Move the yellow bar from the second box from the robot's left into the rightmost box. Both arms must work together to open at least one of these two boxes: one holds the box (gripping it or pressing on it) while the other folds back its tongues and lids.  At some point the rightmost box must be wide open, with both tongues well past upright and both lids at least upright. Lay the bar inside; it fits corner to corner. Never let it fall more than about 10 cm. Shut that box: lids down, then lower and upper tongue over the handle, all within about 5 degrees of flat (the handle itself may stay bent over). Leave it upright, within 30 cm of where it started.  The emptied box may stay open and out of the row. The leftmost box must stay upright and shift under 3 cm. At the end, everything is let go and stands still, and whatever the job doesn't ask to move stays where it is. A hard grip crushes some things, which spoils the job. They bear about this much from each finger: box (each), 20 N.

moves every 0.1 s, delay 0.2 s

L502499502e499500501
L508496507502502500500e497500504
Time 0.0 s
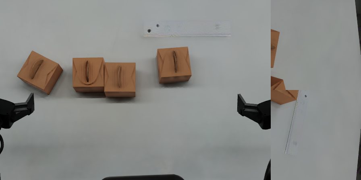C578 R580770308476557578596502528107e577761191 L418770307521558579597500475107e417759189

L518490515505504501500e495501508
L527486521508505501500e492501512
L537481525510507501500e489500515
L545479527511508501500e486500520
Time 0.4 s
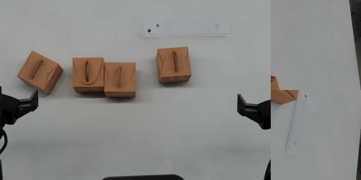C578 R580770308476557578596502528107e577761191 L422767311523554581596502472107e415759191

L552475526512509500500e485499523
L557473523512509498500e483498525
L560473518511508497500e482496527
L561475512510508496500e481494528
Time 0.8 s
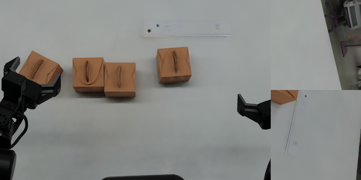C578 R580770308476557578596502528107e577761191 L440758322531540586593508463107e410759198

L560478506509507495500e481492527
L555484500507505494500e481490527
L549491495503503494500e481488526
L540499491500501494500e481486526
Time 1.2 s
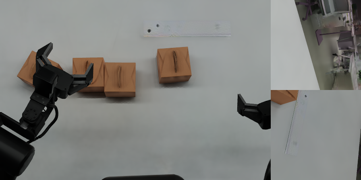C578 R580770308476557578596502528107e577761191 L463747327540525588590508457107e402756208

L531506489497499495500e480484524
L521517486494496496500e481482521
L510524486492494497500e482481519
L500532485489492499500e482480516
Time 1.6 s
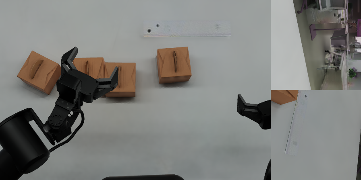C578 R580770308476557578596502528107e577761191 L478747324540522589591499459107e394750218

L489536485487489501500e484480514
L481538484487488503500e485480512
L475538484487488505500e486480509
L471537483487488505500e487482507
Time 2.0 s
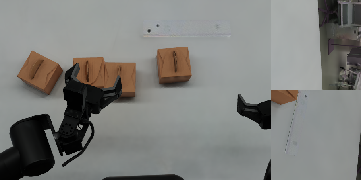C578 R580770308476557578596502528107e577761191 L475760318527536589596492474107e387742224

L469533484489488506500e489483505
L469529485490489506500e491486503
L474523487492491505500e493489502
L479516490494493504500e495492502
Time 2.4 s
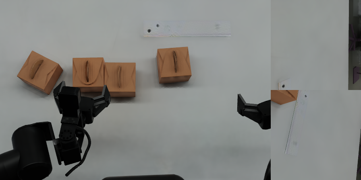C578 R580770308476557578596502528107e577761191 L463774311508553585600496493107e382736226

L488510494496496503500e497495501
L495503498e499498501
hold
hold
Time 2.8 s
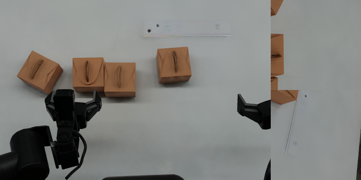C578 R580770308476557578596502528107e577761191 L457780307499559581600500501107e381733227

hold
hold
L504507501500500500461
L508513502500500500461
L510515502500500500469
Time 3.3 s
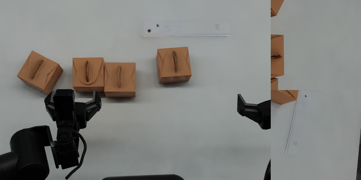C578 R580770308476557578596502528107e577761191 L457780307498559581600500502103e381733227

L509513501500500500489
L507510501
L506509500
L505507500
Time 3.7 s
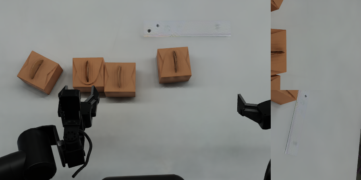C578 R580770308476557578596502528107e577761191 L460785308498559581600501502068e384738227

L505506500
L504506500
L504506500
L504506500
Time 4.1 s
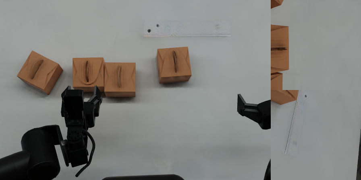C578 R580770308476557578596502528107e577761191 L461787309498559581600501502068e386740228

L503504499
L502502499
L502501499
L501501499
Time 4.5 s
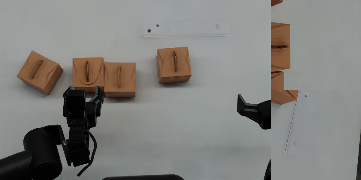C578 R580770308476557578596502528107e577761191 L462789309498559581600501502068e387741228

L501502499
hold
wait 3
R486506502499501500460 L500504506
R473511505498503499460 L500509513501499500500
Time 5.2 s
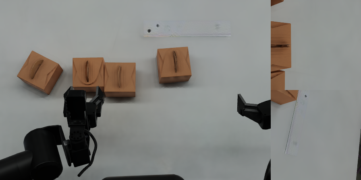C578 R580770308476557578596502528107e576761191 L462789309498559581600501502068e387741228

R473508504499501500467 L499506512
R472508504499501501487 L500506512
R470512505498503500500 L500507515502500499500
R473508504e497501502 L499505513
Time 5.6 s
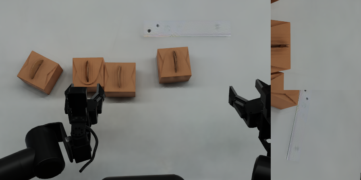C578 R572773309479559578597502525067e573762192 L462792312498559581600501502068e389743228

R473508504499501500500e499501502 L498506513
R473511504498503498500 L500507516501499500500
R473509503 L499505513
R473509504499501501500 L499504513502499500500
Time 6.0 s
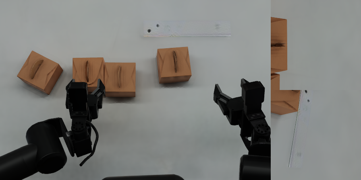C578 R562777311483561577598501520067e570763193 L462796317498558582600500502068e391745230

R471513505498503500500 L499507516
R472510504e494502505 L499505513
R473510504499501500500e496502506 L499504509
R473512505498503498500 L499505508
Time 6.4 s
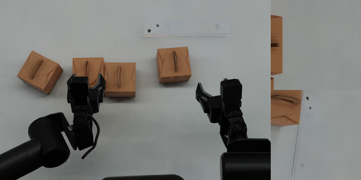C578 R551782312485563576598502517067e564765195 L462799321498557582600500503068e393747231

R473510504 L499504506
R474508504499501501500 L499501503
R477510504499503500500 L500499502
R473510503498502500500e495502508 L500499502
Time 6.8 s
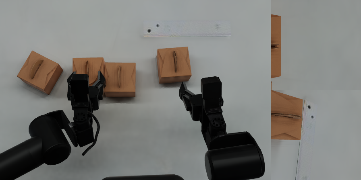C578 R542786314489564576599500514067e560766198 L462801323497557582600500503068e394748232

R484506503e506502508 L500498501
R491504503 L500498501
R490505503500501500500 L500498501
R487505502 L500498501
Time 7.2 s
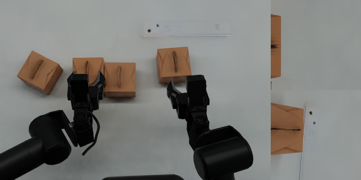C578 R534789315491566575599500512067e558766200 L462802323497557582600500503068e394748232

R489504501499501500500e504501506
R492503501e509502507
R496503503
R494503502
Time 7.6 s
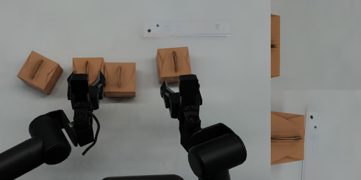C578 R530790315492566574600501510067e557767201 L462801324497556583600500503068e394748232

R494502501
R494502501499501500500e508501506
R495502501e511501508
R500501502
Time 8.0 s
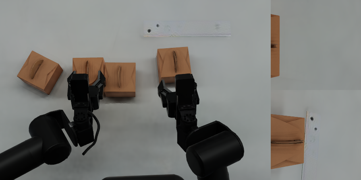C578 R528791316493567574600500510067e558767202 L462801324497556583600500503068e394748232

hold
hold
hold
L500502501
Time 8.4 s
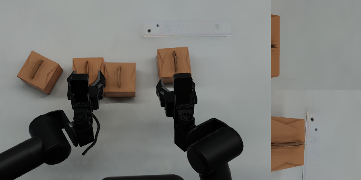C578 R527792316493567574600500509067e560767204 L462801324497556583600500503068e394748232

L500504502
L500506501
L501505500
L501504499500500500495
L501503499500500500495
L501503499500500500490
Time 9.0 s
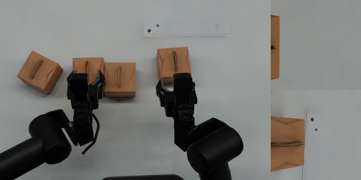C578 R527792316493567574600500509067e560767204 L462802324497556583600500504068e395748232

L501502498500500500490
L502503498499500500490
L501502499499500500490
L501502499499500500495
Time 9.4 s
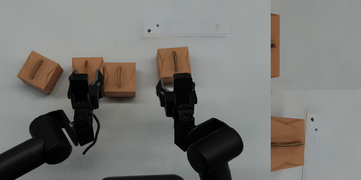C578 R527792316493567574600500509067e560767204 L462802324497555583600500504058e395748232

L501502499499500500495
L501502499499500500495
L500502499500500500505
L500502499
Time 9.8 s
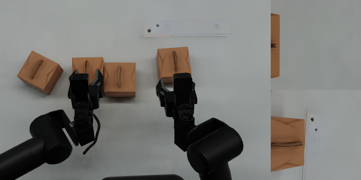C578 R527792316493567574600500509067e560767204 L462802324497555583600500504058e395749232

L501502499
L500502499
L500502499
L500502499
L500502499
L500502499
L500502499
L500502499
L500502499
L500502499
L500500499497500500500
L500498499495500500500
L500495500492501500500
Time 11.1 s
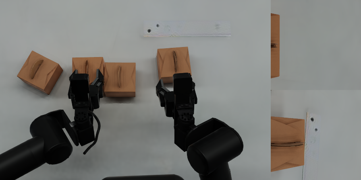C578 R527792316493567574600500509067e560767204 L462802324497556583600500504058e395749232

L500492501491501500500
L499489504490500500500
L498487507489499500500
L498485510490499500500
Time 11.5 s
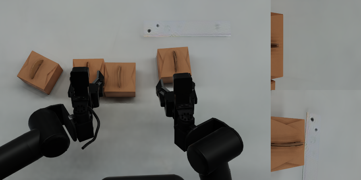C578 R527792316493567574600500509067e560767204 L462802323498567574600500503058e394747235

L499485511490500500500
L498486511490500500500
L497486512490499500500
L498489512490499500500
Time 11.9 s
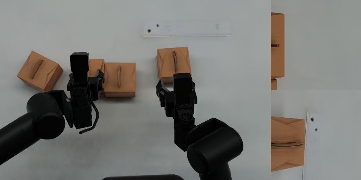C578 R527792316493567574600500509067e560767204 L463800323498580560600500503057e395744242

L498490512491499500500
L498492510495499500500
L498494509498499500500
L498496505
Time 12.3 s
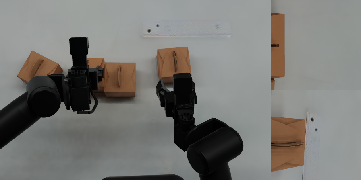C578 R527792316493567574600500509067e560767204 L462798325499589546600500503057e397742249

L498496505
L498496504
L499496504
L499497503
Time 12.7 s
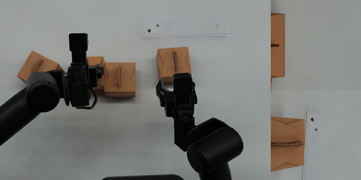C578 R527792316493567574600500509067e560767204 L462797326499590544600500504057e398742250

L499498502
hold
hold
hold
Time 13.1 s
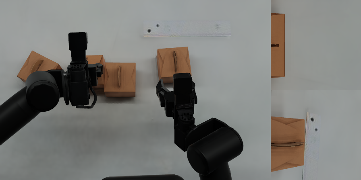C578 R527792316493567574600500509067e560767204 L462797327498589545600500504057e398742250

hold
L500499500500500500514
L500499500500500500508
L500500500500500500505
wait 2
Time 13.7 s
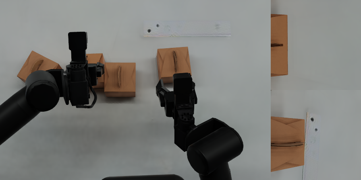C578 R527792316493567574600500509067e560767204 L462796327498589545600500504066e398742250

hold
R502503515500500500460 L500505487507500501500
R504505529500499500460 L501510475514500501500
R505503528501500500466 L503514470509502500500
R506503528501500500485e514500529 L503514468502502499484
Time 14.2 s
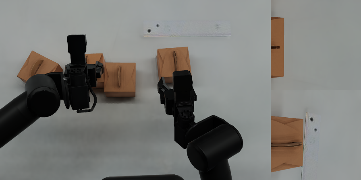C578 R527793319493567574600500510046e561767207 L461796326497585553600501505066e396742247

R506505532500500500495e518499534 L501511470500500500484
R509503529 L502511472499500500489
R503505519 L502507485499501500473
R500510512 L500503495499501500475
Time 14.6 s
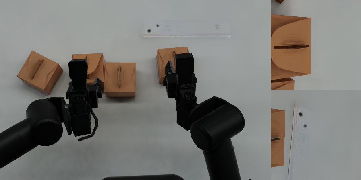C578 R529795331492567574599500510023e565768218 L462800315497581558600500504052e393744238

R500509507e515497509 L500501498499500500483
R500504503e517497508
R502501502
hold
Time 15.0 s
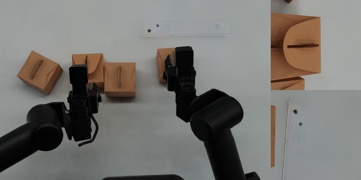C578 R529797335492567574600501510023e568767223 L462801313498582557600500504026e392744237

R499500500500499500483 L500501509
R500500500500500500483 L500502518
R500500500500500500490 L499493523
Re511497505 L499484522
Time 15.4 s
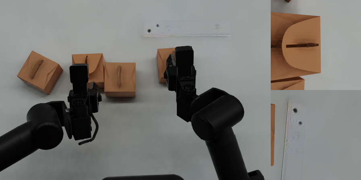C578 R529798335492567574599500510010e570767224 L462802314498582557600500504026e393744238

Re514497506 L499478525
R502500501 L499478528
L499482533
L499485536
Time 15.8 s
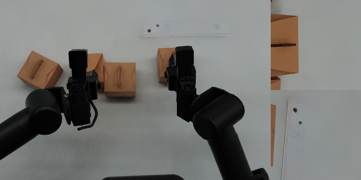C578 R529798336493567574599500510003e573766225 L462796323498583556600500503026e395743243

Re513496505 L499492537
Re514496506 L499497538
R502500501 L499508535
L499515534
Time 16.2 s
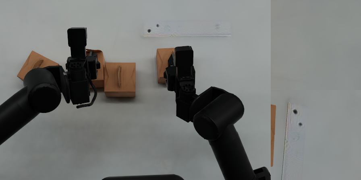C578 R529798335492567574599500510003e574766225 L462792336498582557600500504026e399742251

L499512519
L499503491493500501540
Re511496504 L501499470485500500540
Re511496505 L501497480490500499530
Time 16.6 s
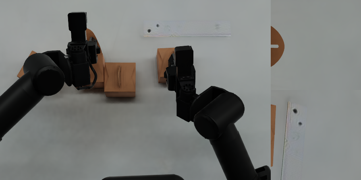C578 R529798335492567574599500510003e576765226 L461796345498583555600500504031e403741257

L499496485492500500511
L499499478489500500500
L500498480490500500500e494491504
L499498489495500500500e494490504
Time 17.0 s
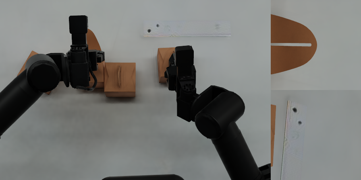C578 R529798336492567574599500510003e578764227 L462796335498592540600500504066e402740258

L498498491496500501500
Re508497503 L499499488494500500500
Re508497504 L500499489494500500500
L499500492496500500500
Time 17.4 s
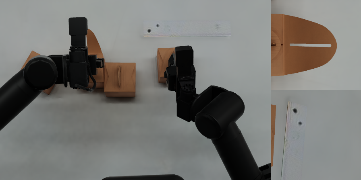C578 R529798335492567574599500510003e578764227 L462795329499595531600500504066e401738259

L499501494497500500500e494488505
L499501493497500501500e493486506
L498499495497500501500
L500499494
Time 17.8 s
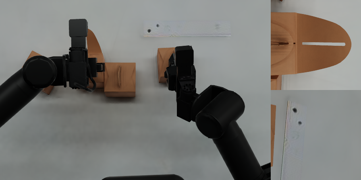C578 R529798336492567574599500510003e580764228 L462796326500597525600499504066e400736259

L498500495498500501500
L499500496e496490505
L500501498e497490505
L498499501
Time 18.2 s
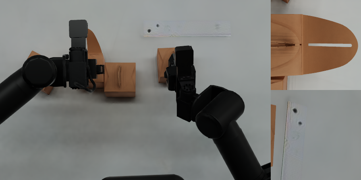C578 R529798335492567574599500510003e580764228 L462795323499598522600500504066e399734260

hold
hold
hold
L499508511498499500500
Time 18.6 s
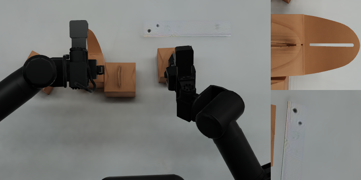C578 R529798335492567574599500510003e580764228 L462795323499598521600501504067e398732262

L499514520
L499511516498499500500
L499509513
L499509514499499500500e508493511
L499508513e508492512
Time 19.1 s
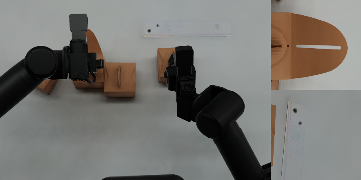C578 R529798335492567574599500510003e580764228 L461799329499598519600500505067e402732265

L498506511499499501500
L500505508
L501506505
L500506503
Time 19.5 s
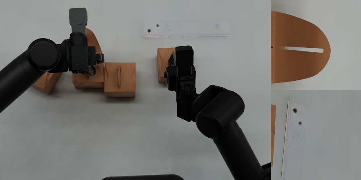C578 R529798335492567574599500510003e580764228 L461802334499598518600500506067e404730268

L500506502
L500506502
L501506501
L500505500
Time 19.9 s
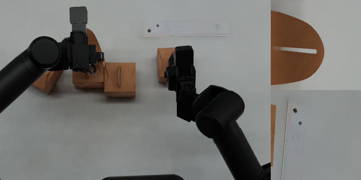C578 R529798335492567574599500510003e580764228 L461804335499598518600500506067e406730269

L501505499
L500504499499500500495
L501503499499500500495e500497502
L501502499500500500490
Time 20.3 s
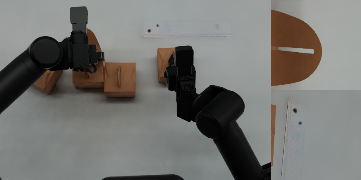C578 R529798335492567574599500510003e580764228 L461805336499598518600500506066e406730269

L500501500500501500490
L499501499500501500490
L500502499500500500490
L500502499500500500490
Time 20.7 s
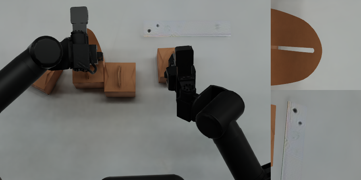C578 R529798335492567574599500510003e580764228 L461806336499598518600500506057e406729270

L500502498499500500495
L500502498499500500495
L500502498500500500495
L500502499500500500505
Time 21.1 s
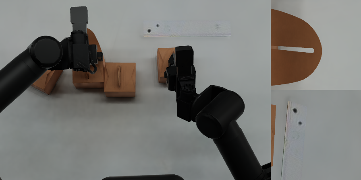C578 R529798335492567574599500510003e580764228 L461806336499598518600500506056e406729270

L500502498
L500502498
L500502498
L500502498
L500502498
L500502498
L500502499
L500502499
L500502498
L500502498
L500502499
R500494500 L500499499501500500500
R500488500 L500497499504500500500
R499487491501492500500 L500494498507500501500
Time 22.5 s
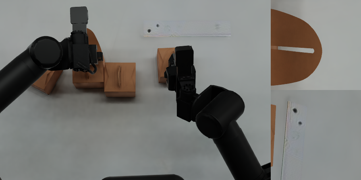C578 R529797335492567574599500510003e581763228 L461806336499598518600500506056e406730269

R498490480501485500500 L500491499509500501500
R501495473500482499500 L501489499511501500500
R499495472500481500500 L500488499513500500500
R499496472500482499500 L501488498514500500500
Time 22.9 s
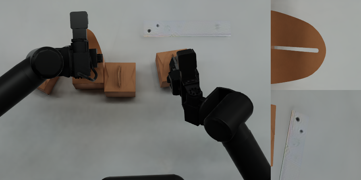C578 R528793330482567572597500524003e588761227 L461804335498596529600501506056e402730266

R498497472500482499500 L501489497513500500500
R496498472500482500500 L501489496513500500500
R496498472500482499500 L501489496513500500500
R494499471500481499500 L502492495512501500500
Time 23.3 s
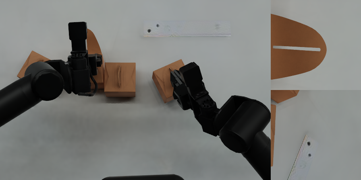C578 R528792319463567565587501549003e602752224 L461799335496588547600501507056e397732260

R493499472500481500500 L502494495511501500500
R492501472500482500500e518481496 L501497496507500500500
R490502473500482499500e514484498 L500499497504500500500
R488502473500482500500
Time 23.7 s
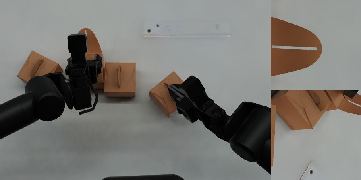C578 R525791309447567553571500570003e613743223 L461796333496579561600500506056e393733255

R487501475500481500500
R485502476500481500500
R482502478500482500500
R480503480500482500500
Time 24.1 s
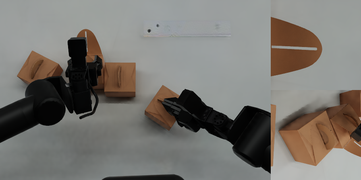C578 R520792298435567537550500587003e617737224 L461797333496578563600500506056e393734253

R479503482500482500500
R478503486500482500500
R478503489500483500500
R485502494501490500500
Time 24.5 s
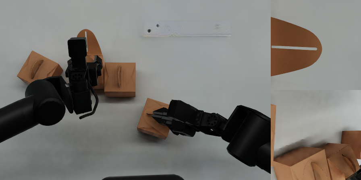C578 R513793289428567518525500597003e617737228 L461796333496578563600500506056e393734253

R486501496501492500500
R486502496500491500500
R486501497500491501500
R490501498500493500500
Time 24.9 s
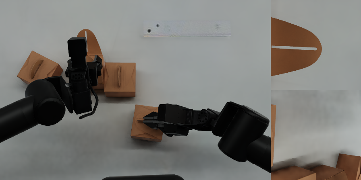C578 R507795286426567507509500600003e614739233 L461796333496578563600500506056e393734253

R492501498500495500500
R495503499
R498505500
R499506500
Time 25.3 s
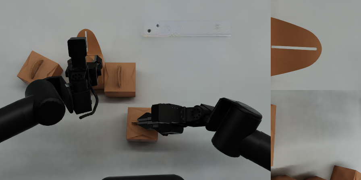C578 R503795285426567500500500600003e611741236 L461796333496578563600500506056e393734253

R499506499
R499505499
R499503499
hold
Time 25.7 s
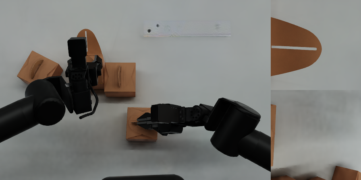C578 R503797286426567500500500600003e611742236 L461796333496578563600500506056e393734253

hold
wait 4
R500500499500500500519 L500500500500500500514
R500500500500500500519 L500500500500500500509
R500500500500500500513 L500500500500500500506
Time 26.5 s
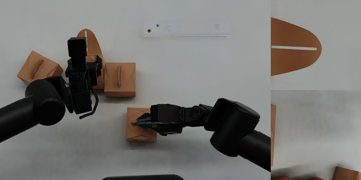C578 R502798285426567500500500600006e611742236 L461796333496578563600500506057e393734253

hold
hold
hold
hold
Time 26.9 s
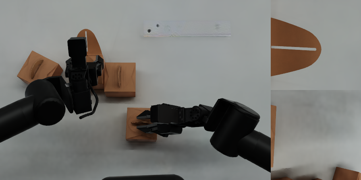C578 R502798285426567500500500600021e611742236 L461796333496578563600500506065e393733254

R500489500 L500496506491500500500
R500478500 L500492513483500499500
R496473512501499500488 L500482524483499499500
R493475523501499501488 L499483523483499499500
R489481532501499501492 L500492517484500499464
R489488535 L499501512486500500465
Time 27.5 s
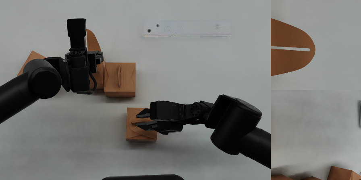C578 R502791287426567499499501600014e610741239 L461794336497590542600500506065e397729262

R487492536 L499507507486500500475
R487494535501500501500 L499508505486500500493
R487496535500499501500 L499508506486500500500
R487496535 L500508506485500499500
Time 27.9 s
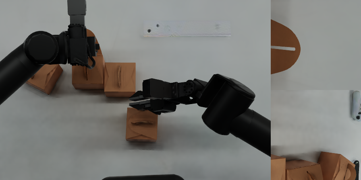C578 R496786300425566498498500600009e603743248 L461794340499598522600500506031e405725271

R486497536e474505521 L500504505491499500483
R485498535501499501500e473504520 L499501503498499500483
R484499535 L501501499500500500489e499493502
R485500536 Le498493502
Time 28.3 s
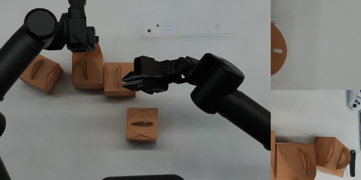C578 R491785314425566497496500600009e593744257 L461796342499600507600500506021e413723278

R484501534500499501500 L499508497
R483502533 L500516494
R481506530 L501515489
R478509526 L501508487
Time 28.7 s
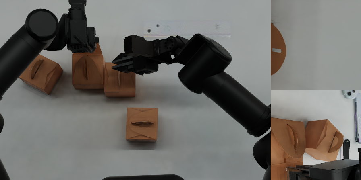C578 R484785327424565496495500600009e583744265 L461798342499600508600500506015e412722278

R486506514 L500496489
R496502505 L501488490
L502482489
L502480486
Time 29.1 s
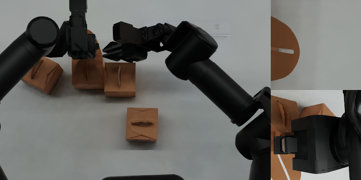C578 R477788335424564496495500600009e573742271 L461799338499600507600501506015e410723276

L502480481e481487494
L502482477e480485493
L501486472
L502491468
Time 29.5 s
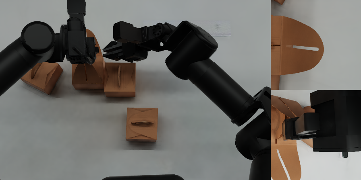C578 R478788335424565496495500600009e573742271 L461791332500600507600500507015e403721273

L502499466503501500500
L502504468507501500500e478495482
L503505473506501500500e483493486
L502506477505501500500
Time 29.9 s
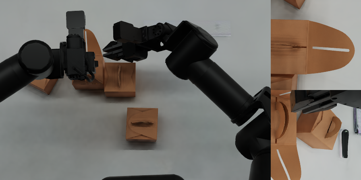C578 R478788335424565496495500600009e573742271 L462787321499599512600501507015e396719267

Re503496503 L501506482505500500500
Re503495503 L501509482503500500500
R503500501 L502508485502501500500
L501507487502501500500
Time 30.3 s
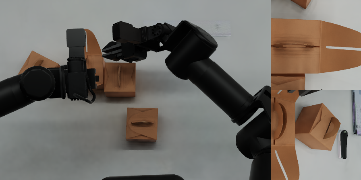C578 R477788335424564496495500600009e573742271 L462789314498598521600501507015e391718262

L501506489e495494498
L501506489500500499500e496493499
L500503492502500500500
L500504492
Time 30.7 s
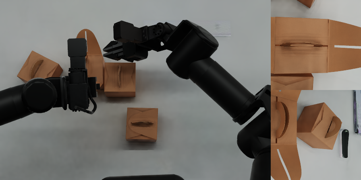C578 R478788335424565496495500600009e574741272 L463790311498597525600501506015e389719260

L501505490501500500500
L500505492
L500504493
L500503496
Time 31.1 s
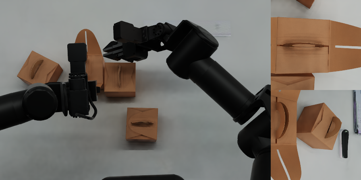C578 R478788335424565496495500600009e574741272 L463791309498596529600501506015e388718259

L500503496
L500503496
L500503496
L501502498
hold
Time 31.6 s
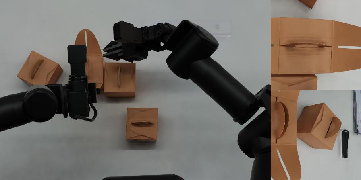C578 R478788335424565496495500600009e574741272 L463791308497596528600501506015e388718259

Le500495502
Le500495502
hold
hold
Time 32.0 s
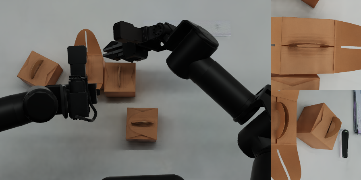C578 R478788335424565496495500600009e574741272 L463792308498596527600501506015e388718259

hold
hold
hold
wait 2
R491508500 L499502515504498500507
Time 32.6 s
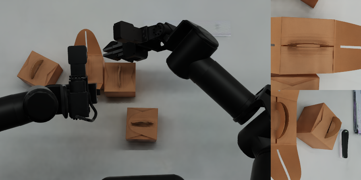C578 R478788335424565496495500600009e573741272 L463792308498596528600501506015e388717260

R482515500 L498505530509496500507
R481516498 L496506530509496501505
R482516498499501500500 L496508527508496501500
R480518500 L497508532510496501500
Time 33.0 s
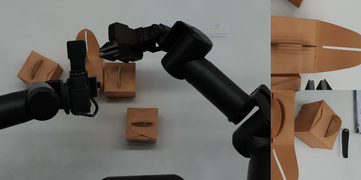C578 R473791335424564496495500600009e570742272 L462792316497593536600500509020e389718261

R481516498 L497508528509496501500
R486519498 L497510517503498501500
R490520500 L497512509
R493517498 L497509506
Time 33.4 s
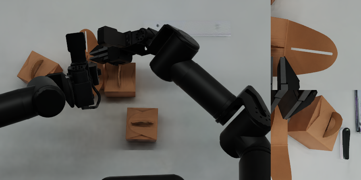C578 R466797335424564497496500600009e563743272 L462794327494588547599499514021e392721263

R497511499 L498506503
R499508499e501497503 L499505501
R500505499e502496503 L499504500500500501484
R502504500 L499503499500500501484
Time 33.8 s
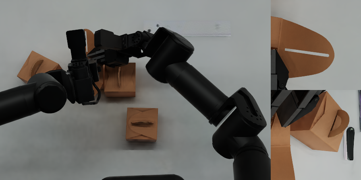C578 R464802335423564497496501600009e559743272 L461797330494588546599500514021e394721264

R502503500 L499502499500500500491
R501504499 L500502499
R501504499 L500502498
R500503499 L500502498
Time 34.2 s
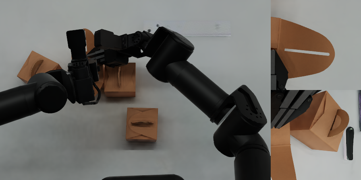C578 R464802335423564497496500600009e559742273 L461797330493588547599500514004e394721264

R500503499 L500501498
R500503499 L498501499
R500503499 L497501499
R501503499 L497498499
R501503499 L498495499
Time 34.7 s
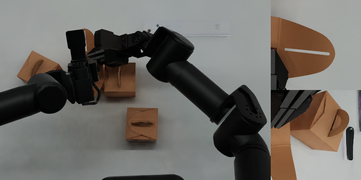C578 R464802335423564497496500600009e559742273 L461797330493588547599500514004e393721264

R501503499 L498492500
R501503499 L497491502
R501503499e505496503 L497491503
R501503499e505495504 L497492503
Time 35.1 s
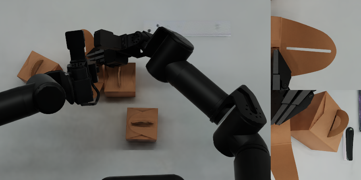C578 R464802335423564497496500600009e559742273 L460796329494589546599500514003e393721263

R503503499 L496491503
R502503500 L496491503
R502503500 L496491503
R502502500 L497494503
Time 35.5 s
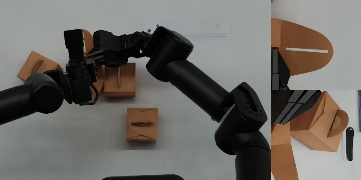C578 R463802335423564497496500600009e559741274 L460794328494589546599500514003e392720263

R502502500 L498496503e499494503
R502503500 L498496503e500494503
R502503499 L498496503
R502502499 L498497503
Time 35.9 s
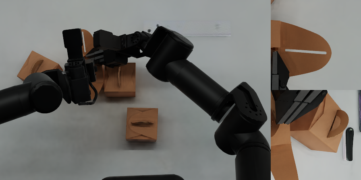C578 R463802335423564497495500600009e559741274 L459793328494589546599500514003e391719263

R502502500 L498497503
R502503500 L498498503
R502503499 L499498503
R502502499 L499499502
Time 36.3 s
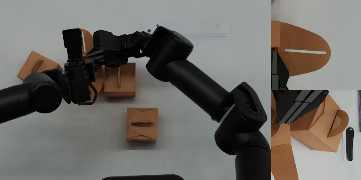C578 R463802335423564497496500600009e559741274 L459793329494589546599500514003e391718263

R502502499 L499499502
R502503499
R502503499
R502502499
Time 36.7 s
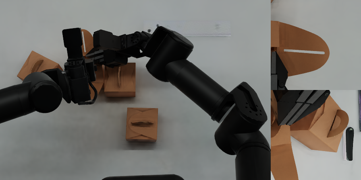C578 R463802335423564497496500600009e559741274 L459793329494588546599500514003e391718263

R502502499
R502503499
R502503499
R502502500
R502502500
R502502499 L498498500
R502502499 L496495499
R502502500 L492491498
R502502500 L490489498
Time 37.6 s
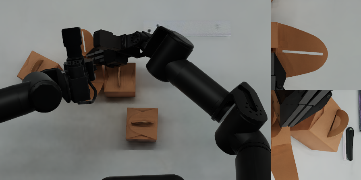C578 R463802335423564497496500600009e559741274 L459792329493588546599500514003e391717263

R502502500 L485489498
R502502500 L481490498
R502502500 L476495497
R502502500 L474500496
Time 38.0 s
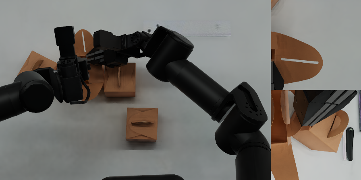C578 R463802335423564497496500600009e559741274 L454788329494588547599500514003e387715260

R502503499 L472507495
R502502500 L474513494
R502502500 L486510495499500500517
R502502500 L496506496498500500517
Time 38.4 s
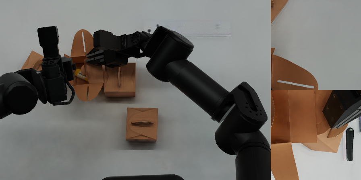C578 R463802335423564497495500600009e559741274 L444788328493588548599500514003e383712255

R502502500 L502503496499501500512
R502502500 L502502497
R502502500 L503502496
R502502500 L503502496
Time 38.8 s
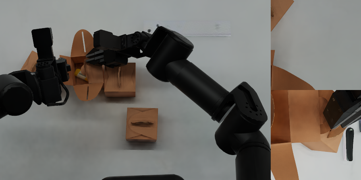C578 R463802335423564497495500600009e559741274 L441789328492588547599500515019e381711253

R502502500 L502502496
R502502500 L505484495
R502502500 L508466494499502500500
R502502500 L520467498
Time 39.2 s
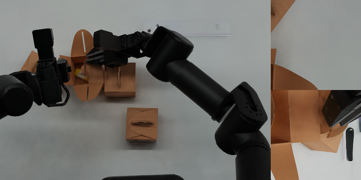C578 R463802335423564497495500600009e559741274 L442789326493588546599500514019e381711253

R502502500 L527481500
R502502500 L530493496
R502502500 L523499497
R502502500 L519504497
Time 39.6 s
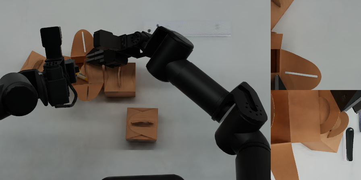C578 R463802335423564497496500600009e559741274 L449780325493589546599501513019e383710255

R502502500 L515505497
R502502500 L512505497
R502502500 L510503498
R502502500 L508503498
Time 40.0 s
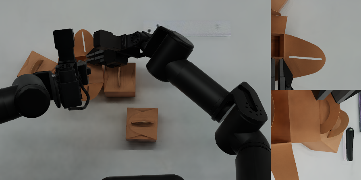C578 R463802335423564497496500600009e559741274 L456781324494588546599500513019e386712259

R502502500 L506503498
R502502500 L505503499
R502502500 L506502499
R502502500 L506502499
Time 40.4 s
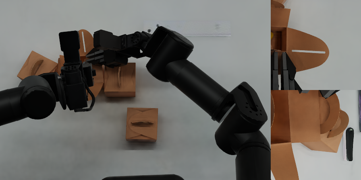C578 R463802335423564497496500600009e559741274 L459782323494588546599500513019e388714261

R502502500 L504502499
R502502500 Le502495504
R502502500 Le501494503
R502502500 L500498502
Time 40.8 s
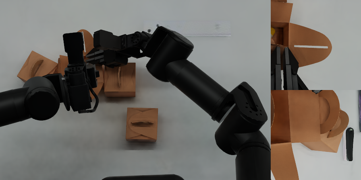C578 R463802335423564497496500600009e559741274 L461783322494589546599500513019e389715262

R502502500 L501498501
R502502500 L501498501
R502502500
R502502500
R502502500
R502502500
R502502500
R502502500
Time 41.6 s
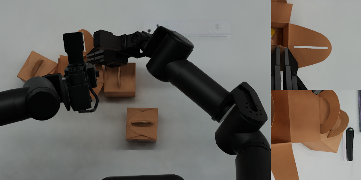C578 R463802335423564497496500600009e560741274 L461783323494588546599500513019e389713263

R502502500
R502502500
R507488500 L500508505498500500500
R512474500 L500516510495500499500
R512462501 L498521513494500500500
R503467502502500503500 L497513509496500500500
R509479493502501505500 L497515506
R518485482501501506500 L496520507
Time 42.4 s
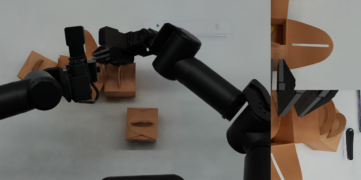C578 R469795335425566497497501600009e568740274 L462788326495591541599500512019e391714265

R518488483500501505500 L496520504
R517486483500501505500 L497518500
R519484480500502507500 L498518500
R518488484500502505500 L498516499
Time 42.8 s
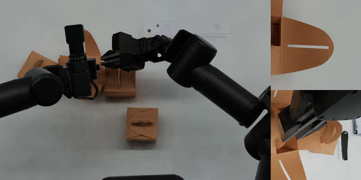C578 R476791329421562499499500600009e579741270 L461794329496591541599499512019e393716266

R520494488501500506500 L498509499500500501486
R525498491501499509500 L499504499500500501486
R533504492500500509500 L499503499500500500491
R524516495500501506500 L499502499
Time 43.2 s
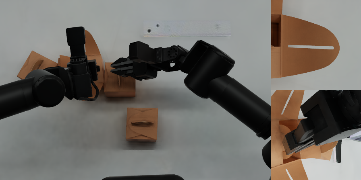C578 R485789323417555500500500600009e589742263 L461798329495591541599500512009e394717266

R515526498 L498502499
R506518498 L498502499
R497510499 L498502499
R491507501e488509499 L498502499
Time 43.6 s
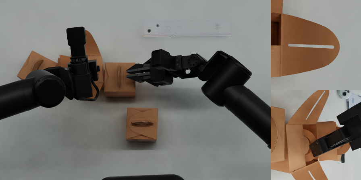C578 R495798321414551500500500600009e594745257 L461798329496591541599500512002e394717266

R492507501e489508498 L501501499
R496504501 L503501499
R500504501 L503497499
R500503500 L503494499
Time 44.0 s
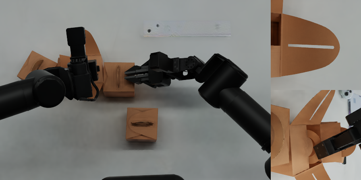C578 R493801321413550500500500600009e591747256 L461798329495591541599500512002e394717266

R500503500 L504490500
R500503500 L505486502
R500503500 L507485503
R500503500 L508486503
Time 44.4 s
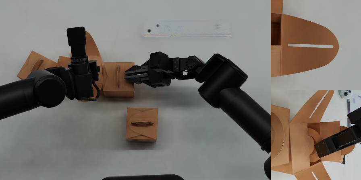C578 R493801321413549500500499600009e591747256 L461797328494592540599501513002e394717266

R500503500 L508487503
R500503500 L507490503
R500503500 L508492503
R500503500 L508492502
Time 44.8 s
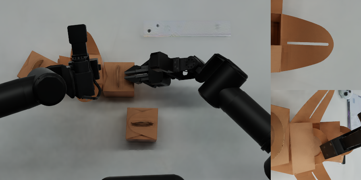C578 R493801321413549500500499600009e591747256 L462793328494592540599501513002e394716267

R500503500 L509491502
R500503500 L509491502
R500503500 L509492502
R500503500 L508494502
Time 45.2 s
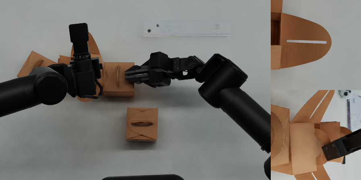C578 R493801321413549500500499600009e591747256 L463792328494591540599501513002e395716268

R500503500 L506495502e503495505
R500503500 L505496501e503495504
R500503500 L505496501
R500503500 L505497501
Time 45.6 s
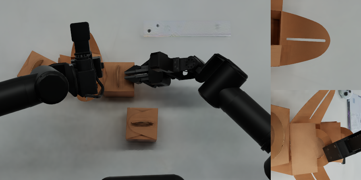C578 R493801321413549500500499600009e591747256 L464791329494591540599501513002e395715268

R500503500 L504497501
R500503500 L503498501
R500503500 L503499501
R500503500
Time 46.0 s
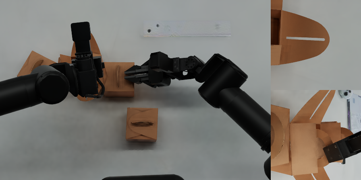C578 R493801321413549500500499600009e591747256 L465790329495591540599500512002e395714269

R500503500
R500503500
R500503500
R500503500
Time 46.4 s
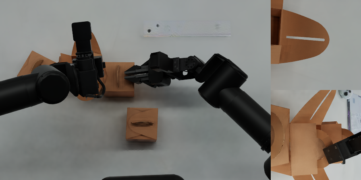C578 R493801321413549500500499600009e591747256 L466790329495591541599500512003e396714269

R500503500 L505497500
R500503500 L510493500
R500503500 L515493500
R500503500 L517495501
R500503500 L517499500
R500503500 L514503500
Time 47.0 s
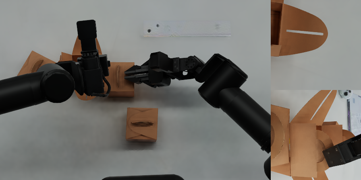C578 R493801321413549500500499600009e591747256 L470787330496591541599499512003e398714271

R500503500 L512507500
R500503500 L513508500e515500510
R500503500 L512510500e515499510
R500503500 L510509501
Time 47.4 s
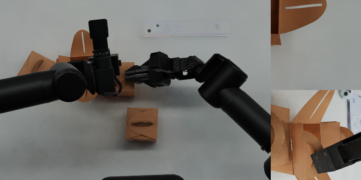C578 R493801321413549500500499600009e591747256 L478788330496591541599499512002e403715275

R509491500 L504507501499499502518
R517478500 L499504500499499501517
R517475501 L496501500500499501512
R515473496501500501540 L496501500
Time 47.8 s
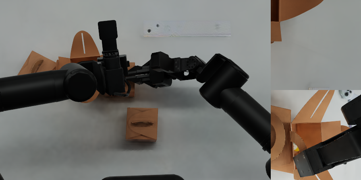C578 R495800321414551500500501600009e593746255 L482790330496591540599499512012e408716278

R521475489501499500540 L496501500
R522478489501499499540 L496501500e500492503
R519482483501500499540 L495487498e496485502
R518484476501500500540 L495470498
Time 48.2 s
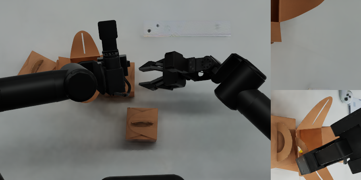C578 R504793318415553500500501600044e602741252 L482791330495592540599500513019e407715278

R517487477501499500540e521490479 L496467498
R514490475501499500528e518491479 L487481492501504499540
R513492471500500500515 L477493484500509500540
R512494472500500500505 L473499482500508501537
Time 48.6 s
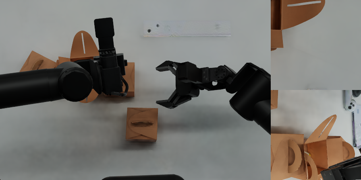C578 R513789309416555500500500600096e611736245 L480782328495591540599500511025e404710277

R510497471500499500500 L474501483500508500518
R508499471500499500500 L475503482500509500508
R507499473500500499500 L475504484500507500500
R503497482 L485502489500504500500
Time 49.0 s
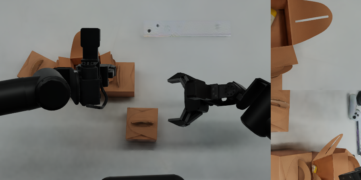C578 R519789298418557500500501600107e618731237 L470782321500591541600500499066e394707269

R500501487 L494501496
R498504489
R498505489
R498503492501500500500
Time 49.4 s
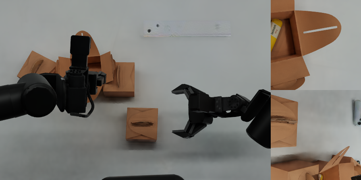C578 R521791291419558500500501600107e622727233 L464783318502591541600501494067e388706264

R498501494
R498499495
R498499496
R497499497
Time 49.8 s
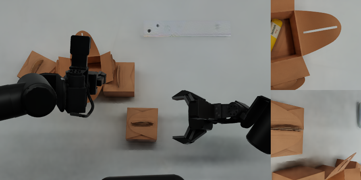C578 R522794288420559500500500600107e622727231 L464783318502591541600501494067e388706264

R498499497
R498499497
R498498498
R498497500
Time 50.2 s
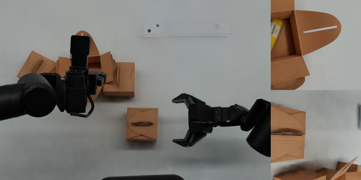C578 R522796286419559500500500600107e623727230 L465783318502591541600501493067e388705264

R498495502
R497495502
R497495502
R497495502
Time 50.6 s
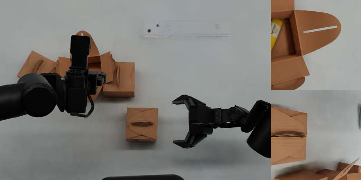C578 R522796285419559500500500600107e623727230 L465783318502591541600501494067e388705264

R497496501
R498497501
R499498500
hold
hold
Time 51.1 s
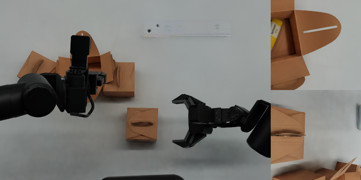C578 R522796285419559500500500600107e622727230 L465783318502591541600501494067e388705264

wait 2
R498510500500500504500 L503496494502508497500
R495519500500500509500 L507491488504516495500
R494528498499501511500 L505492484505518495500
R493528498499502512500 L507494483505518495500
R490527498499501511500 L507497481504517495500
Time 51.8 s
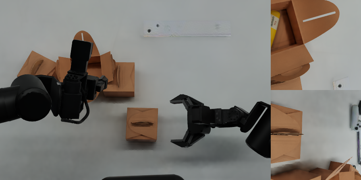C578 R520799286414551501500499600107e620732230 L467781315513589543598496478067e385704261

R488527499499501511500 L508498482505518495500
R486524500499501512500 L508500482505518495500
R485524499499502511500 L507501482504517495500
R482521500499502511500 L507503482504517495500
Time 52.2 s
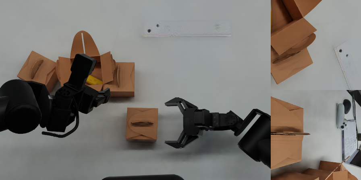C578 R515808286406535501501499600107e611744229 L472779308533584544588491452067e380703254

R480518499499501511500 L508504481505518495500
R488512500499501506500 L508506480504518495500
R497506500e489507498 L508507481504517495500
R501502500 L508508482504517496500
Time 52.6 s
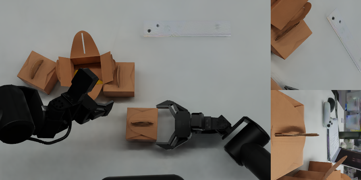C578 R508814285402520503503500600107e599754229 L477779301551577539571489430067e377703248

L509509482504518495500
R499501499500500500495 L510510484504518495500
R500501500500500500495 L508513485504516495500
R500501500500500500490 L509514486504517495500e502512499
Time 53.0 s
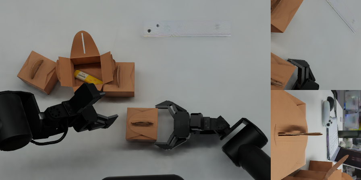C578 R508815286402519503503500600106e597756229 L482781294566570528548490413067e376705246

R500501500500500500490 L509516486504517495500
R500500500500500500490 L509514491504515495500
R500500500500500500490 L507514493503513496500
R500500500500500500490 L504513495503511497500
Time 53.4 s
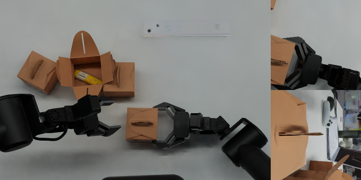C578 R508815286402519503503500600096e596756229 L486785288577562515524494403067e377709246

R500500500500500500495 L501509497501506499500
R500500500500500500495 L501508499501504499500
R500500500500500500495 L503507499501505499500
R500500500500500500505 L502509499501505499500
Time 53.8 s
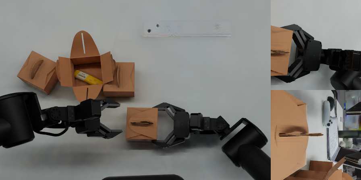C578 R508815286402519503503500600095e596756229 L488788286581559506510497401067e379711249

L501507499501505499500
L501508499501505499500
L502507499501505499500
L501507499501504499500
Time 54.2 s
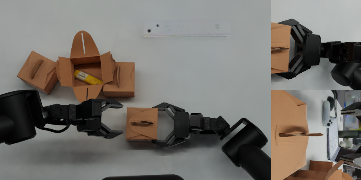C578 R508815286402519503503500600095e596756229 L490791286582557501502499400067e381713251

L499505500
L499503500
L499502499
L499502499
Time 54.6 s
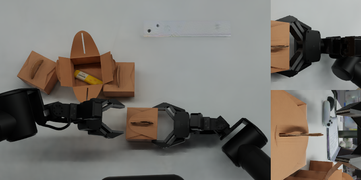C578 R508815286402519503503500600095e596756229 L490792286583556498497500400067e382714253

L499502500
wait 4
L511507500
L523513499
L530515497
L530515498
L520515499
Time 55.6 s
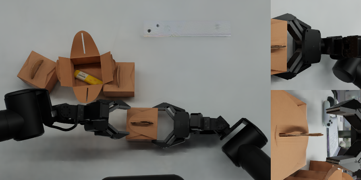C578 R508815286402519503503500600095e596756229 L496796286583556498498500400067e385717256

L510514499
L502510501
L501505500
L500502500500500500494
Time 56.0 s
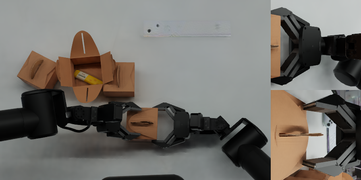C578 R508815286402519503503500600095e596756229 L502802285583556498497500400067e391722261

L501500500500500500494
L501500500500500500488
L500500500500500500488
L500501500500500500488
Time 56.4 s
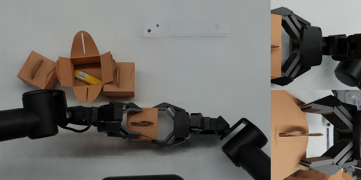C578 R508815286402519503503500600095e596756229 L503802285583556498497500400063e391723261

L500501500500500500488
L500501500500500500494
L500501500500499500494
L500499500500499500494
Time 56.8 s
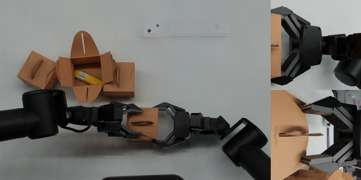C578 R508816286402519503503500600095e596756229 L503802285583556498497500400059e391723261

L500498500500500501504
L500495501
L501492501
L503488501
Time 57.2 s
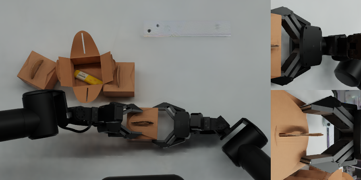C578 R508816286402519503503500600095e596756229 L503802285583556498498500400059e391722261

L504486501
L506483501
L508482501
L512481500
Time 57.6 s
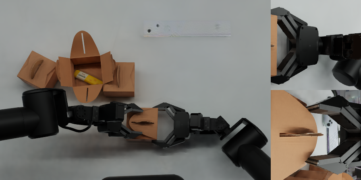C578 R508815286402519503503500600095e596756229 L503799285582557498498499400058e391721261

L515481500
L518482500
L520483500
L523487500
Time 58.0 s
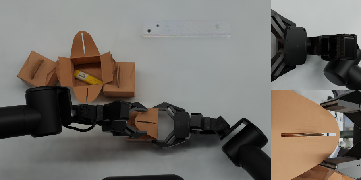C578 R508816286402519503503500600095e596756229 L507793285582557498498499400058e391719263

L524490500
L524495500
L525498500
L523503500e517512508
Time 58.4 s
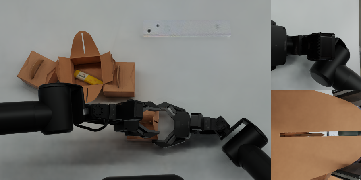C578 R508816286402519503503500600095e596756229 L516789285583556498497500400058e396719267

L519505500e514513505
L515505500500499499504
L509503501500499499504
L507504501
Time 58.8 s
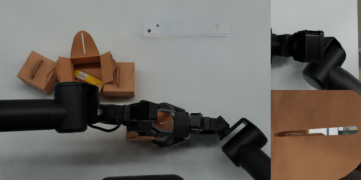C578 R508816286402519503503500600095e596756229 L525790285583556498497500400053e402723271

L507504501500500500504
L507504500500500500504
L505504500
L505504500
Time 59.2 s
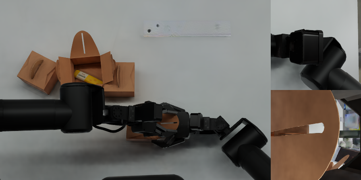C578 R508816286402519503503500600095e596756229 L527792285583556498498500400046e405725272

L505503500
L505503500
L504502501
L503501501
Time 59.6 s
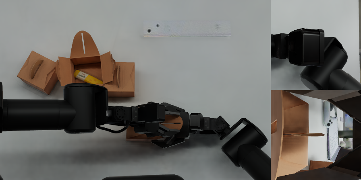C578 R508816286402519503503500600095e596756229 L529794285583556498498500400043e407726272

hold
hold
hold
hold
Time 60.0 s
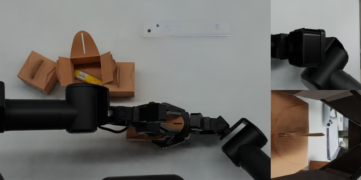C578 R508816286402519503503500600095e596756229 L530795285583556498498500400043e408727272

L500499500500500500525
L500499500500500500525
L500499500500500500517
hold
hold
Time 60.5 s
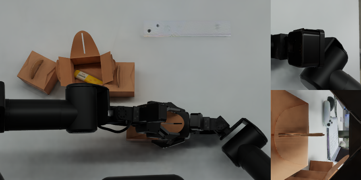C578 R508816286402519503503500600095e596756229 L530794285583556498498500400065e408727272

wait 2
L492503501501500508500
L484507501501500516500
L483504501502501518500
L483504500501501518500
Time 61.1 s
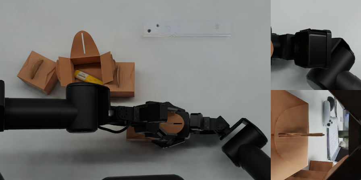C578 R508816286402519503503500600095e596756229 L527796285578563499499499400067e408725274

L483505501501501518500
L483504502502501519500
L483504502502501519500
L484504502502501518500
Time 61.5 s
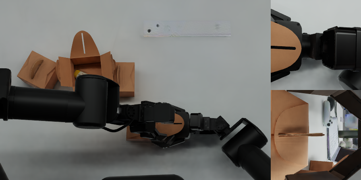C578 R508816286402519503503500600095e596756229 L519799285557582499499499400067e413718279

L483505504501501518500
L483505504501501519500
L493508504502500511500
L504511502
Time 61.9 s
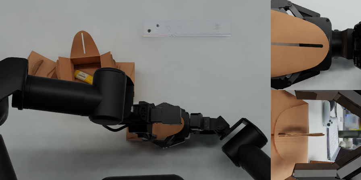C578 R508816286402519503503500600095e596756229 L511802284533594498497499400067e422713285

L502511500
L501508498
L500504499499500500494
L500503499499500500494
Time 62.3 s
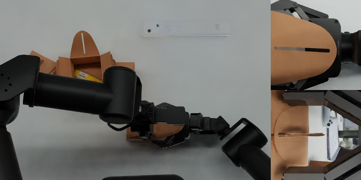C578 R508816286402519503503500600095e596756229 L511804286527596500497501400067e427713286

L500502499500500500488
L500502499500500500488
L499502499500500500488
L499503500500500500488
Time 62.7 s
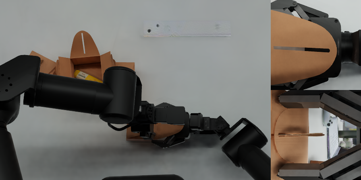C578 R508816286402519503503500600095e596756229 L511805285528596500497500400059e427714286

L499503500500500500488
L499503500500500500494
L499503500500500500494
L499501500500500500494
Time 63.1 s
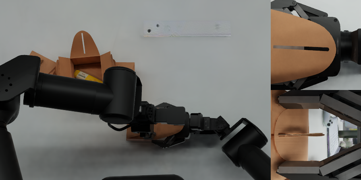C578 R508816286402519503503500600095e596756229 L511805285528596499497500400057e427714286

L499499500500500500504
L498496500
L498494500e497501499
L497491501e496500499
L497490501
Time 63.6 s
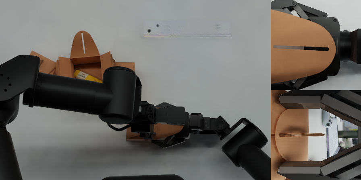C578 R508815286402519503503500600095e596756229 L511804285528596500497500400057e426713286

L495488501
L492486501
L489485501
L486485502
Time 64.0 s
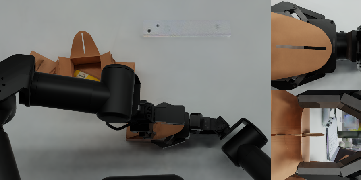C578 R508815285402519503503500600095e596756229 L511799285528596499497500400057e424712286

L482486502
L480487502
L477489502500499501504
L473492502
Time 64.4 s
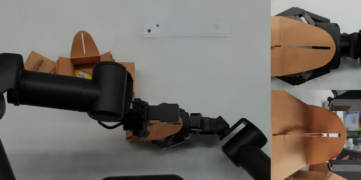C578 R508816285402519503503500600095e596756229 L506793285529596499497500400055e419708285

L470497502
L469502502
L471508501
L474511501
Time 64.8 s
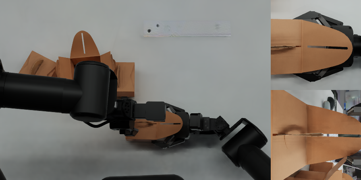C578 R508816285402519503503500600095e596756229 L497789286529596499497500400054e410704282

L477512501
L485510500
L490510500
L492509499
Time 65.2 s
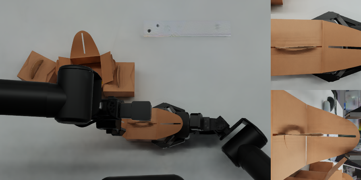C578 R508816285402519503503500600095e596756229 L489791286528596500497500400055e403703278

L493509499
L495507498
L496506498
L496506498
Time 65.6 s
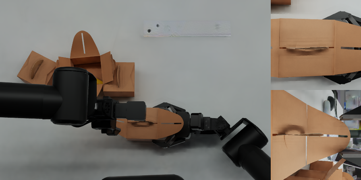C578 R509816286402519503504500600095e596756229 L485793286527596500498501400055e401703276

L496506498
L497506498
L497504497499500500504
L499503497
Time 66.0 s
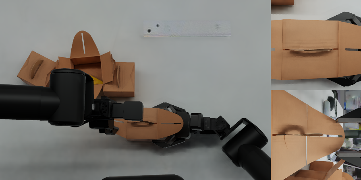C578 R508816286402519503503500600095e596756229 L484795287528596501498501400050e400704275

L500500500500500500504
hold
hold
hold
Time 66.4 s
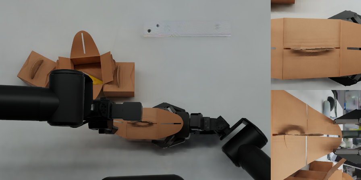C578 R508816286402519503503500600095e596756229 L483795286528596500498501400044e400704275

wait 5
L512484498500500500490
L524468496
L529475501501501492482
L525492502501501484487
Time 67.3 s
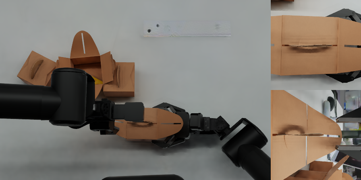C578 R508816286402519503503500600095e596756229 L486792285527596499499499400037e400704276

L518504498498499482492
L517506494497499483500
L518515496498495493500
L517523496498492502500
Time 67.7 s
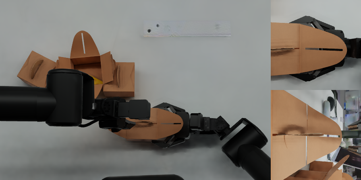C578 R508816286402519503503500600095e596756229 L497787286547588500498502400022e399706274

L519520496499494504500
L514515499500497502500
L512513500
L506509500
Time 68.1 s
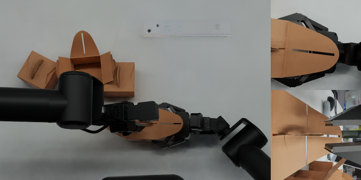C578 R508816286402519503503500600095e596756229 L504794285547588503506500400022e403712276

L503505499
L501504500
L501503500500500500483
L500502499499500501483
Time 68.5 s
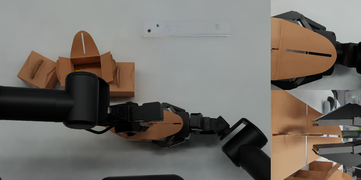C578 R508816286402519503503500600095e596756229 L506797286547588503506501400022e406714277

L500502499499500500490
hold
hold
hold
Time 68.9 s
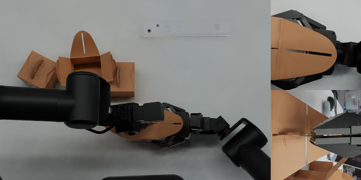C578 R508816286402519503503500600095e596756229 L506797285547588503506500400003e407715277

hold
L500497500
L500494500
L500491500
L500489500
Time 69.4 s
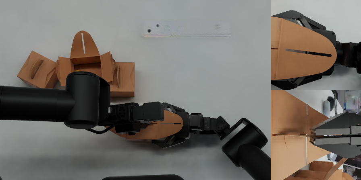C578 R508816286402519503503500600095e596756229 L506797285547588503506500400003e406715277

L500488500
L500488500
L500492501
L500496501
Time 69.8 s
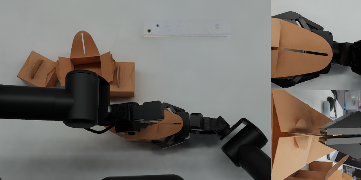C578 R508815285402519503503500600095e596756229 L506794285547588503507499400004e406713277

L500497501
L500497501
L500497501
L500498501
hold
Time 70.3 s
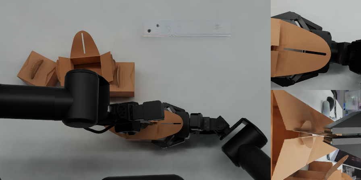C578 R508815286402519503503500600095e596756229 L506793285547588503506500400004e406713277

hold
L500499500500500500506
L500495497
L500491494
L500490491
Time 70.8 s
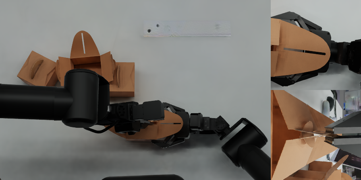C578 R508815286402519503503500600095e596756229 L506792285547588503506500400005e406712277

L501490489
L501491486
R502501501 L501492484
L499497493500500501514
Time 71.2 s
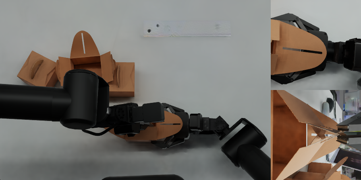C578 R508815285402519503503500600095e596756229 L506788283547588504507500400005e405711277

L499500498500500501506
hold
L501501498
L501501499
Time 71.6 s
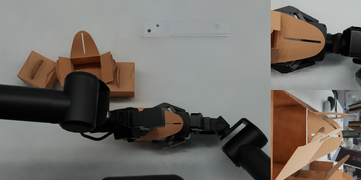C578 R508816286402519503503500600095e596756229 L506786280547588503507500400010e405710277

hold
hold
L500507499
L500512499
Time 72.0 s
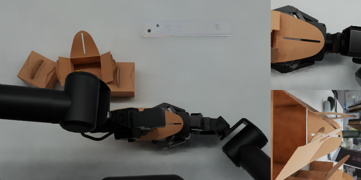C578 R508816285402519503503500600095e597756229 L506786280547588503506500400008e405711277

L500510497
L500504497
hold
hold
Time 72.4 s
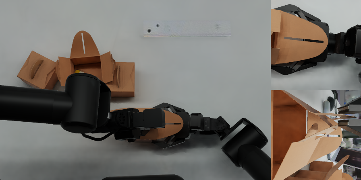C578 R508816285402519503503500600095e597756229 L506789280546589503506500400008e405712277

hold
L500499491
L499496483
L499497479
L499499481
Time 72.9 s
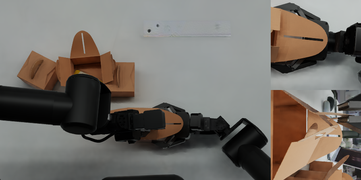C578 R508815285402519503503500600095e597756229 L506789278547588503507500400008e405712277

L499502480
L498505480
L498509480
L497512481
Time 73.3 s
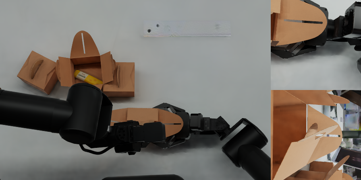C578 R508816285402519503503500600095e597756229 L506788271547588504507501400008e405714276

L498508488500500500512
L499503495500500500512
L500500499500500500509
hold
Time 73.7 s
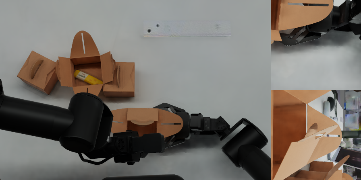C578 R508816285402519503503500600095e597756229 L506791266547588503506500400014e405717275

hold
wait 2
L500484500
L500468500
L498471518501500499510
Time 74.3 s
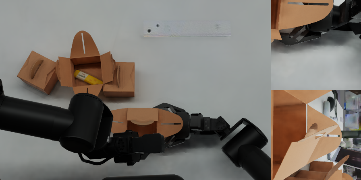C578 R508816285402519503503500600095e597756229 L506791265546589503507500400019e405716275

L493485533501500499510
L491493537502499500507
L494495525
L494498519
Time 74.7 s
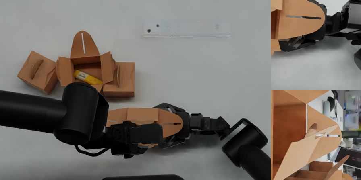C578 R508816285402519503503500600095e597756229 L504782272547588502506499400028e403711276

L492500518
L492501518
L493501513
L494501511
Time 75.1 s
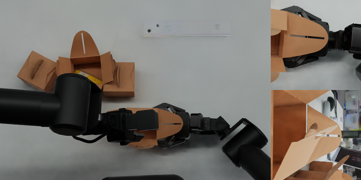C578 R508816285402519503503500600095e597756229 L501782279547588503506500400029e400708275

L496501509
L497501508
L497501507
L496500507
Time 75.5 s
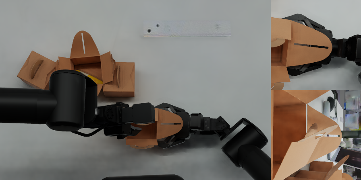C578 R508816285402519503503500600095e597756229 L500782283547588503506500400029e399707274

L496500507
L497500506
L498500504
L499500502
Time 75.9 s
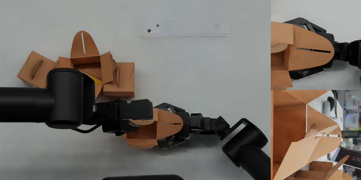C578 R508816285402519503503500600095e597756229 L498782285547588503506500400029e398707273

hold
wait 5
L512509499500500500513
L524518497500500500513
L519515493498501500509
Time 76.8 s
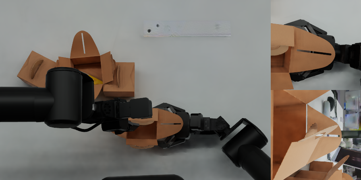C578 R508816285402519503503500600095e597756229 L499783286547588504507501400031e398707274

L508515496
L505517502
L504517501499500500475
L503512502499500500475
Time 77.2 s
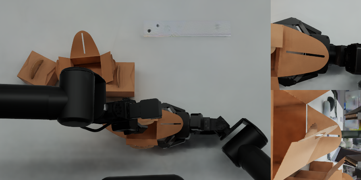C578 R508816285402519503503500600095e597756229 L504789286547588504507501400041e404711277

L502506501500500500471
L501503499500500500484
L501501498500500500493
L501501498
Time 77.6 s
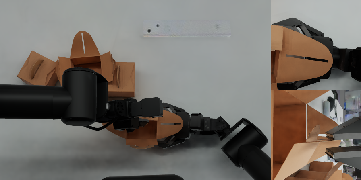C578 R508816285402519503503500600095e597756229 L505793288547588504507500400008e405713277

L501501498
L501501498
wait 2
L501493506
L501485514
L502483522
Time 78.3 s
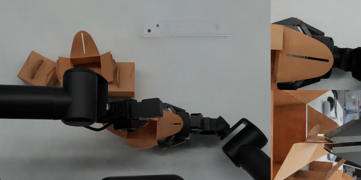C578 R508815285402519503503500600095e597756229 L505793287547588503507500400004e405713277

L502486525
L501491526
L501495528
L501501526
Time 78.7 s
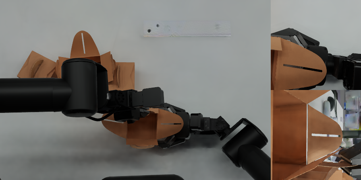C578 R508816285402519503503500600095e597756229 L506788294547588502506499400004e406710278

L501504522
L500504514
L500502506500500500516
L500500502500500500516
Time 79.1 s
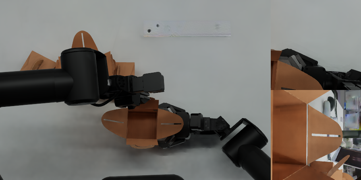C578 R508816285402519503503500600095e597756229 L506789303547588503507500400004e408708280

L500499501500500500511
hold
hold
hold
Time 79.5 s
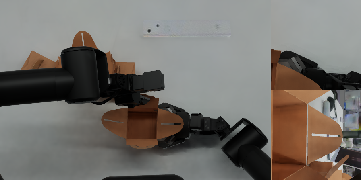C578 R508815285402519503503500600095e597756229 L506789303547588503507500400018e408708280

hold
L500487501
L500474500
L500478502
L499491503
hold
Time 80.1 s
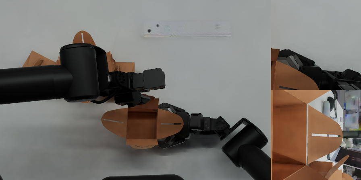C578 R508815285402519503503500600095e597756229 L506783303547588503507500400018e408706280

hold
hold
L486496506501504504525
L473492513501508507525
L467490519502508507517
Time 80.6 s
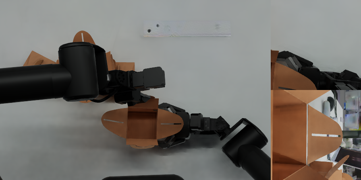C578 R508815285402519503503500600095e597756229 L505782304546589502505500400022e407704280

L479494513502504504500
L479499512502505505500
L473501513501508506500
L466501519502508507500
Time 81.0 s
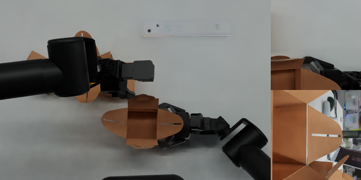C578 R508815285402519503503500600095e597756229 L495779309539592500495502400043e404697279

L476501514502504505500
L476502512501504505500
L471503514501508506500
L465503519502508508500
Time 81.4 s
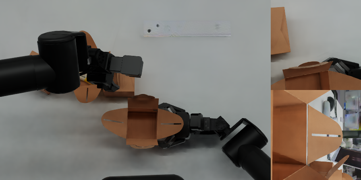C578 R508815285402519503503500600095e597756229 L484779314531595498485503401043e402693278

L476502512501505505500
L477503512501505505500
L471506515502507506500
L467506517502507507500
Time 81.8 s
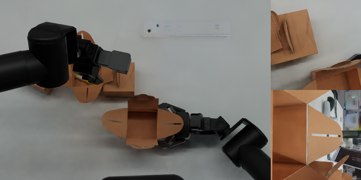C578 R508815285402519503503500600095e597756229 L473780319523597496474502403043e400690276

L476504511501505505500
L482505510501504504500
L483507509501504504500
L484508508501504504500
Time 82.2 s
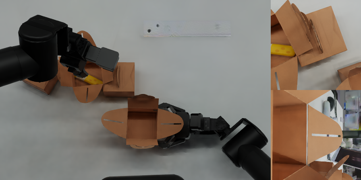C578 R508815285402519503503500600095e597756229 L463782324515599497465502406043e399688276

L488507506500503503500
L491505505500502502500
L493504504500502502500
L494504502
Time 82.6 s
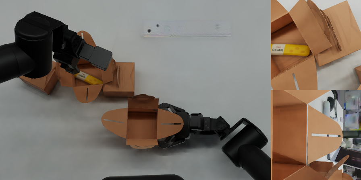C578 R508815285402519503503500600095e597756229 L457785327510599497460501408043e399688276

L495504502500502501500
L495504502500502501500
L494504502500502502500
L495504502
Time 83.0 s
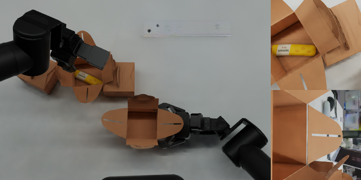C578 R508815285402519503503500600095e597756229 L455786328508600497458501409043e400689276

L497503500
L499502500
L500502499
hold
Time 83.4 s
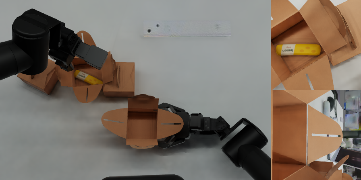C578 R508815285402519503503500600095e597756229 L453786329507600497457500410043e400689276

L500502499
L500502499
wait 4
L506509496501503501500
L512519491501506502500
L516524486500507502500
L515524487501507502500
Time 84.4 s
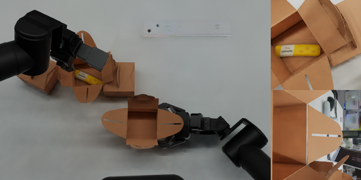C578 R508815285402519503503500600095e597756229 L455789328506600498454501411043e401690277

L509529492501504501500
L503535495
L498536498
L499536498
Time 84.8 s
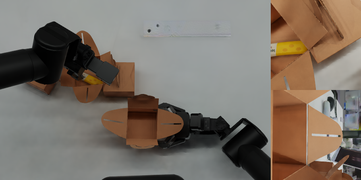C578 R508815285402519503503500600095e597756229 L460800325504600499448501415043e406694280

L500537499
L500523498
L499520498
L500523501
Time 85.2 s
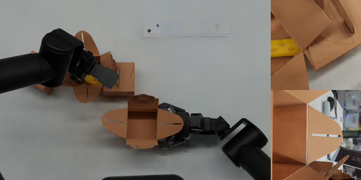C578 R508815285402519503503500600095e597756229 L460813324503600499448501415043e410702282

L500526499
L500522499
L500512500500500500495
L500504499500500500495
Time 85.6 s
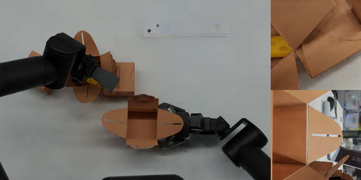C578 R508815285402519503503500600095e597756229 L460822324504600499448501415043e412707282

L500500500500500500490
L500499501500500500490
L500499501500500500490
L500500501500500500490
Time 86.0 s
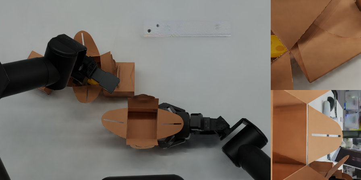C578 R508815285402519503503500600095e597756229 L460824324503600498448500415035e413709282

L500500500500500500490
L500500500500500500490
L500500500500500500490
L500500500500500500495
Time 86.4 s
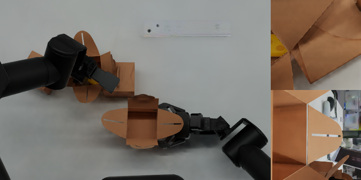C578 R508815285402519503503500600095e597756229 L460824324503600498448501415026e413709282

L500500500500500500495
L499478502500500500495
L499457503500500500505
L500442507
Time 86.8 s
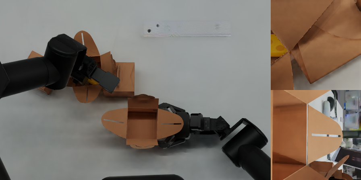C578 R508815285402519503503500600095e597756229 L459823324503600498447500415026e413708282

L501440505
L501440504
L501440504e483471490
L501463504e489485493
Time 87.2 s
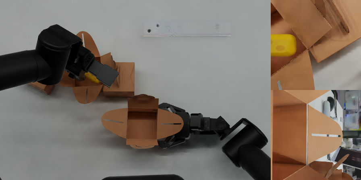C578 R508815285402519503503500600095e597756229 L459802324503600497447499415026e407696281

L502486504
hold
hold
hold
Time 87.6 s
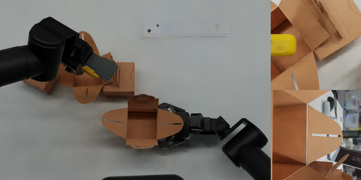C578 R508815285402519503503500600095e597756229 L459790325503600498447500415026e403689278

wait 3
L511482490500502500500
L522466480500505500500
L529468477501506499500
L527481478501505500500
L528488476500505500500
L520492484500504500500
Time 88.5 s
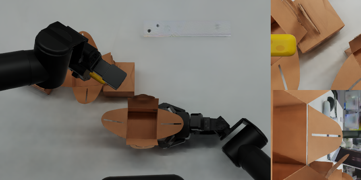C578 R508815285402519503503500600095e597756229 L467781318503600498443500418026e404684278

L519495484500504500500
L523497479500503500500
L530496474500505499500
L520498482500504500500
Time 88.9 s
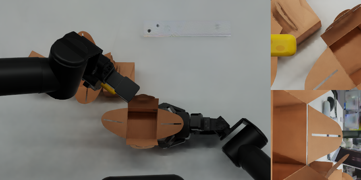C578 R508815285402519503503500600095e597756229 L475778310502600498440500420026e407682280

L519501482500503500500
L524504478500503500500
L529505472499505500500
L520503481499504500500
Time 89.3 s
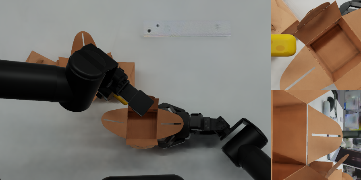C578 R508815285402519503503500600095e597756229 L484777303502600499436500423026e413682283

L518507482499504499500
L522513479500504499500
L526516473499505500500
L518511481499503500500
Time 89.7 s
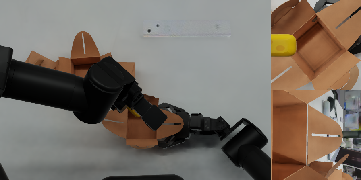C578 R508815285402519503503500600095e597756229 L493779296503600498433501426026e420684286

L512518487499503500500
L511528489500504500500
L512536486499505501500
L507523490
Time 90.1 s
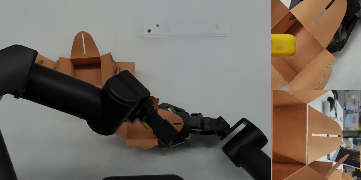C578 R508815285402519503503500600095e597756229 L500786289503600498429501430026e427689289

L502524495
L500532500e503525499
L498531497e502526499
L499532495
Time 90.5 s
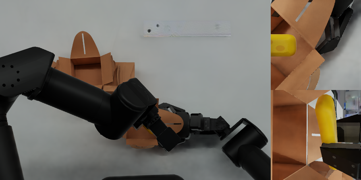C578 R508815285402519503503500600095e597756229 L503796287503600498426501432026e432696290

L501534497
L499527496
L499523498
L501522499
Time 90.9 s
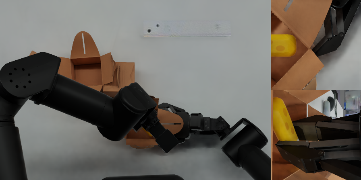C578 R508816285402519503503500600095e597756229 L502808287502600498427500432026e434705289

L499523497e500521495
L500519498e498520495
L500514497
L500510498
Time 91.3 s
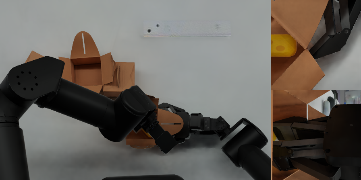C578 R508816285402519503503500600095e597756229 L502816287502600498426500433026e435711288

L500509499
L500509499
L501508498e497512496
L501508498e496513496
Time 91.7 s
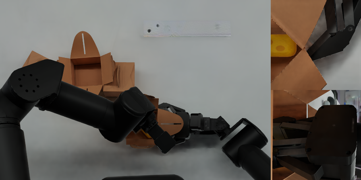C578 R508816285402519503503500600095e597756229 L502820287502600497427500432026e435715287

L500508498
L500507500
L500505499
L500503498
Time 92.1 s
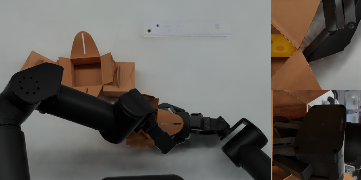C578 R508815285402519503503500600095e597756229 L502822287502600497426500432026e434718286

L500502499
L500502499
L500502499
hold
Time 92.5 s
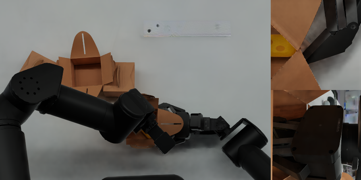C578 R508815285402519503503500600095e597756229 L502823287502600497427500432026e434719286

hold
hold
L501500500500500500514
L500500500500500500514
L500500500500500500511
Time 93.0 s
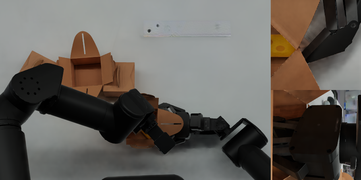C578 R508815285402519503503500600095e597756229 L502823286502600497426500432027e434719286

hold
hold
hold
hold
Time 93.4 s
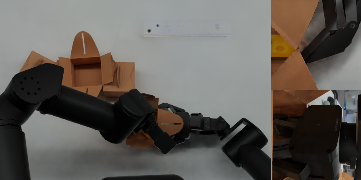C578 R508815285402519503503500600095e597756229 L502823286502600497426500432039e434718286

L500479500
L500458500
L502446504
L502445504
L501445503
L502445503
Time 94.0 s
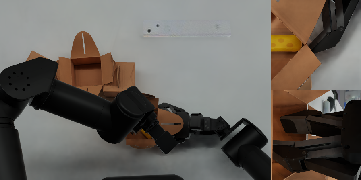C578 R508815285402519503503500600095e597756229 L502809285502600496426499432039e431711288

L502461505500492495492
L502475507499485492492
L500485507497483491494
L503486507496483491500
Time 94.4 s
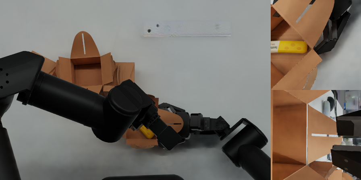C578 R508815285402519503503500600095e597756229 L503791287506600497432502427035e426703288

L502487510496482491500
L503488511496483491500
L502489512496483491500
L502490514496482491500
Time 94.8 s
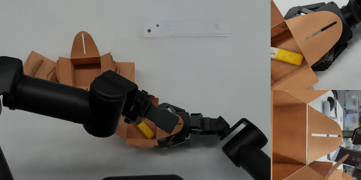C578 R508815285402519503503500600095e597756229 L503786290519598495452505413032e417709284

L501492515496482491500
L501493515496482491500
L501495516496482491500
L502496517496482491500
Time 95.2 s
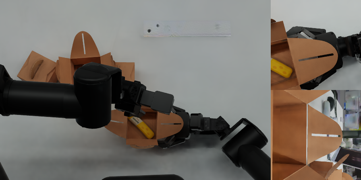C578 R508815285402519503503500600095e597756229 L504782296533594496475505403032e412717279

L501502514496482492500
L500507512496482492500e493521485
L502514505497490495500e496512491
L503516503499497498500
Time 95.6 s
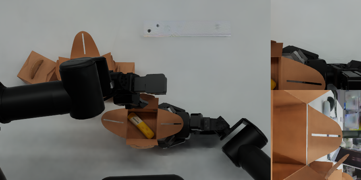C578 R508815285402519503503500600095e597756229 L505782302544590502501502400032e409726274

L503511499500500500473
L501505498499500500473
L501500500500500500483
hold
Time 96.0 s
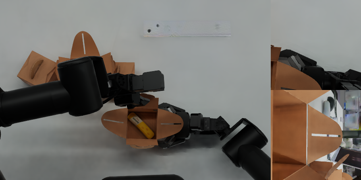C578 R508815285402519503503500600095e597756229 L506787303547588503507500400014e409729272

hold
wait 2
L500497490
L499495479
L499498473
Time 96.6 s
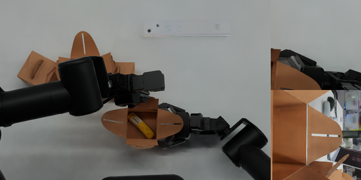C578 R508815285402519503503500600095e597756229 L506786302547588504507501400003e409729272

L499503472e494504494
L499510474e494503494
L498515478
L498518483
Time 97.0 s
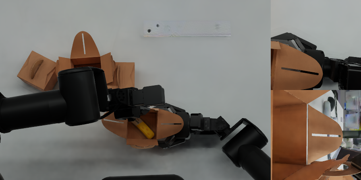C578 R508816285402520503503500600095e597756229 L506786293547588504507501400003e408732269

L498519487
L498512493
L499511496e497496501
L499512497e497494502
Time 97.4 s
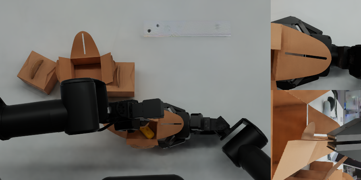C578 R508816285402519503503500600095e597756229 L506793287547588503506500400003e406734267

L499509498
L499504500500500500517
L499501501500500500517
L498500501500500500512
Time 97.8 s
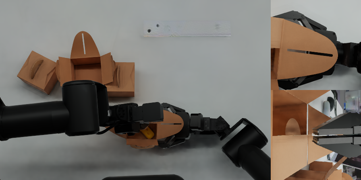C578 R508815285402519503503500600095e597756229 L506796285547588503506500400005e406734267

L499500501
L499500502
hold
hold
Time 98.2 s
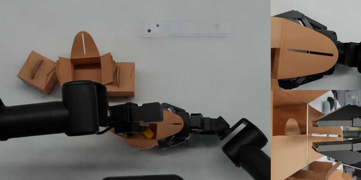C578 R508815285402519503503500600095e597756229 L506796285547588503506500400019e406733267

L499491500
L499482500
L501484502
L502493503
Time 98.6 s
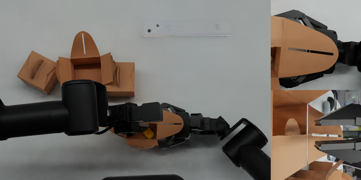C578 R508815285402519503503500600095e597756229 L505795285547588502506499400019e405733267

hold
hold
L501492500
L501485500
L500471486501500500519
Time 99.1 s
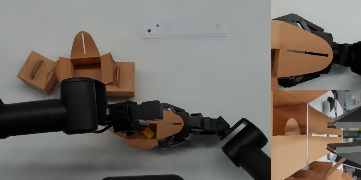C578 R508815285402519503503500600095e597756229 L505792285547588503507500400019e406733267

L498461471501500500519
L500476464500501498513e499499500
L500496466e491494499
L493509466
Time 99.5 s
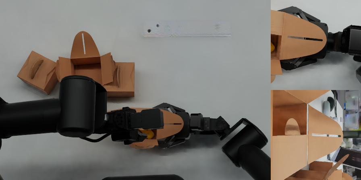C578 R508815285402519503503500600095e597756229 L505781277546589503507500400036e407734267

L499513479
L504517493e498496501
L503514502499500500478e497489506
L499512505500500501478
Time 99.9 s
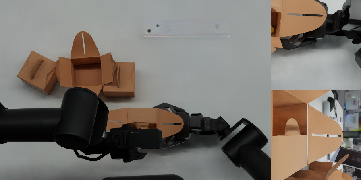C578 R508815285402519503503500600095e597756229 L505784268547588503506500400037e405734266

L499506503500499501474
L499503500500500501486
L500501500500500500493
hold
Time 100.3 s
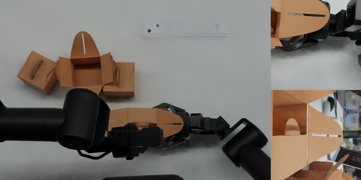C578 R508816285402519503503500600095e597756229 L505787269547588503507500400008e405732267

hold
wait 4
L500498507
L500496515
L501497522e499482511
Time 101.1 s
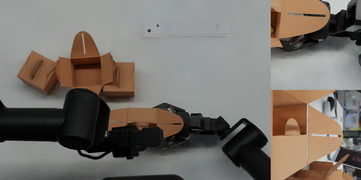C578 R508816285402519503503500600095e597756229 L505787269547588503507500400003e405731267

L501499524e499481511
L500503522
L499506520
L499509519
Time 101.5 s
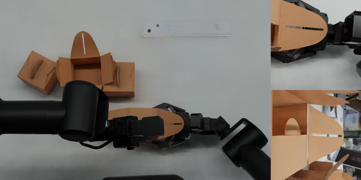C578 R508816285402519503503500600095e597756229 L506787276547588503506500400002e404727270

L500511517
L499507511500500501519
L499502505501500501519
L500499502501500500514
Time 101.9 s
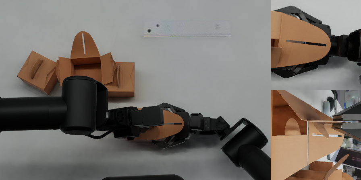C578 R508815285402519503503500600095e597756229 L505791282547588503507499400005e404726271

hold
hold
hold
hold
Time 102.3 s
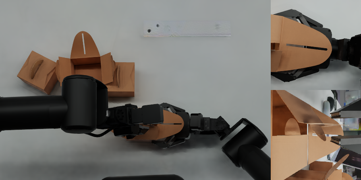C578 R508815285402519503503500600095e597756229 L505791283547588503507500400021e404725271

L500502505
L500505509
L499512508500505500500
L500516503500509500500
L498512501500506501500
L498510501500502501491
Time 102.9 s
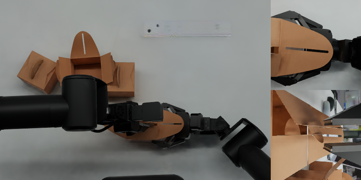C578 R508815285402519503503500600095e597756229 L506794285548588501501500400021e404725271

L500510501500500500491
L500511500500500500493
L501510499
L501507499
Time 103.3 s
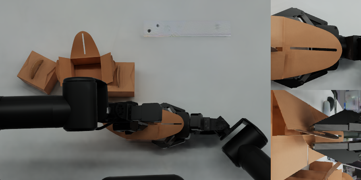C578 R508815285402519503503500600095e597756229 L505798286547588500498501400013e404724272

L501507499499500500495
L500507499499500500495
L500507499
L500506500
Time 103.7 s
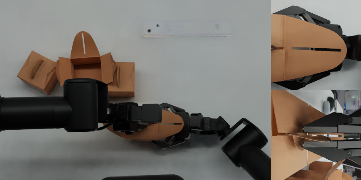C578 R508815285402519503503500600095e597756229 L505801285547588499498500400008e405725271

L500505500
L500503500
L501502500
hold
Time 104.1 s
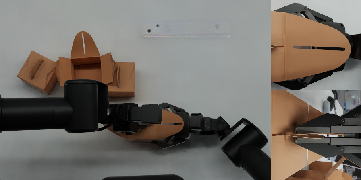C578 R508815285402519503503500600095e597756229 L505802285547588499497500400006e405726271

hold
hold
hold
R499499500500499501490 L500501500500500500520
L500501500500500500520
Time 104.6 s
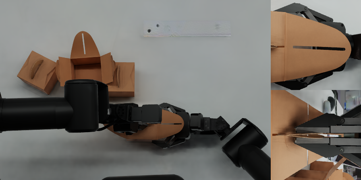C578 R508816285402520503503500600095e597756229 L505803285547588499498500400006e405726271

L499501500500499500514
hold
hold
hold
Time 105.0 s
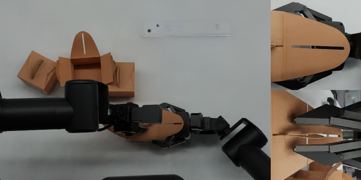C578 R508816285402519503503500600095e596756229 L506803285547588499498500400024e405726271

hold
L494486501500500498500
L489472501500500495500
R501502501 L490466503501500493500
R501502500 L484470503501500493500
R501502500 L476474502500501493500
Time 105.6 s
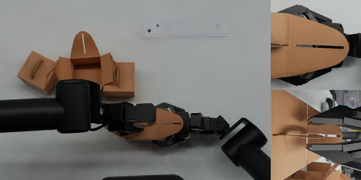C578 R508815285402518502502500600095e596756229 L502797285550586499498499400025e399723268

L474478503501500494500
L472484502501500494500
L469488500500500493500
L468491501500500494500
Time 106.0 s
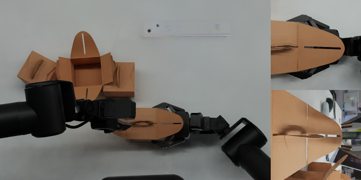C578 R508815285402518502502500600095e596756229 L493788286558581499498500400025e387716259

L468496500500500494500
L466501499499500494500
L466505500499499495500
L470512501499499495500
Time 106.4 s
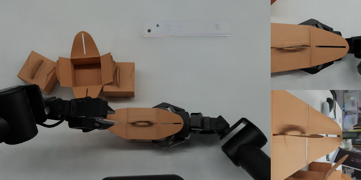C578 R508815285402518502502500600095e596756229 L480785286565576499497501400025e377711245

L472520500499500494500
L474522499499500494500
L485528499499499494500
L494534499499500494500
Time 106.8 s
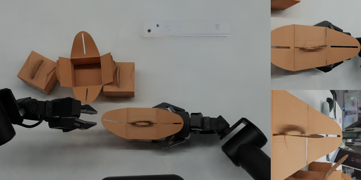C578 R508815285402519502503500600095e596756229 L468790286571570499498501400025e374710237

L499534497499501495500
L511518498
L523502498
L530484498
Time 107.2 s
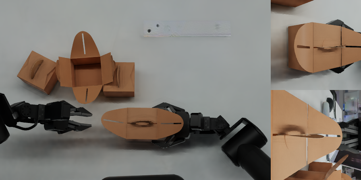C578 R508815285402519502503500600095e596756229 L464802286576565499498501400025e375714238

L529473500
L523474502
L527479501
L533482500
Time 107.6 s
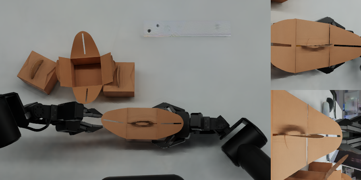C578 R508815285402519502503500600095e596756229 L474798285576565498498499400025e377715241

L528484500
L528488500
L533491500
L527490498
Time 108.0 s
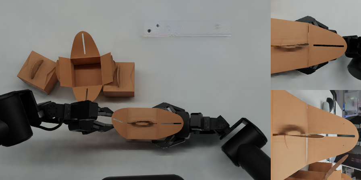C578 R508816285402519502503500600095e596756229 L483793286576565499499500400025e379716245

R500499500500500500514 L525497499
R500499500500500500513 L531505501
R500500500500500500510 L525502499
R508500500 L524503498
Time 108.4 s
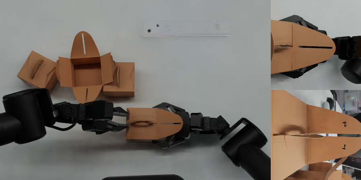C578 R508815285402519502503500600099e596756229 L494792286576565499498500400025e383719250

R515499499 L531505500
R513500500 L527502497
R520500499 L517507499e511513505
R531498499 L514514500e512515503
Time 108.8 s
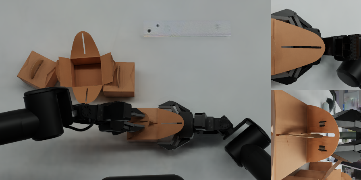C578 R511815285402519502503500600107e597755229 L504794285576565499498500400025e389724257

R530501500 L513512498
R527500500500501492460 L509509499
R529498498500500485460 L506508500
R534492498500499482460 L505506498
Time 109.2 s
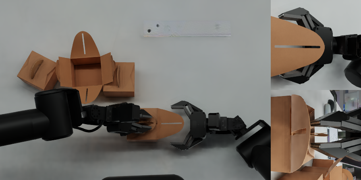C578 R521815285402521503503501600103e602752228 L508799285576565499498500400025e393729258

R530488497499499483460 L503503499
R528484497499499483460e532461492 L503500499
R526481497500499483472e528460493 L502499499
R520474499500499484487 L502499499
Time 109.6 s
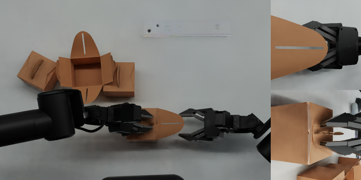C578 R535813285410544503503501600047e616738226 L509802285576565499498501400025e394730259

R515470498500499483500 L502499499
R497478500501499491500 L494487499
R483488500 L485474500
R481496500 L484472503
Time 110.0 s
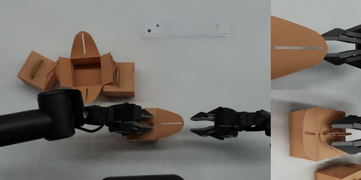C578 R542804285423564502503500600026e626722225 L509801285576565498498500400025e394729258

R478484500 L476473505
R473472501 L465474503
R469472502 L461478505
R470480502 L465482504
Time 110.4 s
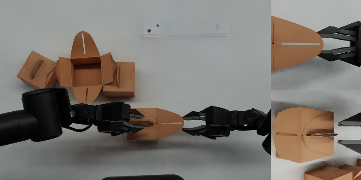C578 R535799285424564502503501600026e626723226 L500792285576565498497499400025e387723254

R474486501 L472487503
R474489501 L472489504
R472493501 L468489503
R473493500 L470491504
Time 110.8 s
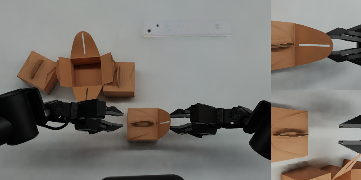C578 R524792285424564502503500600026e624725228 L486786285576565498498499400025e378715245

R474498501e486523505 L470492505
R473504501e482526505 L467492504
R474504499 L468494505
R471506500 L484496504
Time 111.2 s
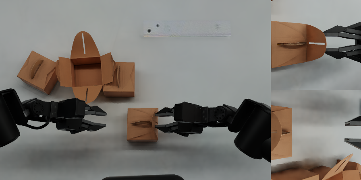C578 R514792286424565502503500600026e619733231 L474784285576564497497499400025e374710237

R466507501 L496497503
R476504500 L501497502
R484510500 L501497502
R486519502 L501497502
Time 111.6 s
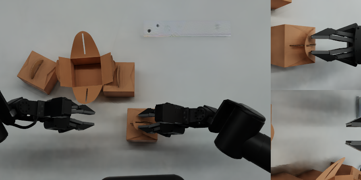C578 R502794285423564502503500600026e612742234 L468783285576565498498500400025e372707233

R487517499 L501498501
R493511500 L500499501
R498506501
R499504500
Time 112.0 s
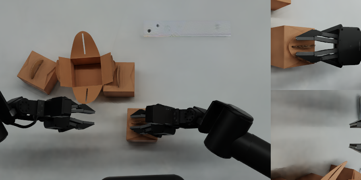C578 R497800286423564502503500600026e607746235 L468783286576565498498500400025e372707233

R501504499
R501504500
R510491499
R518479499
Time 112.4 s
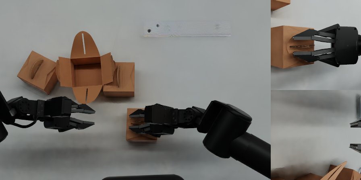C578 R497800286423563502502499600026e607746235 L468782286576564498498500400025e372707233

R518475500
R521479500
R528482499e519481488
R527485500e517482488
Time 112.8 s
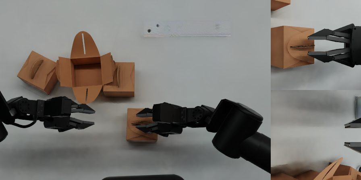C578 R503793286423564502503500600026e612741234 L468782286576565498498500400025e372707233

R528487498
R532488498
R530492499
R530493499
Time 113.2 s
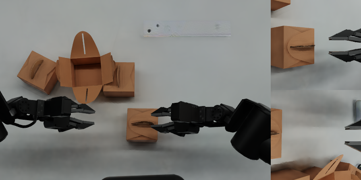C578 R514787285423564502503500600026e619732230 L468782286576565498498500400025e372707233

R531494498
R531496499
R519499499
R515500499
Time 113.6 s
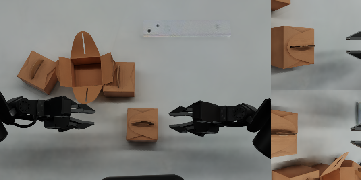C578 R526784285423563502502500600026e626721226 L468782286576565498498500400025e372707233

R515499499
R516499500
R513499500
R510500499
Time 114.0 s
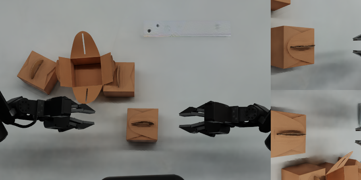C578 R533783285423564502503500600026e629714225 L468782286576565498498500400025e372707233

R509500499
R507500500
R507500501
R506500500
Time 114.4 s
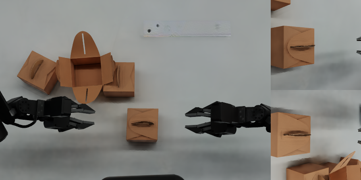C578 R536783285423564502502500600026e630710224 L468782286576565498498500400025e372707233

R507500499
R505500500
R503500500
hold
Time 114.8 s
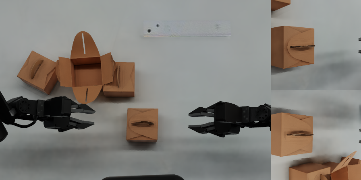C578 R538782285423564502503500600026e630708224 L468782286576565498498500400025e372707233

hold
hold
hold
hold
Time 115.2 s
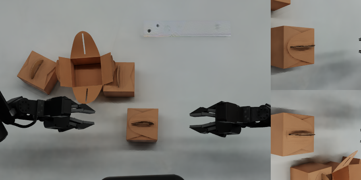C578 R539783285423564502503500600026e630708224 L468782286576565498498500400025e372707233

hold
hold
hold
hold
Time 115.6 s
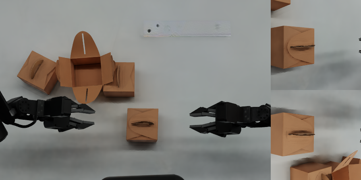C578 R539782285423564502503500600026e630708224 L468782286576565498498500400025e372707233

hold
hold
hold
hold
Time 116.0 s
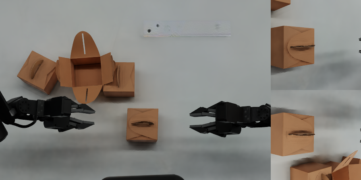C578 R539782285423564502503500600026e630708224 L468782286576565498498500400025e372707233

hold
hold
hold
hold
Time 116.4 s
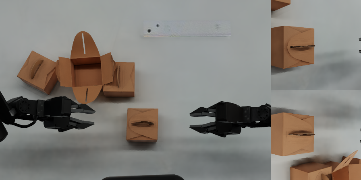C578 R539782285423564502503500600026e630708224 L468782286576565498498500400025e372707233

done
